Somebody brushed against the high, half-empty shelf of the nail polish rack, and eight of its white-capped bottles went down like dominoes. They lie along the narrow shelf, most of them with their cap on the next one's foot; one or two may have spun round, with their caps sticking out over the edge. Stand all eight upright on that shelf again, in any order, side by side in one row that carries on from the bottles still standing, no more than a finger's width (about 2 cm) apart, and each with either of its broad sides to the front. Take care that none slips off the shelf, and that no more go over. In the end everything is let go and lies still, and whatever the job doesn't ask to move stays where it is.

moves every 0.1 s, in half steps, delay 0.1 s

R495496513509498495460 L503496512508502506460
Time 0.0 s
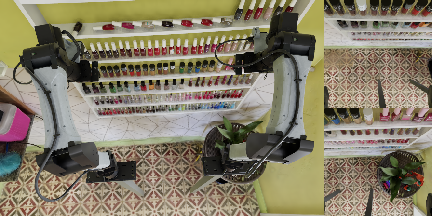C561 R576639365500587549600498504098 L427639358498588548600498507098

R488492526519496489460 L508492526517504511460
R472478546539492482460 L520482543535506520460
R457462552554492479477 L532470550550508527477
R442444546568494482489 L546452546563506526489
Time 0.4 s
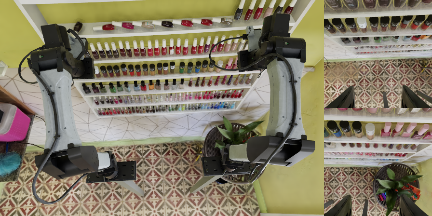C561 R572638373502579561599491509042 L429638366495579561600505502042

R435438538573496488500 L552444538567502522500
R432432518575500498500 L557438521571498513500
R430430501573502507500 L557436509572496505500
R436432478570504517500 L552438485569494496500
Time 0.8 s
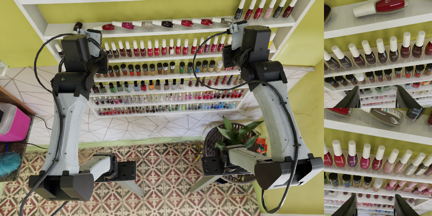C561 R558628382498544590597480511037 L441627375493543590599516500036

R444432464569506526500 L546440470567494486500
R464446455555506530500 L534454460556494480500
R478458453544506532500 L522466459544494479500
R492472461530506526500 L509482466529494482500
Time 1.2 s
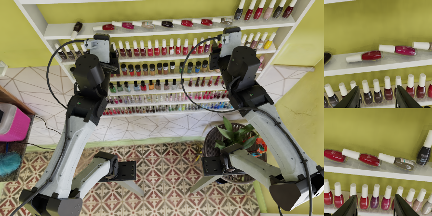C561 R546617377492505600599488509037 L451616372497504600600509503036

R499480469521506522500 L502490474521494486500
R506486482512506517500 L497496485512494491500
R509488489506506512500 L496500492505496494500
R509490492505504509500 L495498494
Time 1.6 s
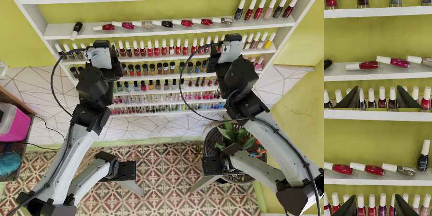C561 R544615374493494600600495506037 L453614368495492600600503505036

R506488492504502508500 L496498495
R503488492505500506500 L499496494
R503486492505500506500 L499498494
R502488494504500505500 L500498497
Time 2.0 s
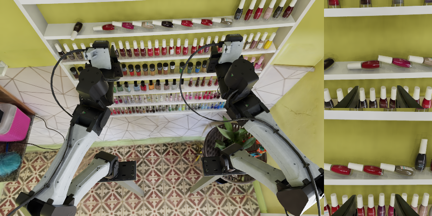C561 R545615373495493600600497505037 L452614368494492600600502506036

R501494496
R500496497
R501496498
hold
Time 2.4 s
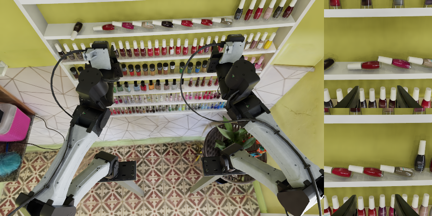C561 R545614373495492600600498505037 L452614368494492599600501506036

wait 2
R501496508497500490500
R499494517493500479500
R500490533486498456500
R504478544481496440500
R504478556475488422500
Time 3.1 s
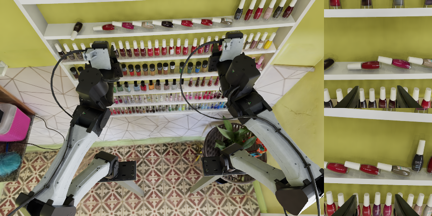C561 R546614375496499600599488504036 L452614368494492599600501506036

R503480561472480412500
R505482562472468409500
R507480559472460409500
R508484562472446412500
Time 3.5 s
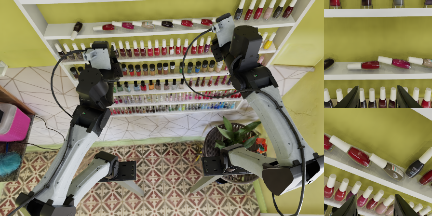C561 R550615386495525597585450517036 L452614368494492599600501506036

R507490566471436417500
R506496568477426426500
R503500568483418434500
R496504560492420448500
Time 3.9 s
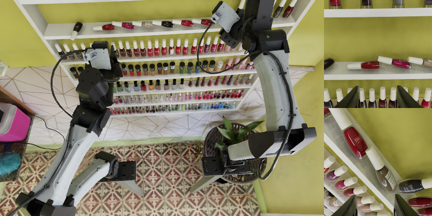C561 R555616397486550585553431549036 L452614368494492599600501506036

R491504554499424459500
R483506538502440471500
R482504529504452478500
R485500513504468485500
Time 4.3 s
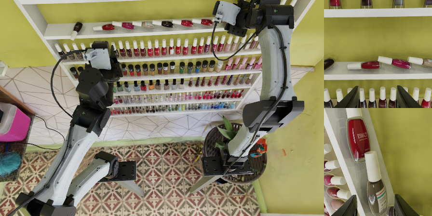C561 R556619406471559575521427565036 L452614368494492599600501506036

R491498505503480492500
R496498502502488497500
R497500500500492500500
R499500502500494500500
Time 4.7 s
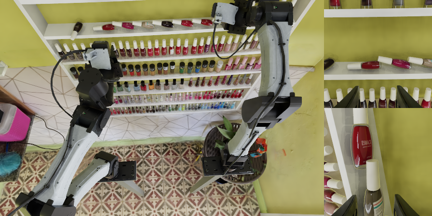C561 R554619407468559574512425565036 L452614368494492599600501506036

R499500502500494500500
hold
R496514515496494502500
R492524529496492502500
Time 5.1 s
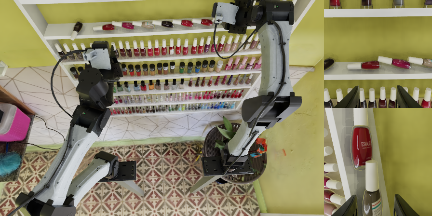C561 R554618407466559573510425565036 L452614368494492599600501506036

R490530535495492504500
R490530533496492502500
R492518524499494502500
R492508519
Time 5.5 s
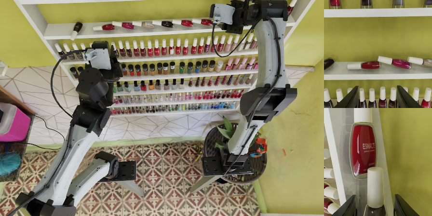C561 R553624412462562569509428569036 L452614368494492599600501506036

R496498512
R495498509
R495498506
R498498506
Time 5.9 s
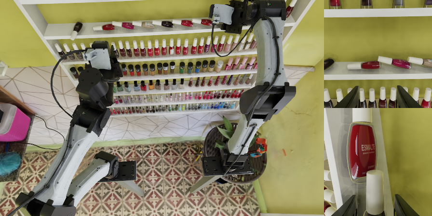C561 R553625413461562569508428569036 L452614368494492599600501506036

R498498506
R496498505
R496498505
hold
hold
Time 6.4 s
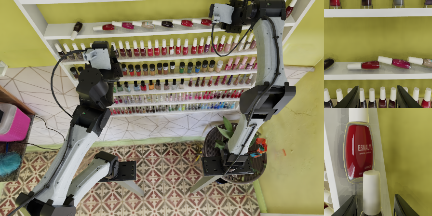C561 R553625414461561569508427568036 L452614368494492599600501506036

hold
hold
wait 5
R500500500497502500464
R500500500497502500464
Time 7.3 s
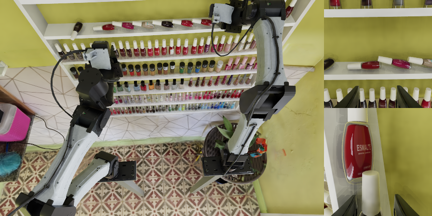C561 R553624414461561569508427568027 L452614368494492599600501506036

R501504498497502500483
R502504497497502500483
R502504497497502500483
R507478485506504499490
R512452471514506498490
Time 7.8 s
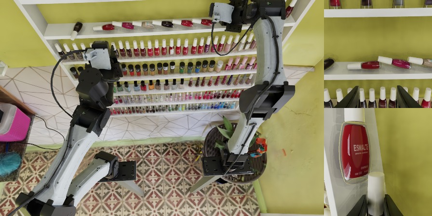C561 R553624415461561569509427568017 L452614368494492599600501506036

R505426474537518491490
R497402478560530481490
R492414474564548496490
R492442474556562516490
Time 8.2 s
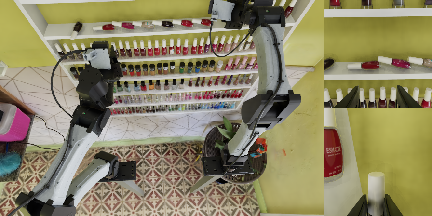C561 R552613415470543585510412547017 L452614368494492599600501506036

R508482481541566545490
R520506488532566563490
R530512488528562578490
R531506483529556586490
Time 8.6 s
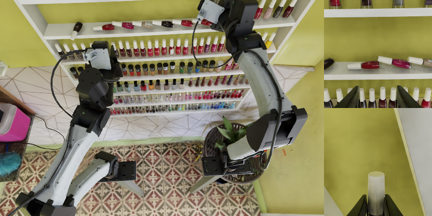C561 R547607414490511599536408514017 L452614368494492599600501506036

R532496479533550594490
R534494476536546597490
R538498477538542598490
R539508482536540597490
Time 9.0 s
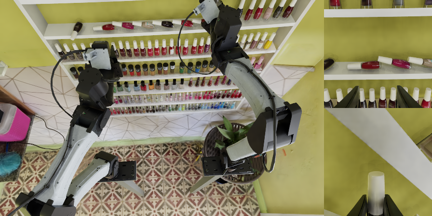C561 R548606413512491599573433485017 L452614368494492599600501506036

R542522492535542591490
R539540502530546585490
R544548509523548568490
R547542508518550555490
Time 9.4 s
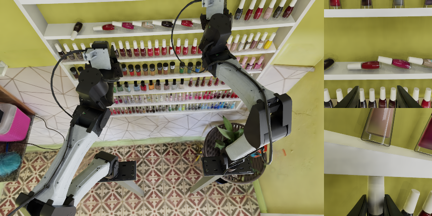C561 R552607414537483591588476460017 L452614368494492599600501506036

R546516503518544539490
R539496495516536528490
R526488490512524517490
R516486489509514512490
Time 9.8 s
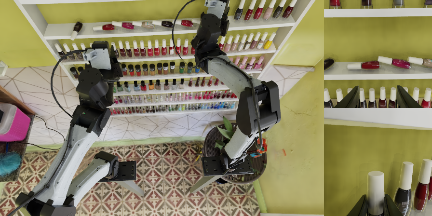C561 R558613416558486581581494441017 L452614368494492599600501506036

R509488492505508506490
R505488494505504504490
R501490496
R501490496
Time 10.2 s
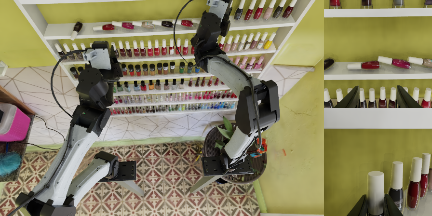C561 R559613415562486578578497437017 L452614368494492599600501506036

R500490497
R498492499
R498494499
hold
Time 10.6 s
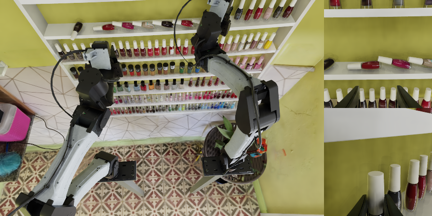C561 R560612415563486577577499437017 L452614368494492599600501506036

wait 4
R513508505502500497490
R530514511
R530526513498498493490
R528540517493498492490
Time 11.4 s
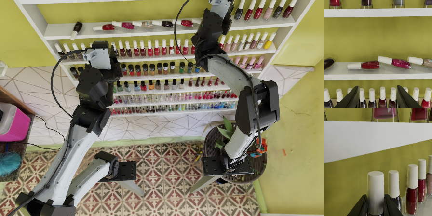C561 R561610415563483576578503437017 L452614368494492599600501506036

R515538514492498494490
R507532511492496494490
R505530509492498494490
R507528508492498494490
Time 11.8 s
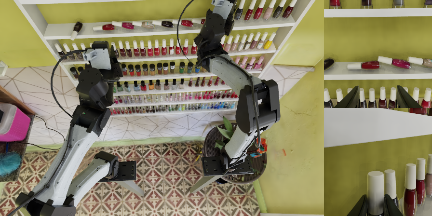C561 R563611415562482576578503437017 L452614368494492599600501506036

R507528508491498495490
R507528508491498495490
R505522506494500495490
R502514504
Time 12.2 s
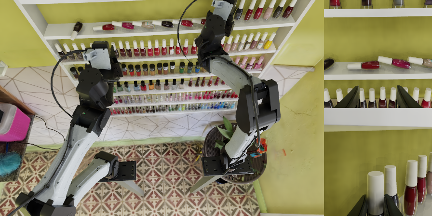C561 R563613416562483577578501437017 L452614368494492599600501506036

R500508503
hold
hold
hold
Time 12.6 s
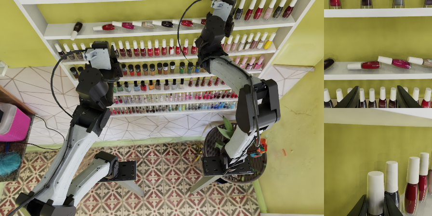C561 R563614416561483577578499438017 L452614368494492599600501506036

R501502498499500502521
R500502500499500502521
R501502498500500500516
hold
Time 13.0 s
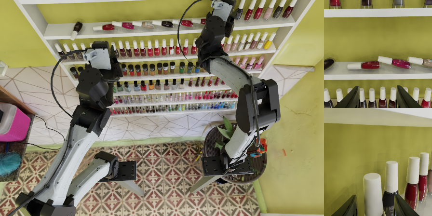C561 R564614416561483577578499438036 L452614368494492599600501506036

hold
hold
R483492479498494499500
R465488460494486495500
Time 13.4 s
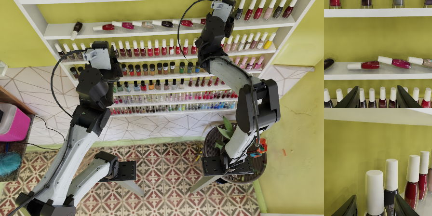C561 R564615416561484577578498438036 L452614368494492599600501506036

R456480456473474479500
R449458458457464464500
R449454465449450458500
R445444470448440459500
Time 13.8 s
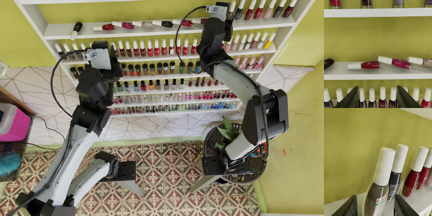C561 R559620412550498586582471451036 L452614368494492599600501506036

R442428470454428472500
R439418468456420481500
R439426468461414488500
R431438471463408492500
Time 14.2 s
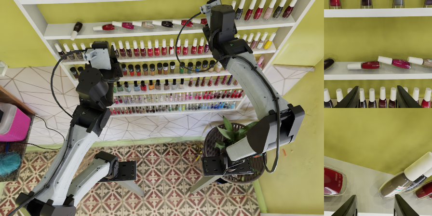C561 R553619407521531593583445500036 L452614368494492599600501506036

R424458484471400482500
R418480497478394473500
R422498505490394457500
R429500506504396450500
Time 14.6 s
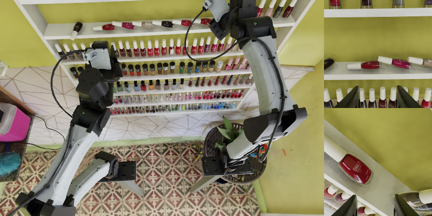C561 R546617404485552584568444547036 L452614368494492599600501506036

R441496504515408451500
R451494505520418455500
R460490502520438465500
R470490502519454472500
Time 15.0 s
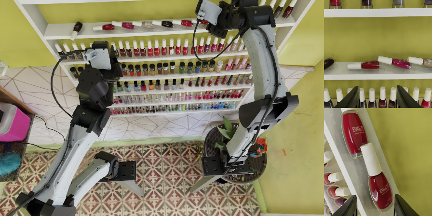C561 R539621406463559571527433569036 L452614368494492599600501506036

R480484500515472484500
R487480497512482491500
R491480498508490496500
R494480498507494498500
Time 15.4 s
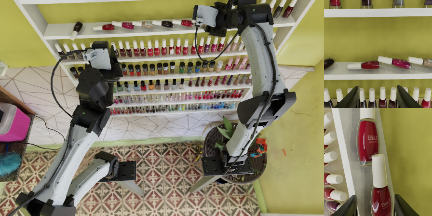C561 R537622407458559569511428569036 L452614368494492599600501506036

R494482498506496499500
R496482499
R496486499
R497492498
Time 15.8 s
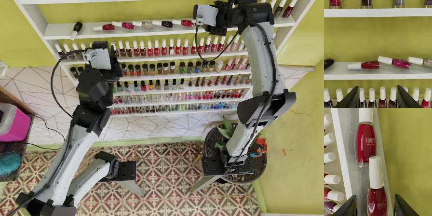C561 R536620407457558569510427568036 L452614368494492599600501506036

hold
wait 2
R490510513499496502500
R485518526497490500500
R481524534496488502500
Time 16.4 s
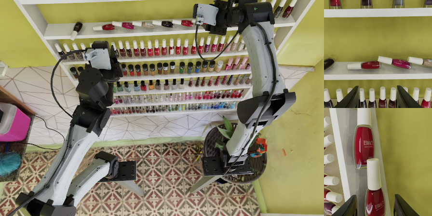C561 R536620408456558569509427567036 L452614368494492599600501506036

R481528531494488501500
R484520521497490500500
R488510516500492500500
R491502508502494501500
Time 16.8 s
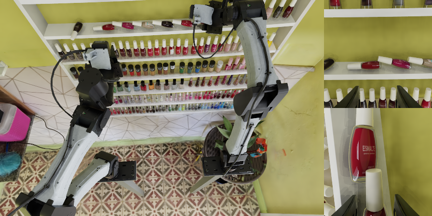C561 R533625413452560564506429570036 L452614368494492599600501506036

R495498504
hold
hold
hold
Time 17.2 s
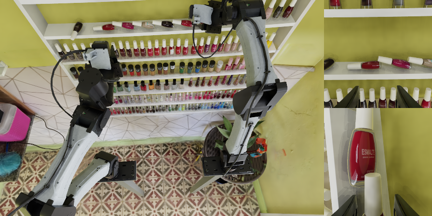C561 R532625413451559563504429570036 L452614368494492599600501506036

hold
R500500503500500500463
R500500503500500500463
R500502503500500500485
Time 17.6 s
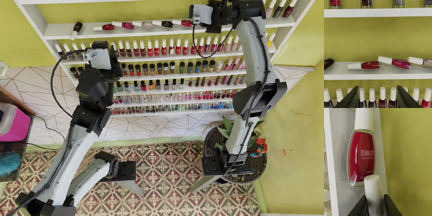C561 R532624413450559563504429570016 L452614368494492599600501506036

R500502500500500500484
R500502500500500500484
R509476489508502499490
R516450477516506499490
R521434483539524495490
R527418488561544490490
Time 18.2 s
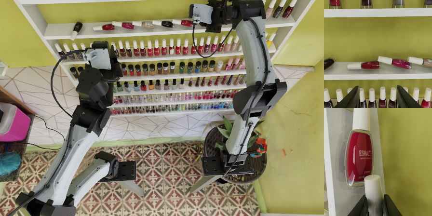C561 R532623414451556567505425566016 L452614368494492599600501506036

R531426483566564496490
R529446482565574505490
R539476482558582523490
R551496484553586533490
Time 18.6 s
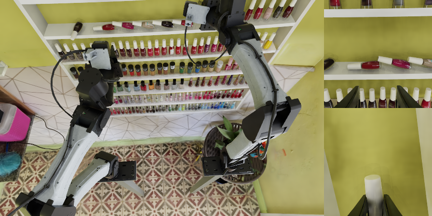C561 R531608414469518593516404524016 L452614368494492599600501506036

R556508480542580553490
R559504473539572571490
R562500472534558587490
R558508477531544597490
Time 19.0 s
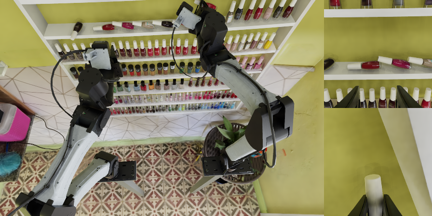C561 R533606413501484599543411485016 L452614368494492599600501506036

R553526491527532602490
R545538497527524605490
R546536503531526603490
R550532504532530601490
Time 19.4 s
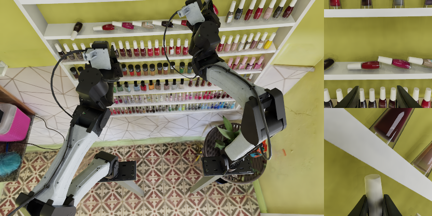C561 R539605412527472592575446462016 L452614368494492599600501506036

R555532507531534587490
R561522507532536576490
R554516502525530555490
R548518500519524540490
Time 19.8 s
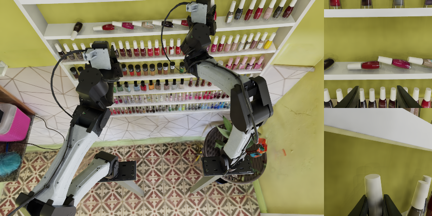C561 R545611416551475582582483445016 L452614368494492599600501506036

R535508494513516525490
R526498492509512517490
R519494492509508512490
R515494494507506511490
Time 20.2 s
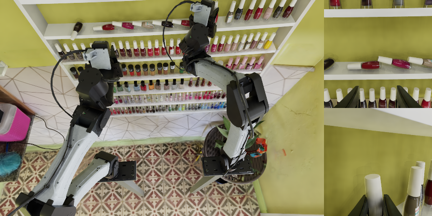C561 R548613416558476578579494439016 L452614368494492599600501506036

R514494495505506509490
R512492494504506508490
R511494496504504505490
R507498498
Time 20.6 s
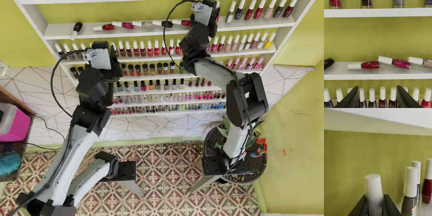C561 R549613416561477576578497437016 L452614368494492599600501506036

R504498498
hold
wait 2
R513500503503504502490
R525502507506506505490
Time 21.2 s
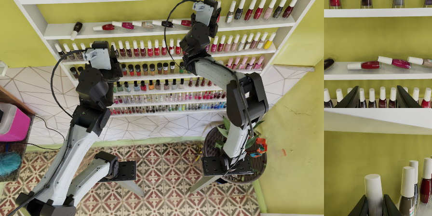C561 R550613415562477575577499436016 L452614368494492599600501506036

R527508508505506504490
R520512510
R508510506
R501508506
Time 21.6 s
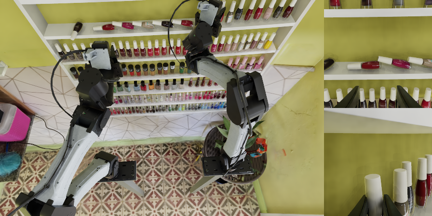C561 R554613416565476572575503434016 L452614368494492599600501506036

R498508503
R498508503
R498508503
R496508505
R496508505
R498506503
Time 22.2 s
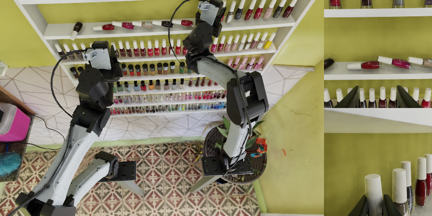C561 R554613416565476572575503434016 L452614368494492599600501506036

R498504503
R499504502
R499504502
R499504502
R499504502
hold
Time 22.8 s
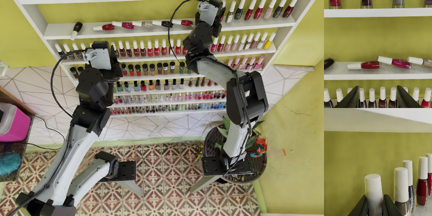C561 R554613416564476573575503434016 L452614368494492599600501506036

hold
R500504500
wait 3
R500502500500500500530
R500502500499500502530
R500502500499500502521
hold
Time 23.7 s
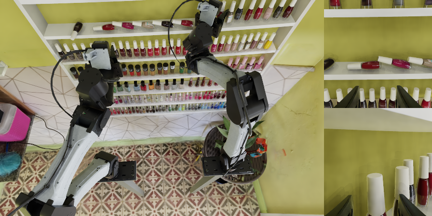C561 R554614417564476573576503435044 L452614368494492599600501506036

hold
hold
R480494480497494498500
R461490459494486495500
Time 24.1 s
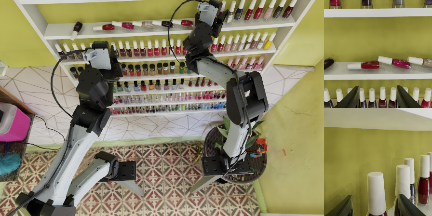C561 R554614417564477573576502435044 L452614368494492599600501506036

R443486456474474478500
R426480458457460464500
R427478466450452453500
R428484472450446451500
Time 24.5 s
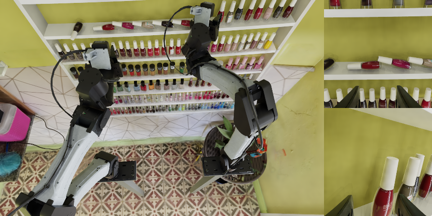C561 R546617412551487585582476448044 L452614368494492599600501506036

R430480476451442449492
R429470477453438450492
R427454476458432452500
R428452475462428455500
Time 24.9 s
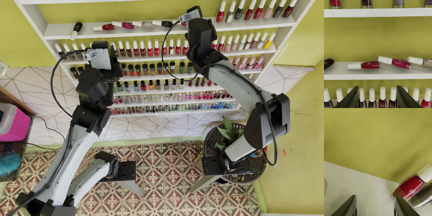C561 R538624409525515596578438489037 L452614368494492599600501506036

R428454475464422455500
R428456475467418454500
R427454483475412458500
R419466493478408460500
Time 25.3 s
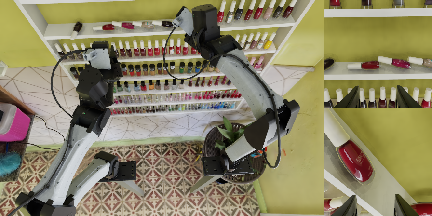C561 R529622404496541591556425536037 L452614368494492599600501506036

R422476500485412468500
R424476504491418475500
R439476503498434486500
R451474505503448492500
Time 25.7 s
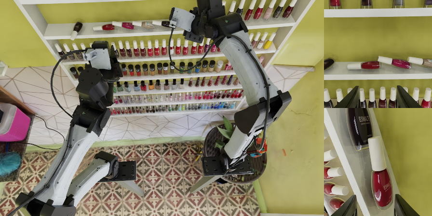C561 R520623405470558576524427564037 L452614368494492599600501506036

R467476500505466496500
R478476498508478499500
R488478499508486499500
R493478499508492499500
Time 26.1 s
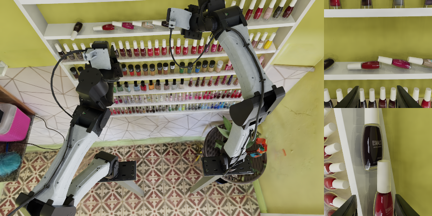C561 R516622405459560569512428569037 L452614368494492599600501506036

R497478500507494501500
R497478500507496501500
R497482500506498499500
R499490502
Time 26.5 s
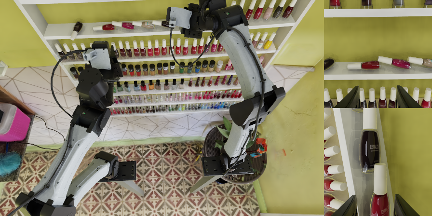C561 R515620405457558570511427567037 L452614368494492599600501506036

hold
hold
R500504500
hold
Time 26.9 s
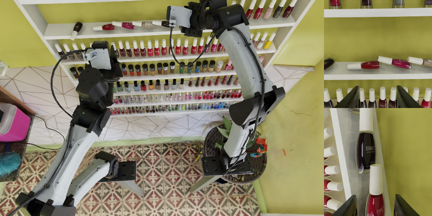C561 R515619405457557570510426567037 L452614368494492599600501506036

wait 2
R496510515
R495520529498502499500
R492524537
R493522538498502499500
R495512532500502500500
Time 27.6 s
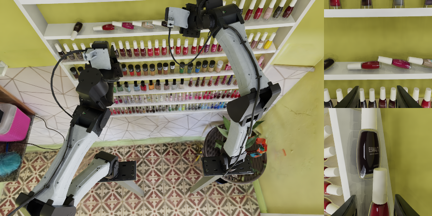C561 R514624408458560568509428569037 L452614368494492599600501506036

R499504527
R502498517
R504498511
R505498509
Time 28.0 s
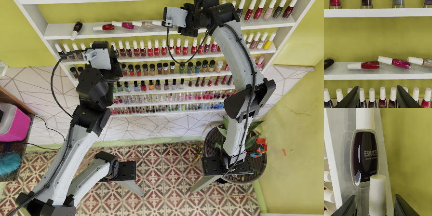C561 R513625411458560568509428569037 L452614368494492599600501506036

R505498509
R504498508
R504498508
R502498507
R502500504
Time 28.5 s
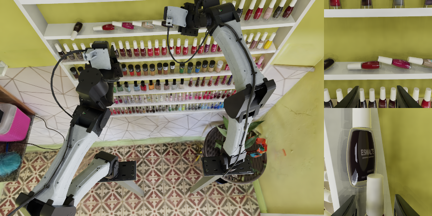C561 R513625412458560569510428568037 L452614368494492599600501506036

hold
hold
hold
hold
R500500500498500499463
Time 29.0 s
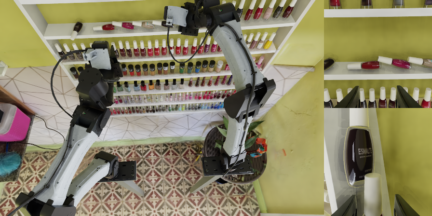C561 R513625412458559569510428568037 L452614368494492599600501506036

R500502500498500499463
R500500500498500499483
R502498497500500500483
R501498498500500500483
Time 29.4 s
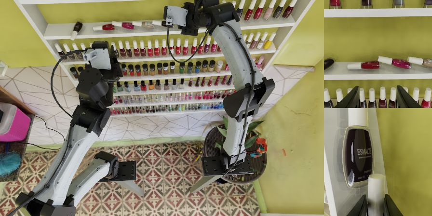C561 R513625413459559569510428568017 L452614368494492599600501506036

R510472487506502502490
R518446476512504504490
R530430475526530500490
R540414475541554496490
R551424471551574489490
R553448468552584485490
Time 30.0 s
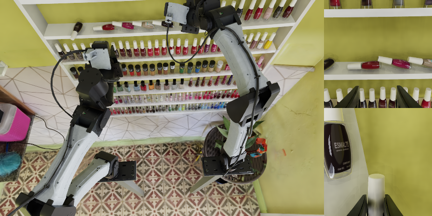C561 R516617412469549582517418555017 L452614368494492599600501506036

R566480470550594481490
R576496471550598478490
R582500460549600493490
R586496448550598504490
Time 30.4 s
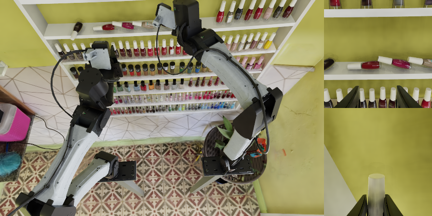C561 R518613411507519598526405517017 L452614368494492599600501506036

R586492442551586529490
R580500440547570544490
R564512454544548557490
R547522468545532563490
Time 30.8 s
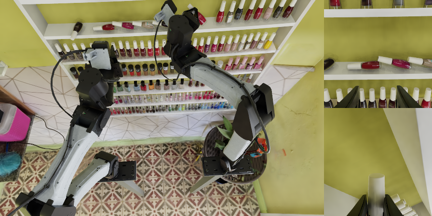C561 R528609406544492589544415470017 L452614368494492599600501506036

R531526489551514568490
R522530504554502567490
R520528526555498563490
R529520541556498564490
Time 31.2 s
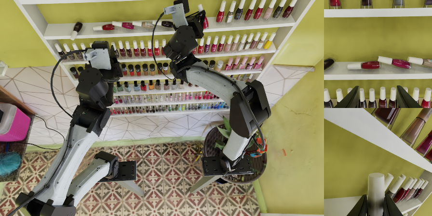C561 R533608403557484581566451444017 L452614368494492599600501506036

R533518551554496555490
R532508553553492549490
R524496541543490536490
R515492532536488525490
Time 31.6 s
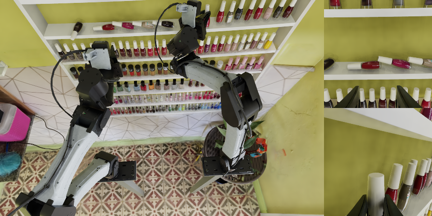C561 R540614411564481575573483434017 L452614368494492599600501506036

R501488518528488517490
R494490511518488509490
R491490505512490504490
R492488504509492505490
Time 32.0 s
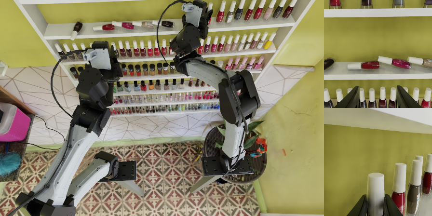C561 R542614414564479574575496434017 L452614368494492599600501506036

R493490502508494503490
R493490502506494502490
R496490502504496501490
R497492500
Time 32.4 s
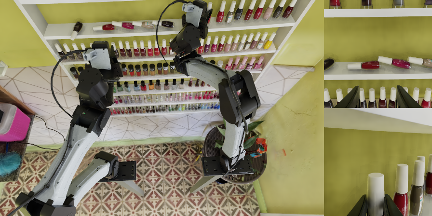C561 R541613415562478575577498436017 L452614368494492599600501506036

R497494500
hold
hold
hold
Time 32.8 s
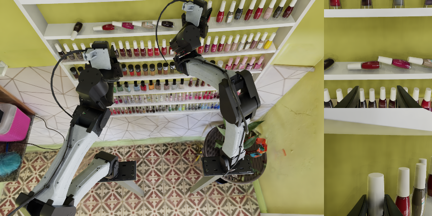C561 R541612415562477575577499436017 L452614368494492599600501506036

hold
R512504504498504499490
R525506510497508498490
R527510511497508498490
R524514511497506498490
R512512507
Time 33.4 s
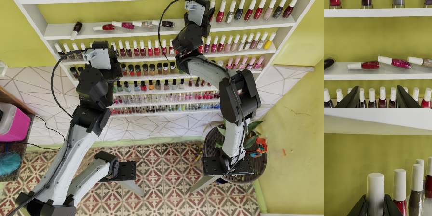C561 R544613416564477574575499434017 L452614368494492599600501506036

R505510504
R502510504
R502510504
R502510504
R503510502
R503510502
R502510501
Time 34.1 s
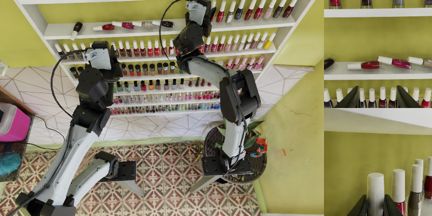C561 R545613416564477573575499434017 L452614368494492599600501506036

R499510502
R499510502
R499508502
R500506500
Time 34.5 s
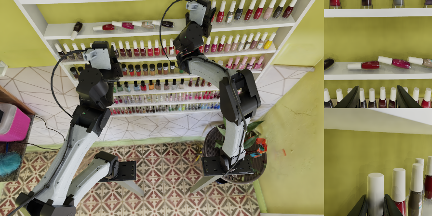C561 R545613416564477573575499434017 L452614368494492599600501506036

R500506500
hold
hold
hold
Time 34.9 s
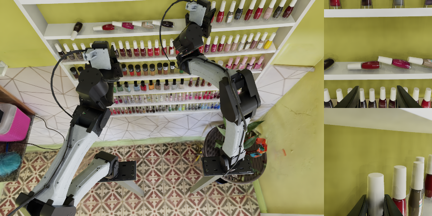C561 R545614416564477573575498434017 L452614368494492599600501506036

hold
R501500498500500500529
R500500500500500500529
R501500498500500500521
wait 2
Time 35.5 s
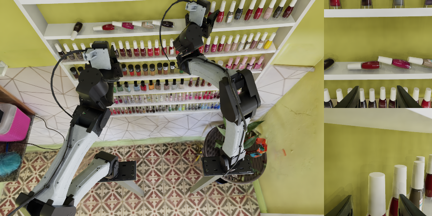C561 R545614417564477573575497434044 L452614368494492599600501506036

hold
R480492480500494500500
R461488462499486502500
R431480459485468503500
R397472460469450507500
R398468461465442509500
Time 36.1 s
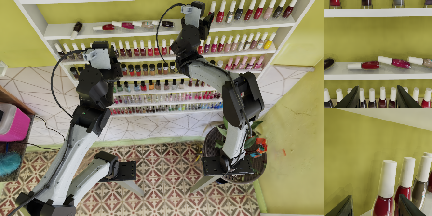C561 R539617414556485581580484442044 L452614368494492599600501506036

R405468466464440510500
R419456470466440504491
R427442466470440499491
R432446467470436487500
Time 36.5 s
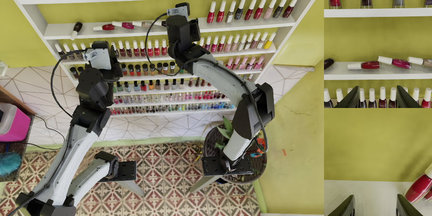C561 R525622410530514594588459478039 L452614368494492599600501506036

R433454468467434474500
R435460470471430462500
R437462474476428456500
R436476478479422448500
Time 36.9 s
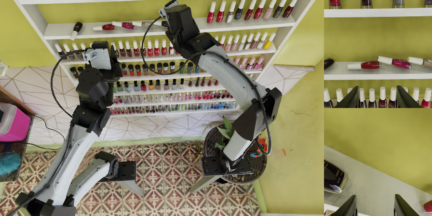C561 R515621406502536593581445519036 L452614368494492599600501506036

R439486488481420442500
R438492495487418445500
R434492500494416449500
R439486503501422460500
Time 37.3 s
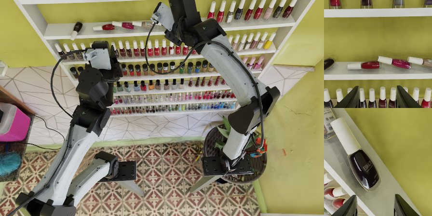C561 R508622404480551583549432554036 L452614368494492599600501506036

R444482504505428468500
R454482504507444478500
R462484503508458483500
R476484499506474489500
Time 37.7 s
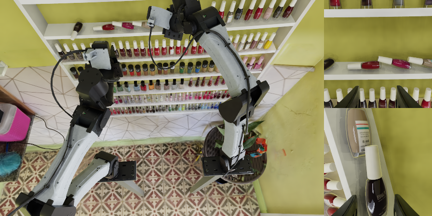C561 R500622406462558573519428567036 L452614368494492599600501506036

R487484497506486495500
R497484498506492499500
R500484497
R501484498
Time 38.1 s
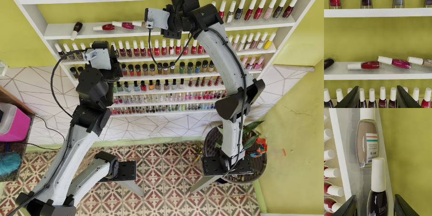C561 R498622406458559569511427568036 L452614368494492599600501506036

R501484498
R501484498
R501486498
R503488500
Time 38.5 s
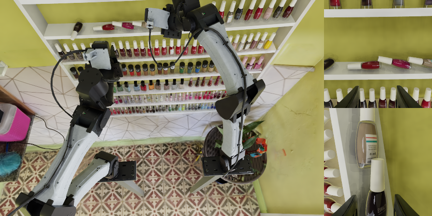C561 R498621406457558569510427567036 L452614368494492599600501506036

R503492500
R501494498
hold
hold
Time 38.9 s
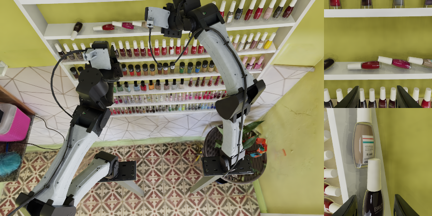C561 R498620406457557570510426567036 L452614368494492599600501506036

R494506511
R487514520
R483520528498500499500
R481532531
R482538526495500496500
R487534520494500498500
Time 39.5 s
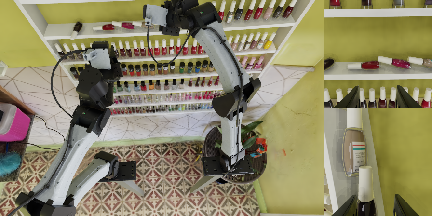C561 R496621409457556571511425566036 L452614368494492599600501506036

R492524514
R491518511
R494514508
R494514508
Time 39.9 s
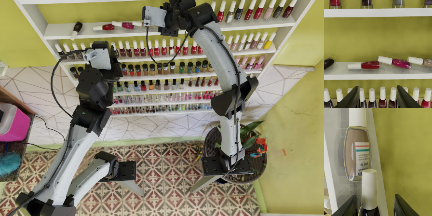C561 R495623410457557570510426566036 L452614368494492599600501506036

R494514508
R494516508
R495514506
R496510505
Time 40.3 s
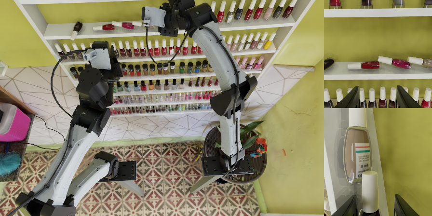C561 R495624411457557570510426567036 L452614368494492599600501506036

R499504502
hold
hold
hold
R500500500500500500464
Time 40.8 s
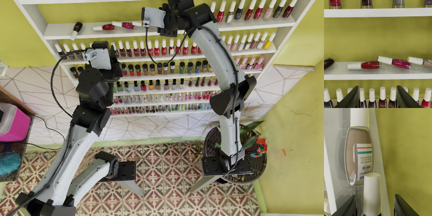C561 R494624411457558569510427567036 L452614368494492599600501506036

R500500500500500500464
R500500500500500500485
R500500500498500499485
R500500500498500499485
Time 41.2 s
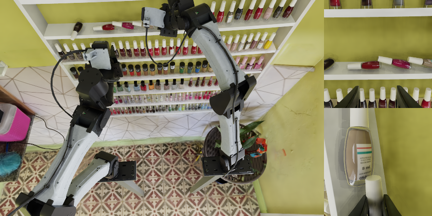C561 R494624411457558569510426567015 L452614368494492599600501506036

R511472489506502502490
R522444479511502506490
R526422482534520501490
R533400487555538497490
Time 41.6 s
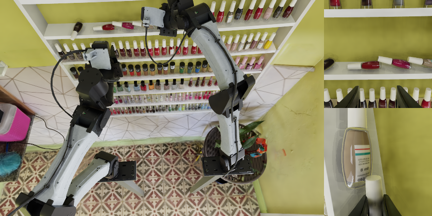C561 R494623412457556571511425565015 L452614368494492599600501506036

R546410483563562501490
R547434478562576505490
R562470480551584519490
R576494481541586535490
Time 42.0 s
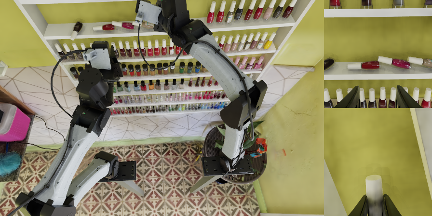C561 R494609413474521594530409528015 L452614368494492599600501506036

R587502476536580551490
R589494468535572565490
R591488462535560575490
R588488459537552582490
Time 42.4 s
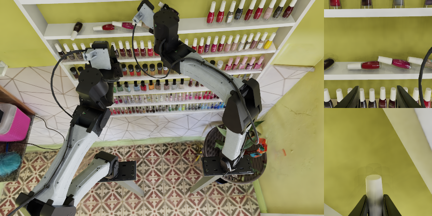C561 R501609413507493599559420490015 L452614368494492599600501506036

R586500468536542584490
R581510477536536584490
R584530497534534577490
R583548514531534570490
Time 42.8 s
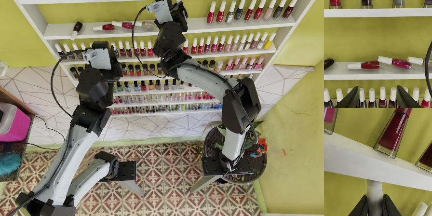C561 R514603408535477591584464458015 L452614368494492599600501506036

R587556528522534550490
R583556534514532534490
R563540526508524519490
R545526517504516511490
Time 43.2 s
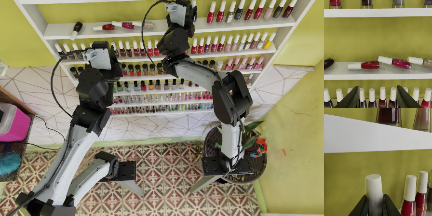C561 R528610413557476579580496441015 L452614368494492599600501506036

R523508506502508507490
R510498500
R501496498
R501496498
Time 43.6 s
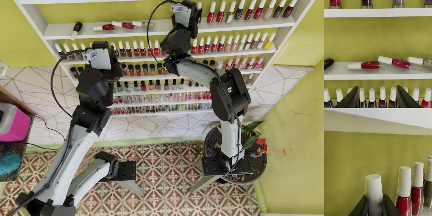C561 R532613414561477576577498437015 L452614368494492599600501506036

R501494498
R501494498
R501494498
hold
hold
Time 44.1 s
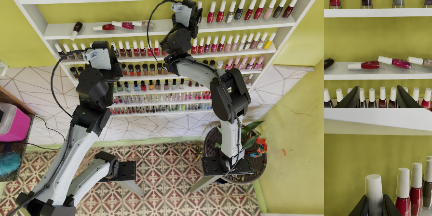C561 R532612414562477575577500436015 L452614368494492599600501506036

hold
R509502505502504501490
R519504508503508502490
R522510507502508501490
R519514508497506498490
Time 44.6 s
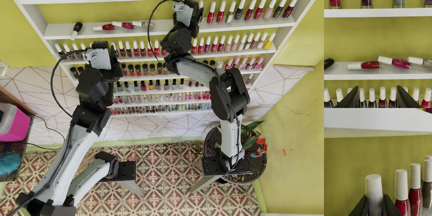C561 R534612415564477573576504435015 L452614368494492599600501506036

R509510505495502496490
R503508502496500495490
R502508501496500495490
R502508501496500495490
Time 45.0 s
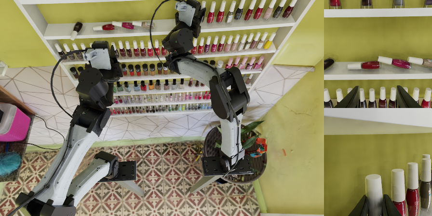C561 R536613415565477572575504434015 L452614368494492599600501506036

R502508501496500495490
R502508501496500495490
R502508501496500495490
R499508502
R499504502
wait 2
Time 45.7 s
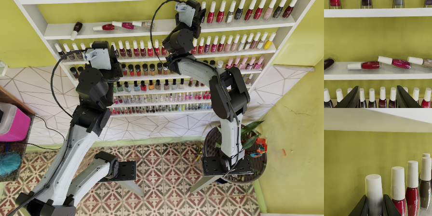C561 R536613415565477572575502434015 L452614368494492599600501506036

hold
hold
hold
R501502498499500502531
R501502498499500502531
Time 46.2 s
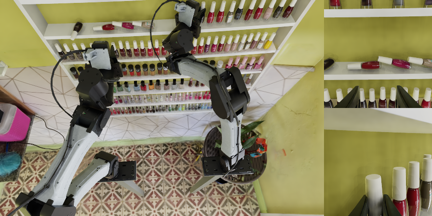C561 R536614416564476573575501434019 L452614368494492599600501506036

R501500498499500502521
R501496498
R502496497
R502494497
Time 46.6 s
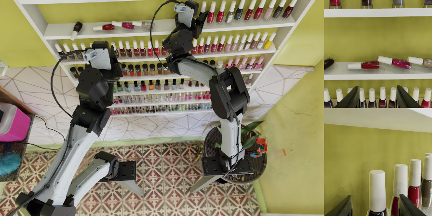C561 R535614416564477573575500434045 L452614368494492599600501506036

R486488476502494501500
R470482454502486501500
R491472427496468492500 L505496509495500491500
R511458407492452484500 L511494519489500481500
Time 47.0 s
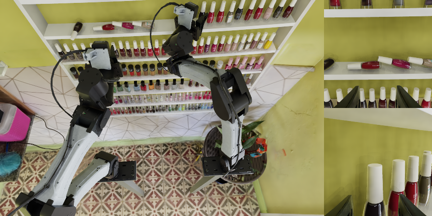C561 R534616413561478576577495437045 L452614368494492599600501506036

R556448396499440494500 L523482533481498462500
R572454401502434507500 L530480546475496445500
R573470410506438522500 L539480558470486428500
R559480414505440532500 L542482563468476417500
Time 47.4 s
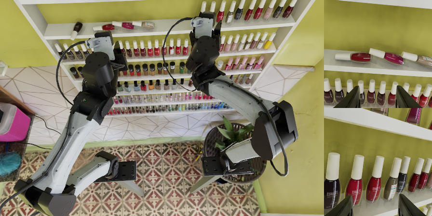C561 R546612395538485591589479459045 L457615374494510599599488507036

R531498431503448532500 L548486565473464411500
R516510444498456532500 L545482566479452407500
R500514464499466524500 L547488567487440409500
R494516478498474519500 L548492568495430409500
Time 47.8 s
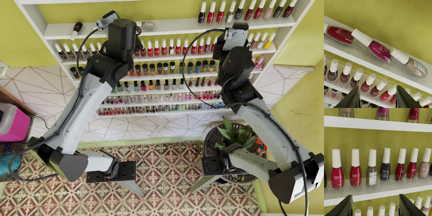C561 R557612382521490597597492479045 L467617386487537592586458529036

R488514493499482512500 L547498567505426415500
R487510500498488506500 L541500568517424420500
R489508504498494503500 L529502558523430432500
R492506504 L517504549526438441500
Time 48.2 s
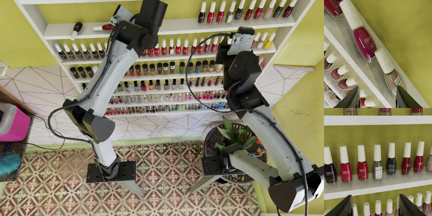C561 R557613379513492599599498487045 L477619397474549583552435555036

R495504504 L505502536522452456500
R495504504 L498500529519464469500
R496502502 L495498516515478481500
R498502503 L492498507509486492500
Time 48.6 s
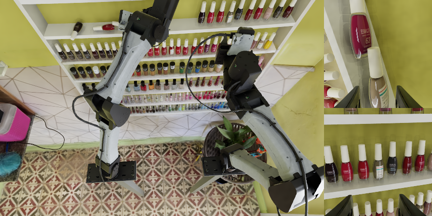C561 R556613379513492599599499487045 L479620403466549580524422558036

R498502503 L492498504505490496500
R498502503 L493500502503492500500
L493500502502494501500
L496502502
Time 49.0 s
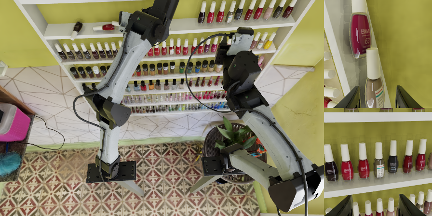C561 R556614380513493599599499487045 L479620404466548581519419556036

L498504503
L498504503
hold
hold
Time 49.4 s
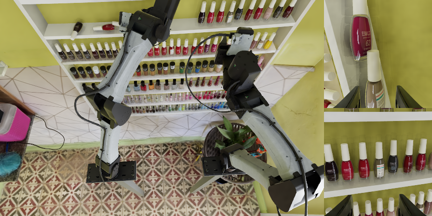C561 R556614380513493599599499487045 L479620404464548580519419556036

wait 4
L494508511500498500500
L490514523498494499500
L488520529498494499500
L483526532497492500500
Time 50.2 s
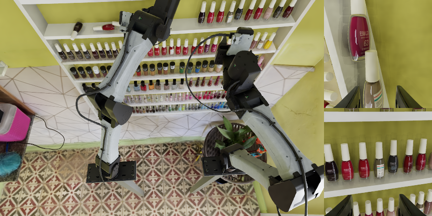C561 R556614380513493599599499487045 L479621405463547580518419556036

L482520526498492499500
L484514523501494498500
L487508513
L488506509
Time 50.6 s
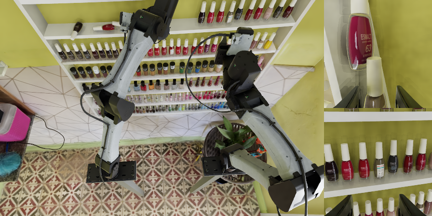C561 R556614380513493599599499487045 L477623409461548578516420557036

L492510504
L492508504
L490506503
L490506503
L493506502
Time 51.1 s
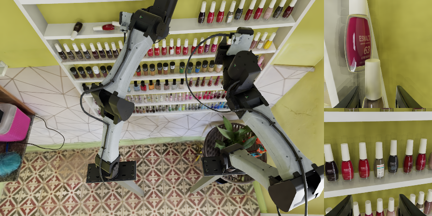C561 R556614380513493599599499487045 L477624410460548578516420557036

L496500499
hold
hold
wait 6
L498498499498500499464
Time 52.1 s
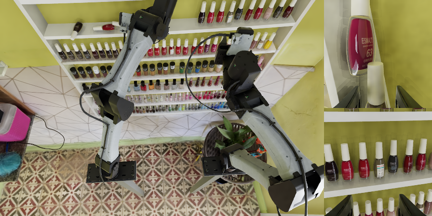C561 R556614380513493599599499487045 L476625410459548578516420558036

L498498499500500500464
L502494501501500498482
L504496501501500498482
L504496501501500498482
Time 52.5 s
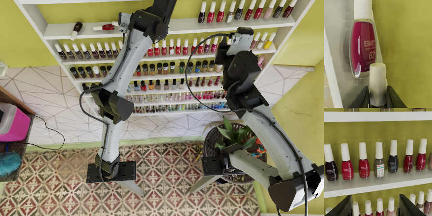C561 R556614380513493599599499487045 L475625410459549577516420558018

L513472487506504495490
L518448471513508493490
L544428460524522508490
L563408448536536525490
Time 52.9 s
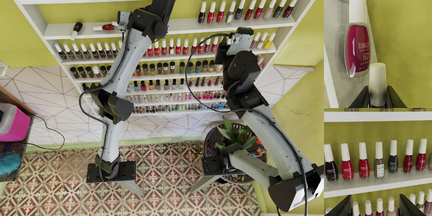C561 R556614380513493599599499487045 L476621409461545580515417554018

L570424443527554554490
L561456451513564578490
L561490474509568593490
L574510489511576600490
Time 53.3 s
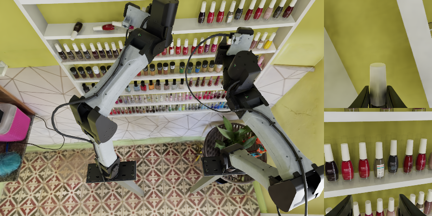C561 R556614380513493599599499487045 L488607403480520596538412527017

L589516496521580600490
L594512500531580597490
L592508506542576596490
L595506508550572592490
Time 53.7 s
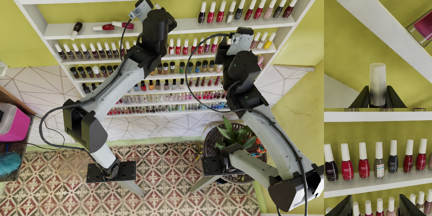C561 R556614380513493599599499487045 L498607405509502600575434494017

L595510511558568588490
L599520516562566584490
L604542526554562570490
L602550522545560556490
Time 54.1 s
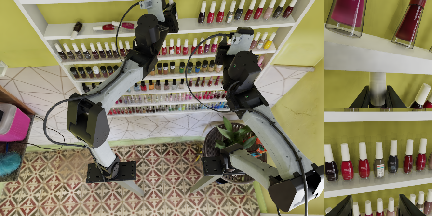C561 R556614380513493599599499487045 L508605409540482590586473456017

L587550515530548539490
L569534509520538523490
L546506496516526512490
L527488491512516504490
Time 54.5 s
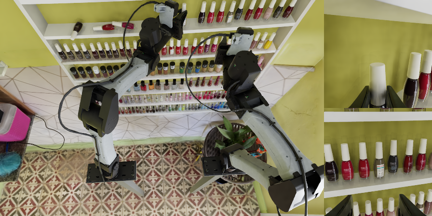C561 R556614380513493599599499487045 L519615414562481576577495436017

L515486494508510503490
L512490497506508502490
L511492499506506502490
L510496500504504501490
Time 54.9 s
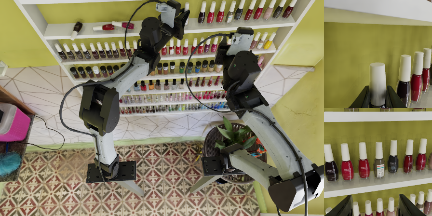C561 R556614380513493599599499487045 L521613413565479573574498433017

L506500502
L504502501
hold
hold
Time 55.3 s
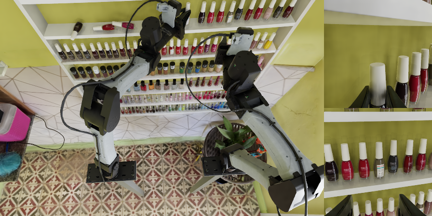C561 R556614380513493599599499487045 L522613413566479572573499432017

hold
hold
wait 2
L521502506502504501490
L541506509504508501490
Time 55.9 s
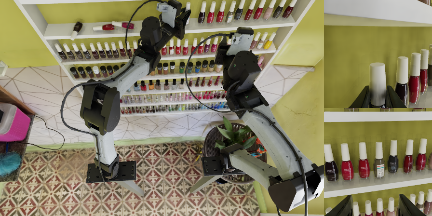C561 R556614380513493599599499487045 L522613413566478572573499432017

L544512509503506500490
L538520504
L528512494
L516498492
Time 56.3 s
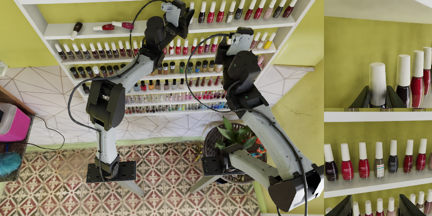C561 R556614380513493599599499487045 L526615416568477570572500431017

L509498495
L508498496
L508500496
L508502496
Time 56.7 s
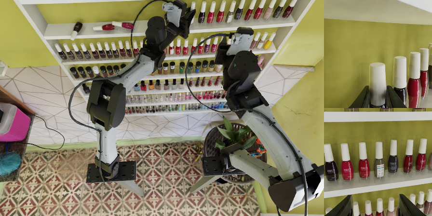C561 R556614380513493599599499487045 L527614415568477570572500430017

L508502496
L504502498
hold
hold
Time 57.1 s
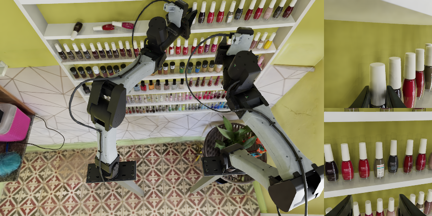C561 R556614380513493599599499487045 L528614414569477569571501430017

hold
hold
L499502502499500502528
L499502502499500502528
L499502502500500500521
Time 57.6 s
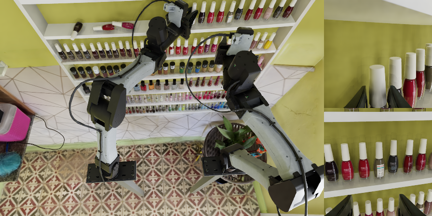C561 R556614380513493599599499487045 L528614415568477569571501430033

hold
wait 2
L479500481496498502500
L458498462492494501500
L427500453470476502500
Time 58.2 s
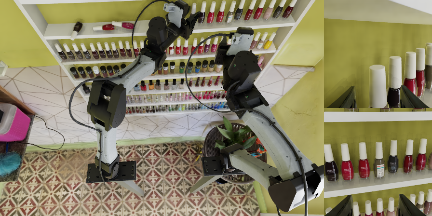C561 R556614380513493599599499487045 L527616414568478570571500430044

L404482451453460499500
L386470454443444491500
L374468460443432486500
L376466467445428473492
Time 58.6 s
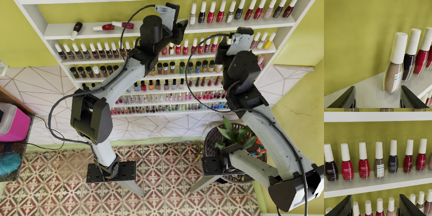C561 R556614380513493599599499487045 L514620407554508584584487447044

L376454474451424462492
L375450478458420450495
L378452478463418443500
L380458482471414437500
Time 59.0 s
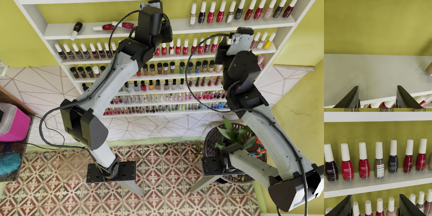C561 R556614380513493599599499487045 L497621403522536591594469489036

L386472490476410433500
L389492502482406432500
L389506510488404435500
L393504510498404438500
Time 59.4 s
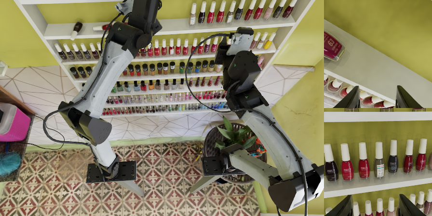C561 R556614380513493599599499487045 L481617399495550587578448535036

L393498510507404439500
L405496512513414447500
L416498513516422457500
L436502511515440468500
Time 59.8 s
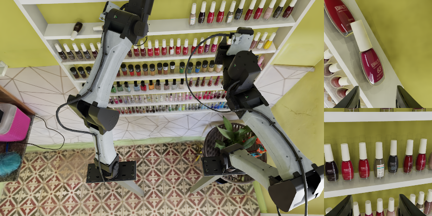C561 R556614380513493599599499487045 L467618401472556578540433563036

L450504512513454477500
L465502506508470486500
L474500500506480492500
L481498498505488496500
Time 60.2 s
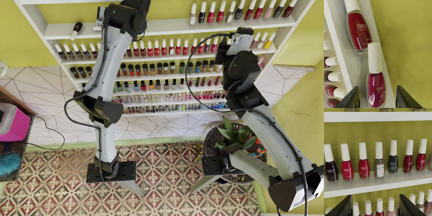C561 R556614380513493599599499487045 L462619402463556574520427566036

L483500499503492500500
L484502498500492500500
L484504495499492502500
L485502496
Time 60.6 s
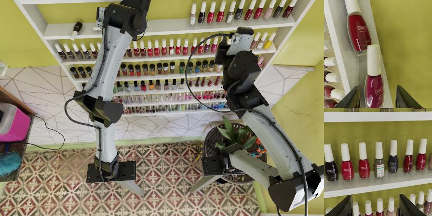C561 R556614380513493599599499487045 L461619403462556574517426565036

L491500498
L496502499
hold
hold
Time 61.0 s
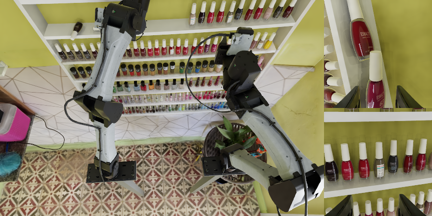C561 R556614380513493599599499487045 L459619402460555573516426565036

hold
L493510512
L488518526497496500500
L485520529497494500500
L490522533
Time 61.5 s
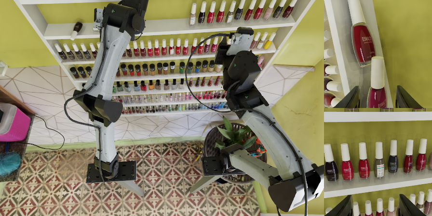C561 R556614380513493599599499487045 L457620404458556571514426566036

L495518529497498500500
L496512525500498500500
L504508518
L504502511
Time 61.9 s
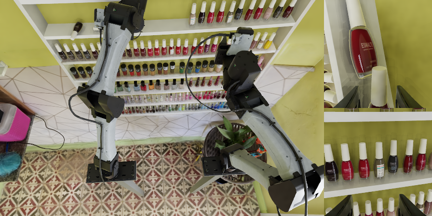C561 R556614380513493599599499487045 L456624408455557569513428568036

L505498509
L504496508
L504496508
L504498508
L504498508
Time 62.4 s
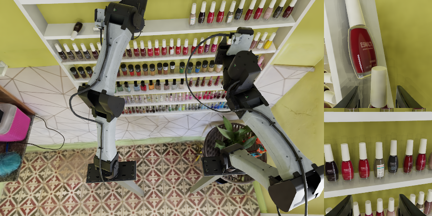C561 R556614380513493599599499487045 L456624408455557569513428568036

L504500505
hold
hold
hold
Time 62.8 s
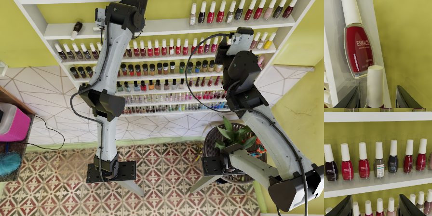C561 R556614380513493599599499487045 L456624409456556570513427567036

L500500500500500500463
L501500498500500500463
L500500500500500500486
L501500498500500500485
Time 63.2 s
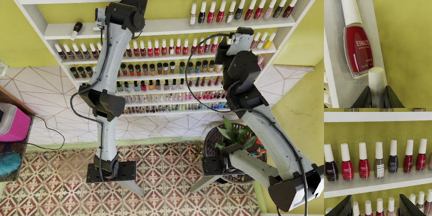C561 R556614380513493599599499487045 L456624409456556570513427567015

L501500498500500500485
L512476484505504496490
L522450469513508493490
L558434451516526479490
L593422433519542469490
L609430428509568479490
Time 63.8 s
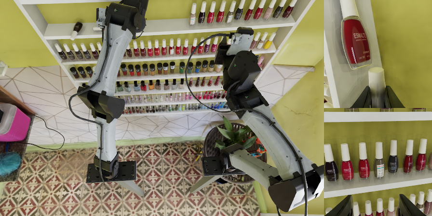C561 R556614380513493599599499487045 L460621407461555574513424564015

L610448434500588497490
L605476450498600519490
L608492460500606533490
L605498463510608543490
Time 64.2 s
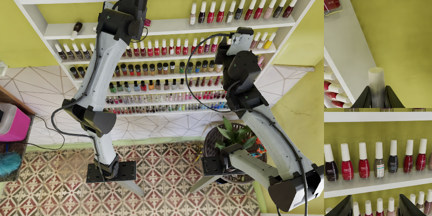C561 R556614380513493599599499487045 L475613400494553585534421552015

L605492463520608546490
L601484462533606549490
L597478464546602548490
L591478467560594547490
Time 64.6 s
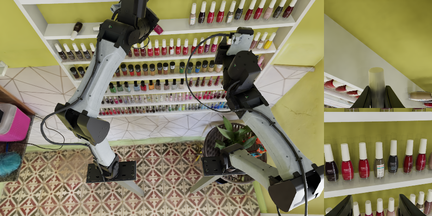C561 R556614380513493599599499487045 L488615400525546585568429518015

L589480470570586544490
L580482479580572544490
L572482485586560542490
L560484498589542539490
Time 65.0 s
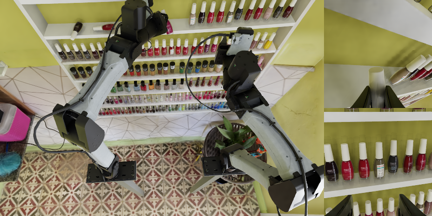C561 R556614380513493599599499487045 L502612403551519584578448465015

L550484511590528534490
L544502532575514531490
L544540554555504530490
L538558552533500526490
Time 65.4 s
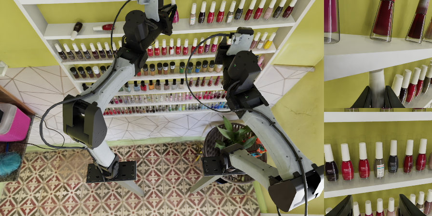C561 R556614380513493599599499487045 L509605407559483579577484438015

L529548538521500519490
L516516512514504511490
L508494496511504506490
L507490491508506503490
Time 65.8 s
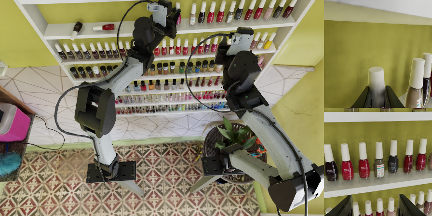C561 R556614380513493599599499487045 L512613415560480578579497439015

L506490492504506501490
L506492492504506501490
L506492492503506500490
L505492494
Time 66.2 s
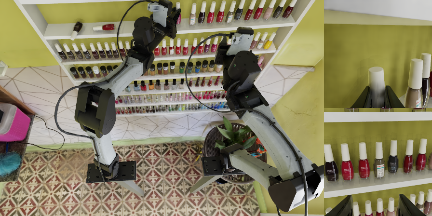C561 R556614380513493599599499487045 L513613414560479577579499438015

L504494495
L502494497
L500494497
L498494499
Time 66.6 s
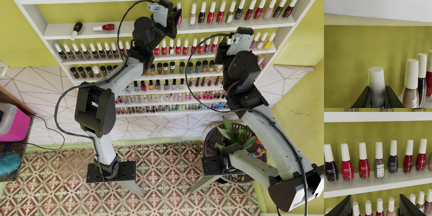C561 R556614380513493599599499487045 L513613414562479576578499437015

L498496499
L498496499
L498496499
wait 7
L516500502504502501490
L533500503506506502490
L539506505503506502490
L538518507500504503490
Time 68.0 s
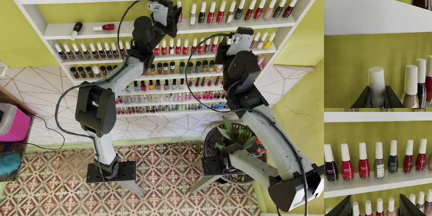C561 R556614380513493599599499487045 L514611414562477575577500437015

L532518502
L524512501
L517506501
L516504499
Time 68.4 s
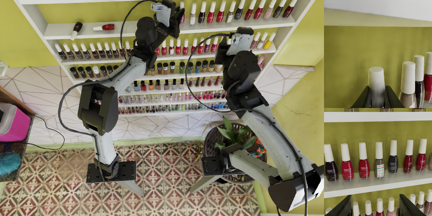C561 R556614380513493599599499487045 L516613415563477575577500436015

L516504499
L516504499
L513506500
L509506502
L503504502
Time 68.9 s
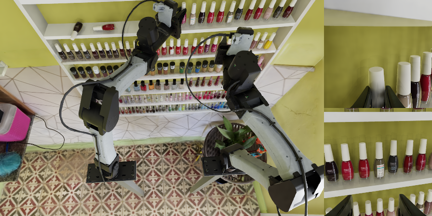C561 R556614380513493599599499487045 L518613414564477574576501435015

hold
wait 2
L500500500500500500530
L500500500500500500530
L500500500500500500522
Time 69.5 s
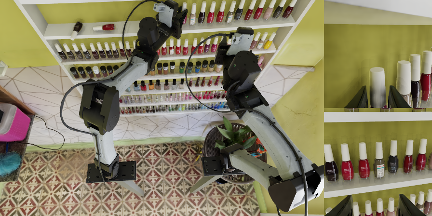C561 R556614380513493599599499487045 L518613415564477574576501435033

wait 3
L482500481496498499500
L462498460493496499500
L434506451470488487500
L412500447451478472500
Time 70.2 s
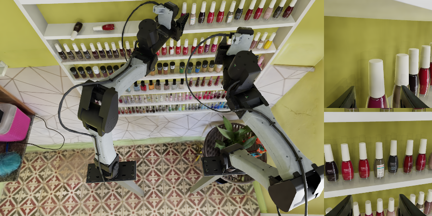C561 R556614380513493599599499487045 L517616412564481575576500435044

L396492452439468455500
L388496461433462443500
L385504471432456434477
L382514479432454431477
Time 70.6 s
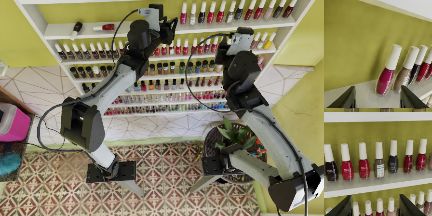C561 R556614380513493599599499487045 L504616404551498586581468451038

L377514485434450428489
L376502487438446426500
L377480485448442424500
L378464481453438423500
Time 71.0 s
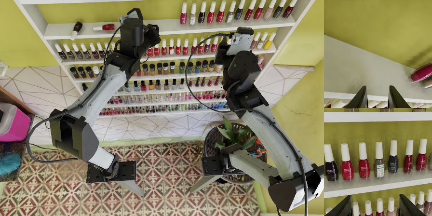C561 R556614380513493599599499487045 L488624402531525592575434493022

L378462481458434424500
L377464482461432426500
L375474491464428432500
L375492501462426435500
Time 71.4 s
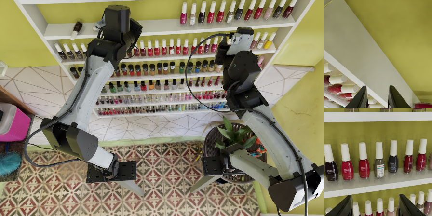C561 R556614380513493599599499487045 L470620398512544589546418535022

L374504508463428443500
L373504510467430451500
L384500509474442465500
L399500510480454474500
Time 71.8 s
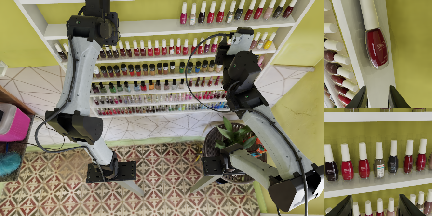C561 R556614380513493599599499487045 L450620399494564577508424564022

L427506509485470483500
L450512509490480487500
L475512503495490491500
L487508497495494494500
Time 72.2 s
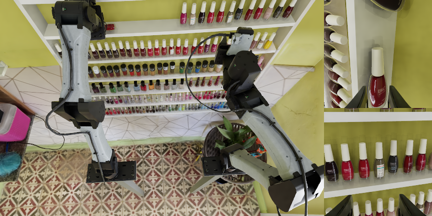C561 R556614380513493599599499487045 L438620400486570570492429570022

L492506494496496495500
L492508497496496495500
L492510497496498495500
L492510497496498495500
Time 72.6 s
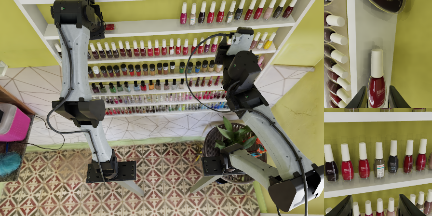C561 R556614380513493599599499487045 L438620400486570570491429570022

L494510498
L497510498
L500510497
L498510499
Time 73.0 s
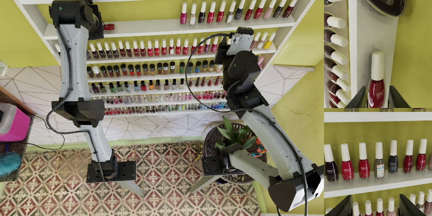C561 R556614380513493599599499487045 L437620400487571569489429570022

L500504497
hold
hold
L497510513497498500500
L495522529
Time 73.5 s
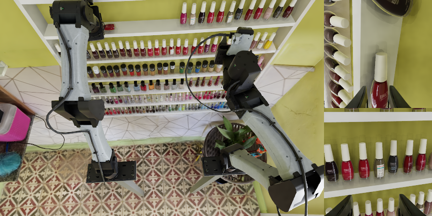C561 R556614380513493599599499487045 L437622400487572568489431571022

L494526541497498498500
L492526542
L494516533
L496506528503500500500
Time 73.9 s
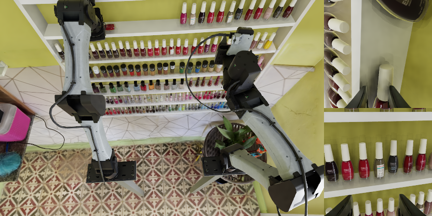C561 R556614380513493599599499487045 L436627405487575565488434574022

L500506520
L499506517
L500506510
L500506510
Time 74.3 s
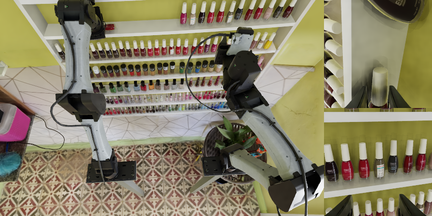C561 R556614380513493599599499487045 L436627406487574566487433573022

L500506510
L500506510
L500506510
L500506510
L501506506
L500506503
L500506503
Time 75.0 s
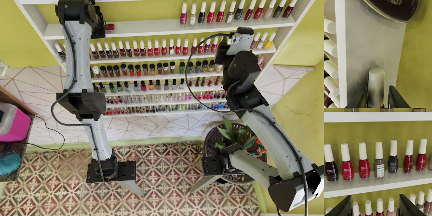C561 R556614380513493599599499487045 L436627407487573567487432572022

L500506500
L502506501
L500506500
L500506500
L500504500
L500506500
L500504500
L500504500
L500504500497502500494
L500504500497502500494
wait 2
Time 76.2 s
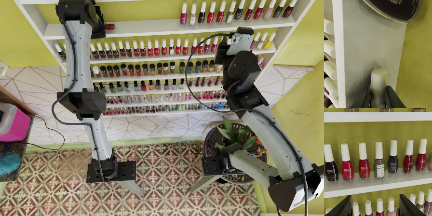C561 R556614380513493599599499487045 L436627408487574566488432573016

hold
hold
L498500499500500500495
L498500499500500500495
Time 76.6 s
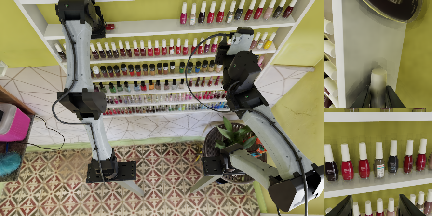C561 R556614380513493599599499487045 L436627408487574566488433573016

hold
L500500497500498500506
hold
L500500497500498500490
L501500498
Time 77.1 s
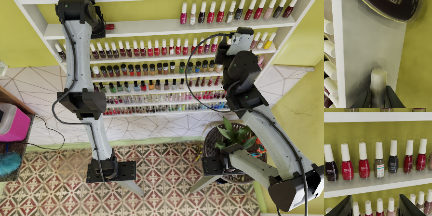C561 R556614380513493599599499487045 L436627408487574566488433573015

hold
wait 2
L500484497506498499490
L501466496513498500490
L501462488513498500490
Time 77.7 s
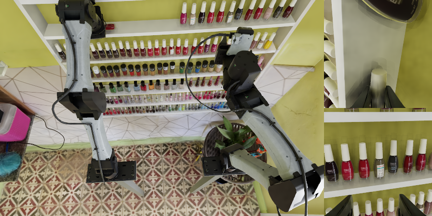C561 R556614380513493599599499487045 L436627408487574566488432573015

L503460480513498500490
L503460480511498499490
L503460480510498500490
L502460484511498499490
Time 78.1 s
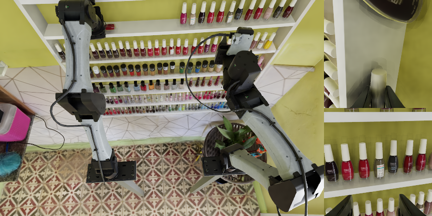C561 R556614380513493599599499487045 L436627408487573567488432572015

L502460484510498500490
L502460484510498500490
L504460485513500500490
L503460490513500500490
L503462490513500500490
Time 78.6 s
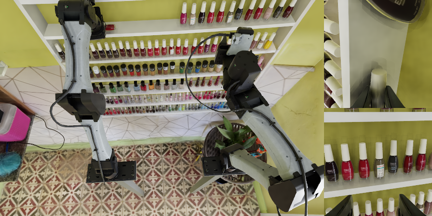C561 R556614380513493599599499487045 L436627407487574567488432573015

L502468494510500500490
L502476497507500501490
L500486500
L499494502
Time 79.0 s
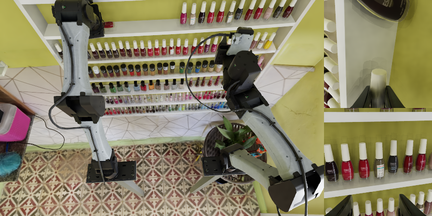C561 R556614380513493599599499487045 L436623406487571569487429570015

hold
hold
hold
L499504502
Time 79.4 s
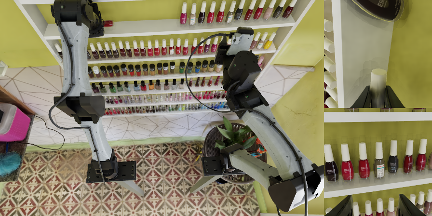C561 R556614380513493599599499487045 L435622406487570570487428569015

L499506502
L500506503
L500506503
L500506503
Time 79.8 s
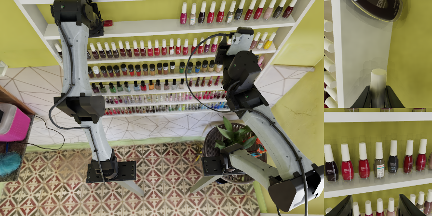C561 R556614380513493599599499487045 L435622405487570570487428569015

L500506503
L501510506
L499510504
L512496501506502499490
L522482497511504499490
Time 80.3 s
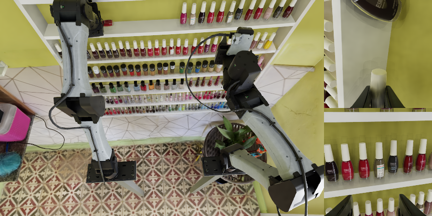C561 R556614380513493599599499487045 L435621406487569571487428568015

L554462489528510494490
L581432477546514490490
L604424464556528500490
L612434463558538510490
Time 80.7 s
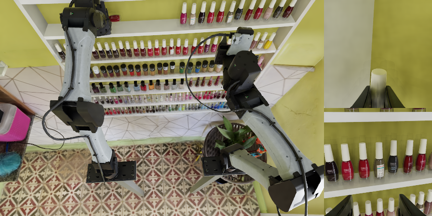C561 R556614380513493599599499487045 L445617409493555583489417554015

L605464470551544532490
L596490478545546553490
L586504484540544572490
L579504483542542583490
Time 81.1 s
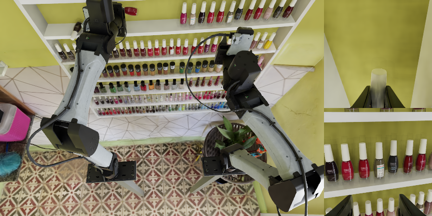C561 R556614380513493599599499487045 L462608407508523597509403522015

L575496482544538590490
L574492479547536593490
L576492481549534597490
L576496483551534598490
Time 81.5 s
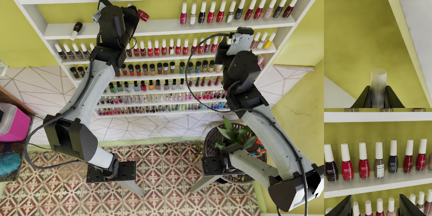C561 R556614380513493599599499487045 L473608408519504598549413495015

L581500490553534597490
L588508498553534597490
L598528511551536593490
L602544519550536589490
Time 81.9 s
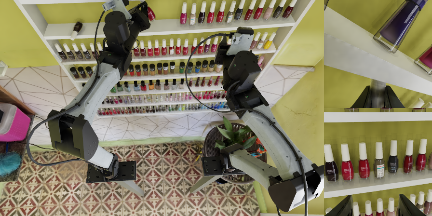C561 R556614380513493599599499487045 L484603408534487593577447465015

L598546518545536576490
L591534513542534563490
L574512502536530545490
L558492494531526532490
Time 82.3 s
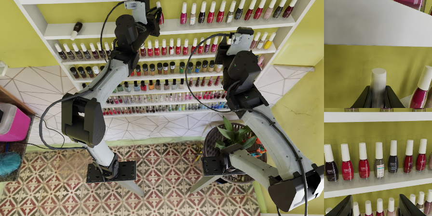C561 R556614380513493599599499487045 L496612413552486584583484446015

L538478487524518521490
L527476485517514514490
L520480488512510507490
L517486488509510505490
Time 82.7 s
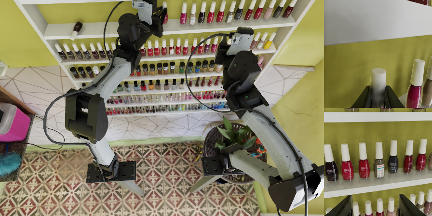C561 R556614380513493599599499487045 L500611414558485580580496441015

L516488489508508503490
L515490491508508503490
L513490493506506502490
L508492496
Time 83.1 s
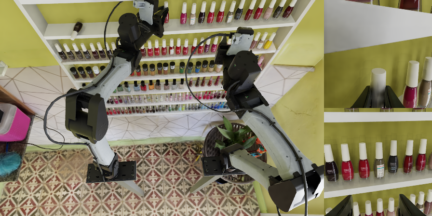C561 R556614380513493599599499487045 L501611413560484578579498439015

L504496498
hold
hold
hold
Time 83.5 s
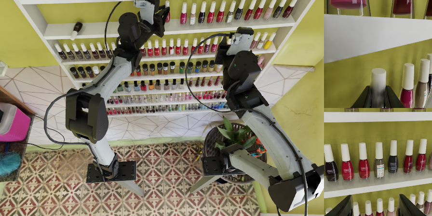C561 R556614380513493599599499487045 L502610412562483577578500437015

L519508508499504502490
L540514511497510500490
L543520510497508500490
L534522509
L515510504
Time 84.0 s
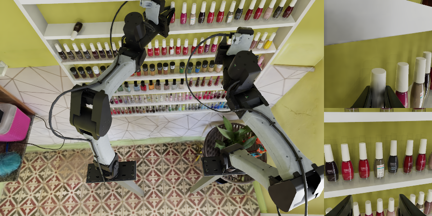C561 R556614380513493599599499487045 L508612414565484574575500434015

hold
L496498502
L496498502
L496498502
L496498502
L496498502
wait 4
L499498502500500500530
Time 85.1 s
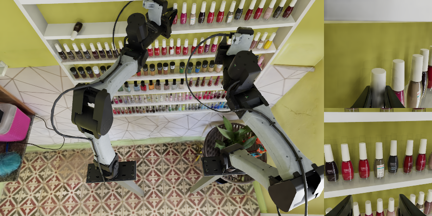C561 R556614380513493599599499487045 L509613414566484574575500433015

L499498502500500500530
L499500502500500500520
L499506502
L500506500
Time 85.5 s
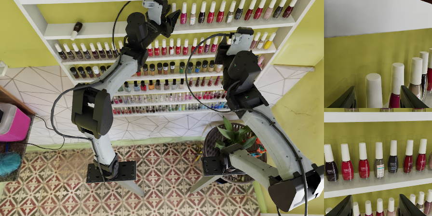C561 R556614380513493599599499487045 L509612414566483574575500433044

L500506500
L479504481496496499500
L458500462494490498500
L424500458480472480500
L391488464470452464500
L370490475464436449500
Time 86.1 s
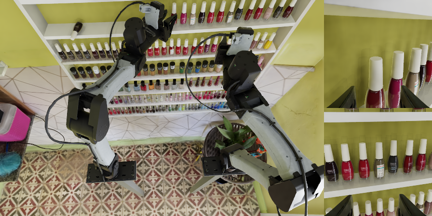C561 R556614380513493599599499487045 L504614410560486579579494439044

L358502483463428440500
L356518486466424433481
L355526484469422430481
L353528477477420426490
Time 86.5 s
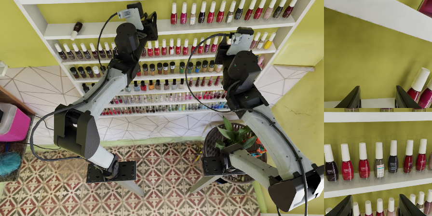C561 R556614380513493599599499487045 L485613407526490596589463472030

L355524468485420425500
L356524461493418424500
L358528455501418424500
L359532451509416426500
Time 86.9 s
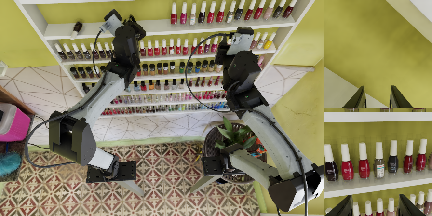C561 R556614380513493599599499487045 L465616405483496598573433510025

L359534446515414428500
L363534444524414433500
L363530444535414436500
L367532452545416439500
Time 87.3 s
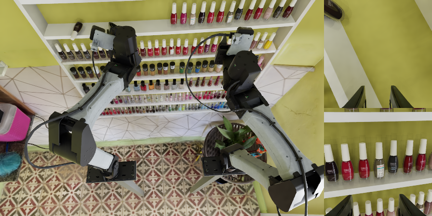C561 R556614380513493599599499487045 L446620398445503584538412528025

L377536462551420444500
L397532473551432454500
L413524478552444462500
L437514484544458473500
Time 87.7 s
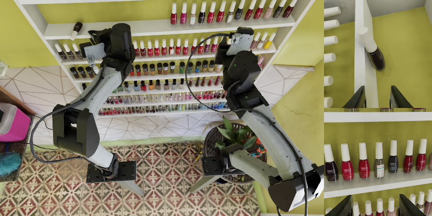C561 R556614380513493599599499487045 L429625395419505558505401516025

L451510487535468481500
L472506491521480489500
L481504492512488494500
L488502496505494496500
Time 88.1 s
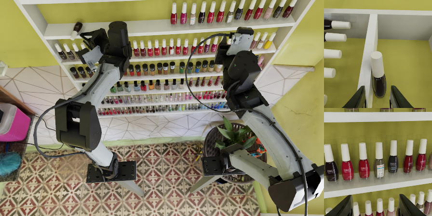C561 R556614380513493599599499487045 L423627394412505546494400499025

L488502496
L490502497
L490502497
L492502497
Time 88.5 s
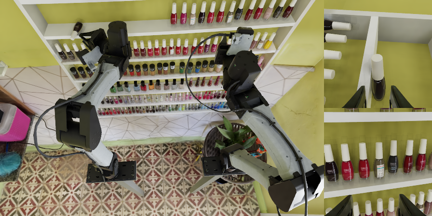C561 R556614380513493599599499487045 L422627393411505545493400497025

L497502498
hold
hold
L482502506499494502500
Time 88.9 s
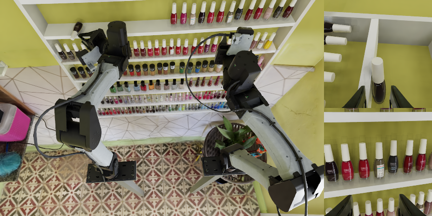C561 R556614380513493599599499487045 L421627393411505544493400497025

L465502513500488500500
L458504515499486502500
L462504513499488502500
L470502509500492500500
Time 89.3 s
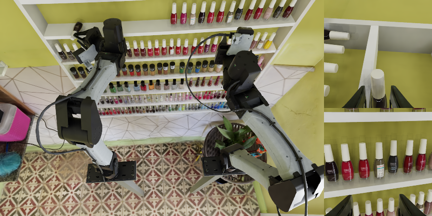C561 R556614380513493599599499487045 L415627395408505539493400496025

L477498507
L488498506
L496500505
L502504507
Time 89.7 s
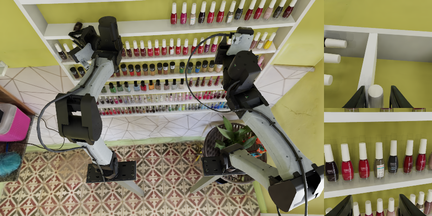C561 R556614380513493599599499487045 L411627395406505535493400495025

L502504507
L502504507
L502502507
L502502507
L502502504
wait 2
L500500503500500500474
L502500501500500500474
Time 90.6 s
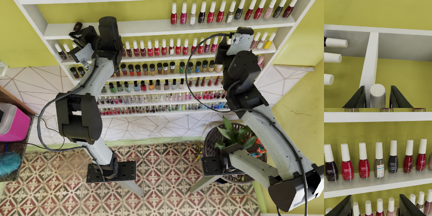C561 R556614380513493599599499487045 L412627396407505535493400496019

L502502501498500499486
L500500500500500500486
L500500500500500500486
L503478490503504500490
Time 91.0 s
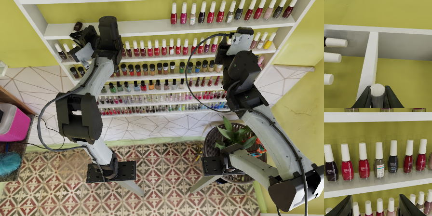C561 R556614380513493599599499487045 L412627396407505535493400497014

L506456477504506501490
L531440486483528509490
L558424494464548517490
L580426504449564526490
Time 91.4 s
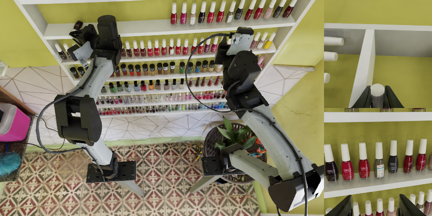C561 R556614380513493599599499487045 L413625396409506541495400503014

L598432518444574533490
L604440526444578543490
L609442526447580548490
L614444523451580553490
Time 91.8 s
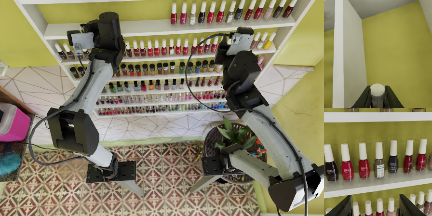C561 R556614380513493599599499487045 L426618399427511568516407532014

L618444518457582558490
L623442512465582561490
L626444507470584565490
L630444502479584570490
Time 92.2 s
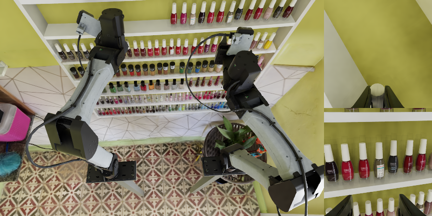C561 R556614380513493599599499487045 L443615404455517588554427541014

L631446501485586572490
L635452496492586572490
L636456495498586574490
L639468497505584572490
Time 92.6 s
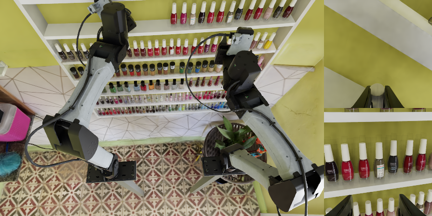C561 R556614380513493599599499487045 L461610406489518598587454518014

L640480500507582572490
L628492498509574563490
L616494494512566553490
L590490492513550538490
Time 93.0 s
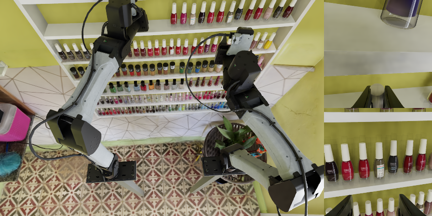C561 R556614380513493599599499487045 L479609408521520596597485482014

L570488489512538527490
L544486489509524515490
L529486489507514508490
L519484489505508504490
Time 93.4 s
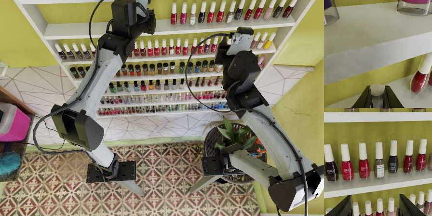C561 R556614380513493599599499487045 L488610408535521591593498465014

L516484489504506501490
L513484490504506501490
L512484491503506500490
L509486492
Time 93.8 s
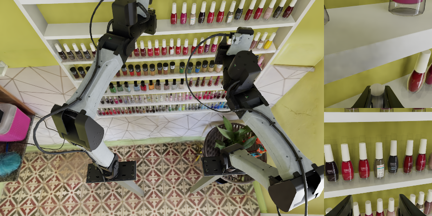C561 R556614380513493599599499487045 L489609408537520591593500463014

L506490495
L502498497
hold
hold
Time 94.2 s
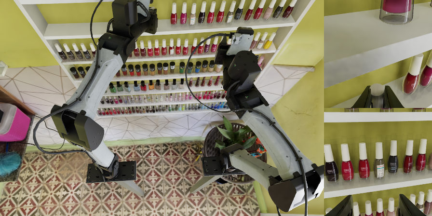C561 R556614380513493599599499487045 L490608407538519590592500461014

hold
L519500518500502500490
L540502536500506500490
L542510540499506502490
L534526534
L516520518
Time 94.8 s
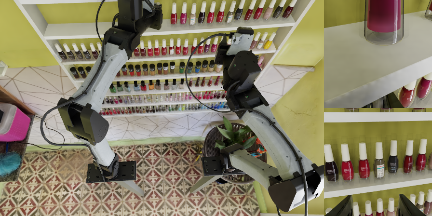C561 R556614380513493599599499487045 L495608412541519589591500458014

L508506506
L500496503
hold
hold
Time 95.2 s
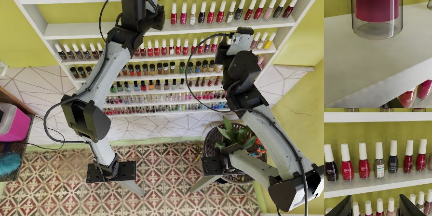C561 R556614380513493599599499487045 L497609413541520589591500458014

L500504503
L500504503
L500504503
L500504503
L500504503
hold
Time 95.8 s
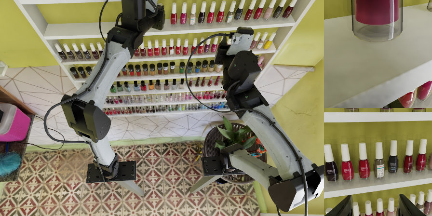C561 R556614380513493599599499487045 L497609413541520589591500458014

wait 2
L500502503
L500506503
L500506503500500500518
L500504503500500500518
L500506503498500499514
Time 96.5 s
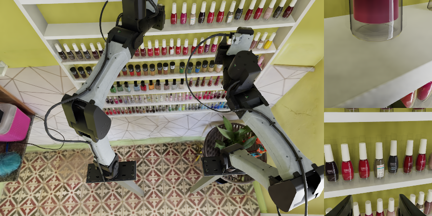C561 R556614380513493599599499487045 L497609413541520589591500458023

L500506503
L500506503
L500506503
L485500473502496501500
L471494447503490502500
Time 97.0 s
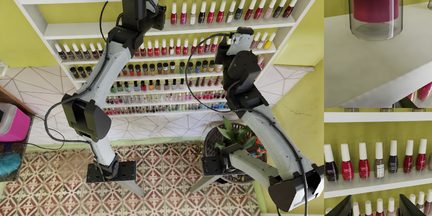C561 R556614380513493599599499487045 L497610414541519589591500458030

L474498439517462511500
L481482442536436518500
L495500461539414518500
L486536482531396516500
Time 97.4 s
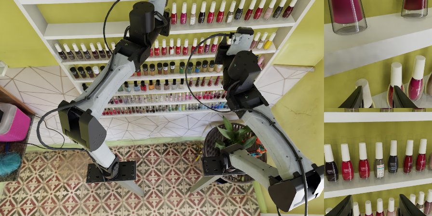C561 R556614380513493599599499487045 L501606406528505596596507471030

L473560502517394508493
L467584513503400502493
L459574516497422500500
L453542514497442498500
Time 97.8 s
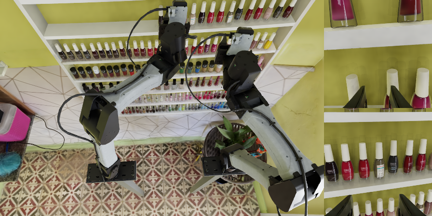C561 R556614380513493599599499487045 L505611406485488598599506516024

L459506504500464497500
L468488495500480497500
L481492495500488500500
L487496497499494502500
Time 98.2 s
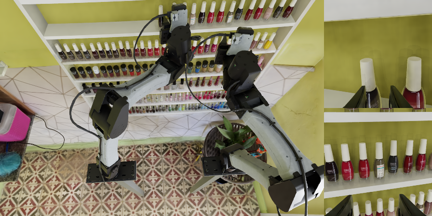C561 R556614380513493599599499487045 L501614407467488594594505533024

L490498500
L493498499
L496498499
hold
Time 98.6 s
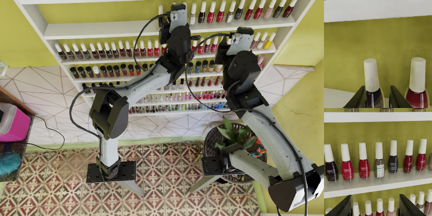C561 R556614380513493599599499487045 L500614407466488593594505535024

hold
hold
L498496499
L498496499
L498496499
L500496497
L498496499
L498496499
L498496499
L498496499
L498496499
hold
L500496497
L500496497
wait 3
L493494509502496497500
L484492521504494495500
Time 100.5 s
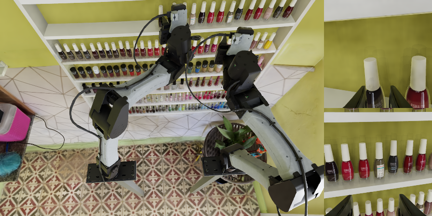C561 R556614380513493599599499487045 L500614407466489593593506535024

L479492527504492495500
L479506534502490497500
L486522535500492500500
L496532535498494503500
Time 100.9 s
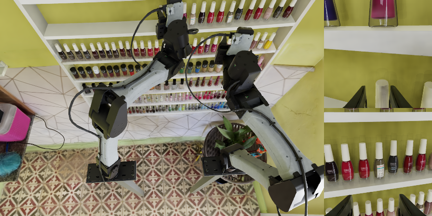C561 R556614380513493599599499487045 L496608408463486592593500538024

L501538531496496505500
L503534525496496505500
L504532521496496505500
L506532522495498504500
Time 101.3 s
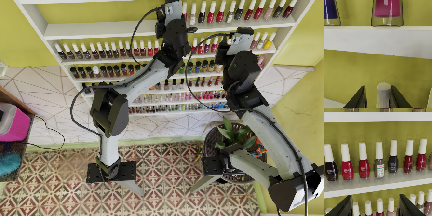C561 R556614380513493599599499487045 L495608410461485591592499539024

L506532522495498504500
L504532521495498504500
L504532518495498504500
L503520510
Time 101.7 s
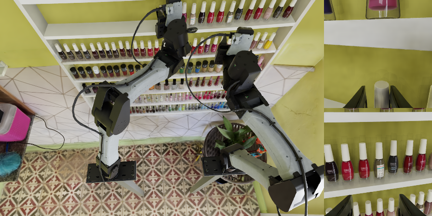C561 R556614380513493599599499487045 L496611411461486591592501540024

L502508504
hold
hold
L500500500500500500475
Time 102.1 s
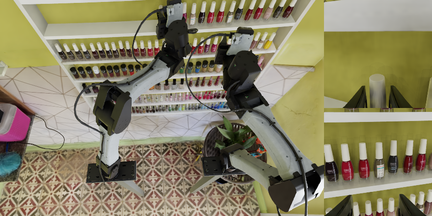C561 R556614380513493599599499487045 L496612412461487591592502540024

L500500500500500500475
L500500500500500500485
L500500500500500500485
L500500500500500500485
L490478490504502498490
L482454481509504495490
L489452491513532500490
L496448502516562505490
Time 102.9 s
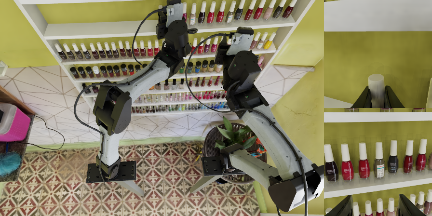C561 R556614380513493599599499487045 L496612412462486591592502539015

L505450504517588508490
L520456500515604507490
L539472490510612503490
L551486477504616501490
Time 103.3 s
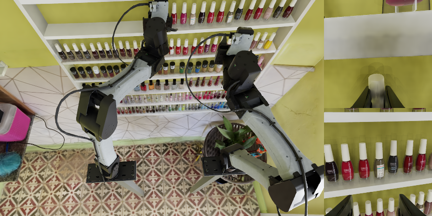C561 R556614380513493599599499487045 L491610417494483598600505507015

L557496469496606499490
L559500460492596497490
L557494456494574495490
L552492457496558495490
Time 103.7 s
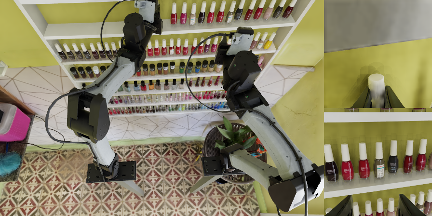C561 R556614380513493599599499487045 L493612419537487592593503463015

L541492461497540498490
L529492469498526499490
L520490475500516500490
L514490478500512500490
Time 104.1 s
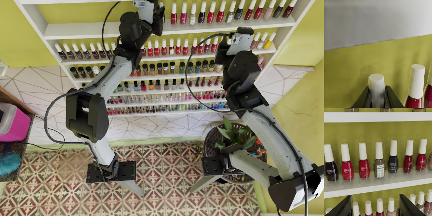C561 R556614380513493599599499487045 L498612416551488585586500449015

L510492480500510500490
L510492480501510498490
L508492483501506498490
L503492487
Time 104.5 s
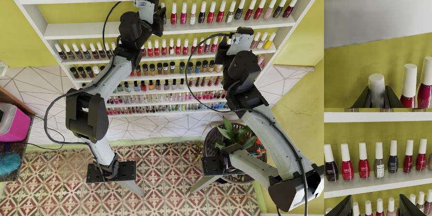C561 R556614380513493599599499487045 L499612415554488583584500445015

L501492488
L500492490
L498492493
L497494498
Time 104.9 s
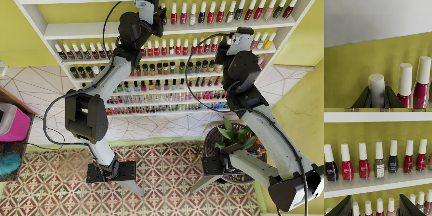C561 R556614380513493599599499487045 L499612414555488583583500444015

L498496499
hold
L497496500
L497496500
L497496500
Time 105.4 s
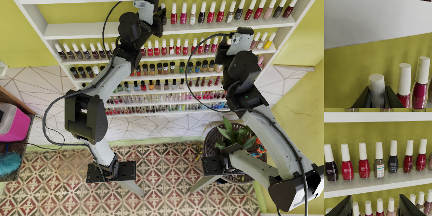C561 R556614380513493599599499487045 L499612414555488583583500444015

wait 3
L503500502500502500490
L506500505499506502490
L509504505
L511506506
L511506506
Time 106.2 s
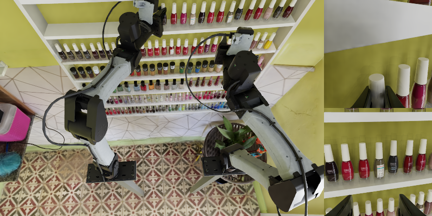C561 R556614380513493599599499487045 L499611414555487582583500444015

L511506506
L511506506
L509506507
L507504508
L507504508
L507504508
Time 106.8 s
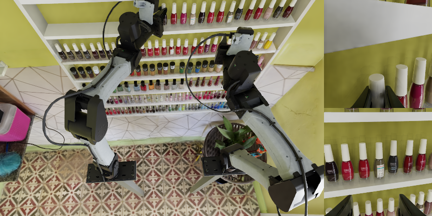C561 R556614380513493599599499487045 L500611414557487581582500443015

L504506508
L501506506
hold
hold
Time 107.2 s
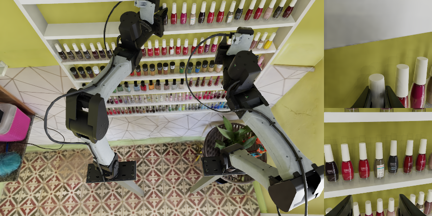C561 R556614380513493599599499487045 L500612415557488581582500442015

hold
L500500500500498500531
L500500500500498500531
L499500502500498500522
L496500502
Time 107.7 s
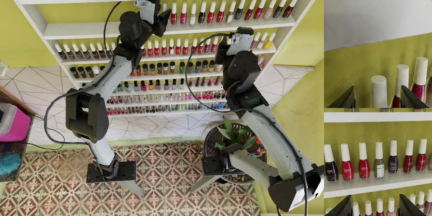C561 R556614380513493599599499487045 L500612415557488581582500442044

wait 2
L483498479
L469494458500496500500
L458488424501486498500
L445476401503474500500
L448470401504466498500
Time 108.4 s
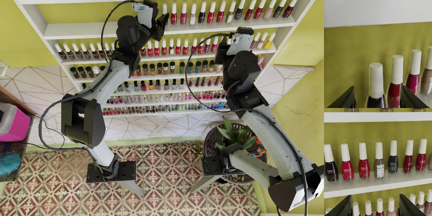C561 R556614380513493599599499487045 L497613408555489583583499445044

L459474412503464500500
L467496441500468500500
L469512465498472503500
L474522485498478503500
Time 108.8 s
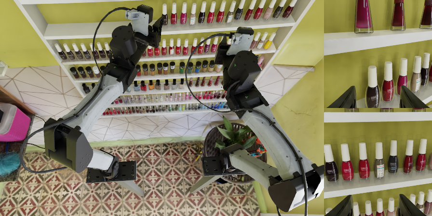C561 R556614380513493599599499487045 L493606395543486589590500456044

L482520491498486503500
L486516492498492503500
L489510491
L491510488
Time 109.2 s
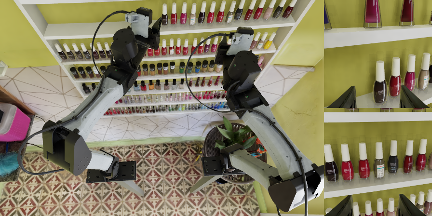C561 R556614380513493599599499487045 L491607395537487592593500462044

L491510488
L495506491
L498504496
L501504498
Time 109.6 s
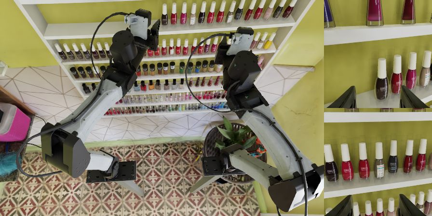C561 R556614380513493599599499487045 L490608393536487592593500463044

L501506498
hold
hold
hold
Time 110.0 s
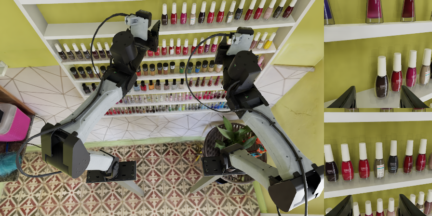C561 R556614380513493599599499487045 L490608393536488592593501463044

hold
hold
hold
hold
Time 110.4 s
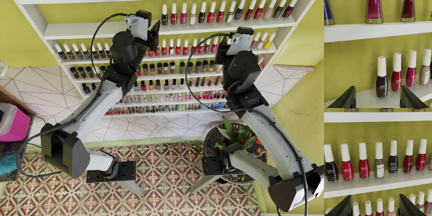C561 R556614380513493599599499487045 L490608393536488592593501463044

hold
hold
hold
hold
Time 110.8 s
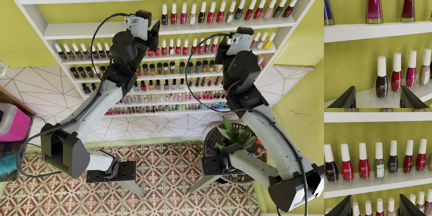C561 R556614380513493599599499487045 L490608393536488592593501463044

hold
hold
hold
hold
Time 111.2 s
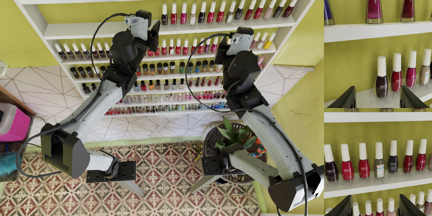C561 R556614380513493599599499487045 L490608393536488592593501463044

done
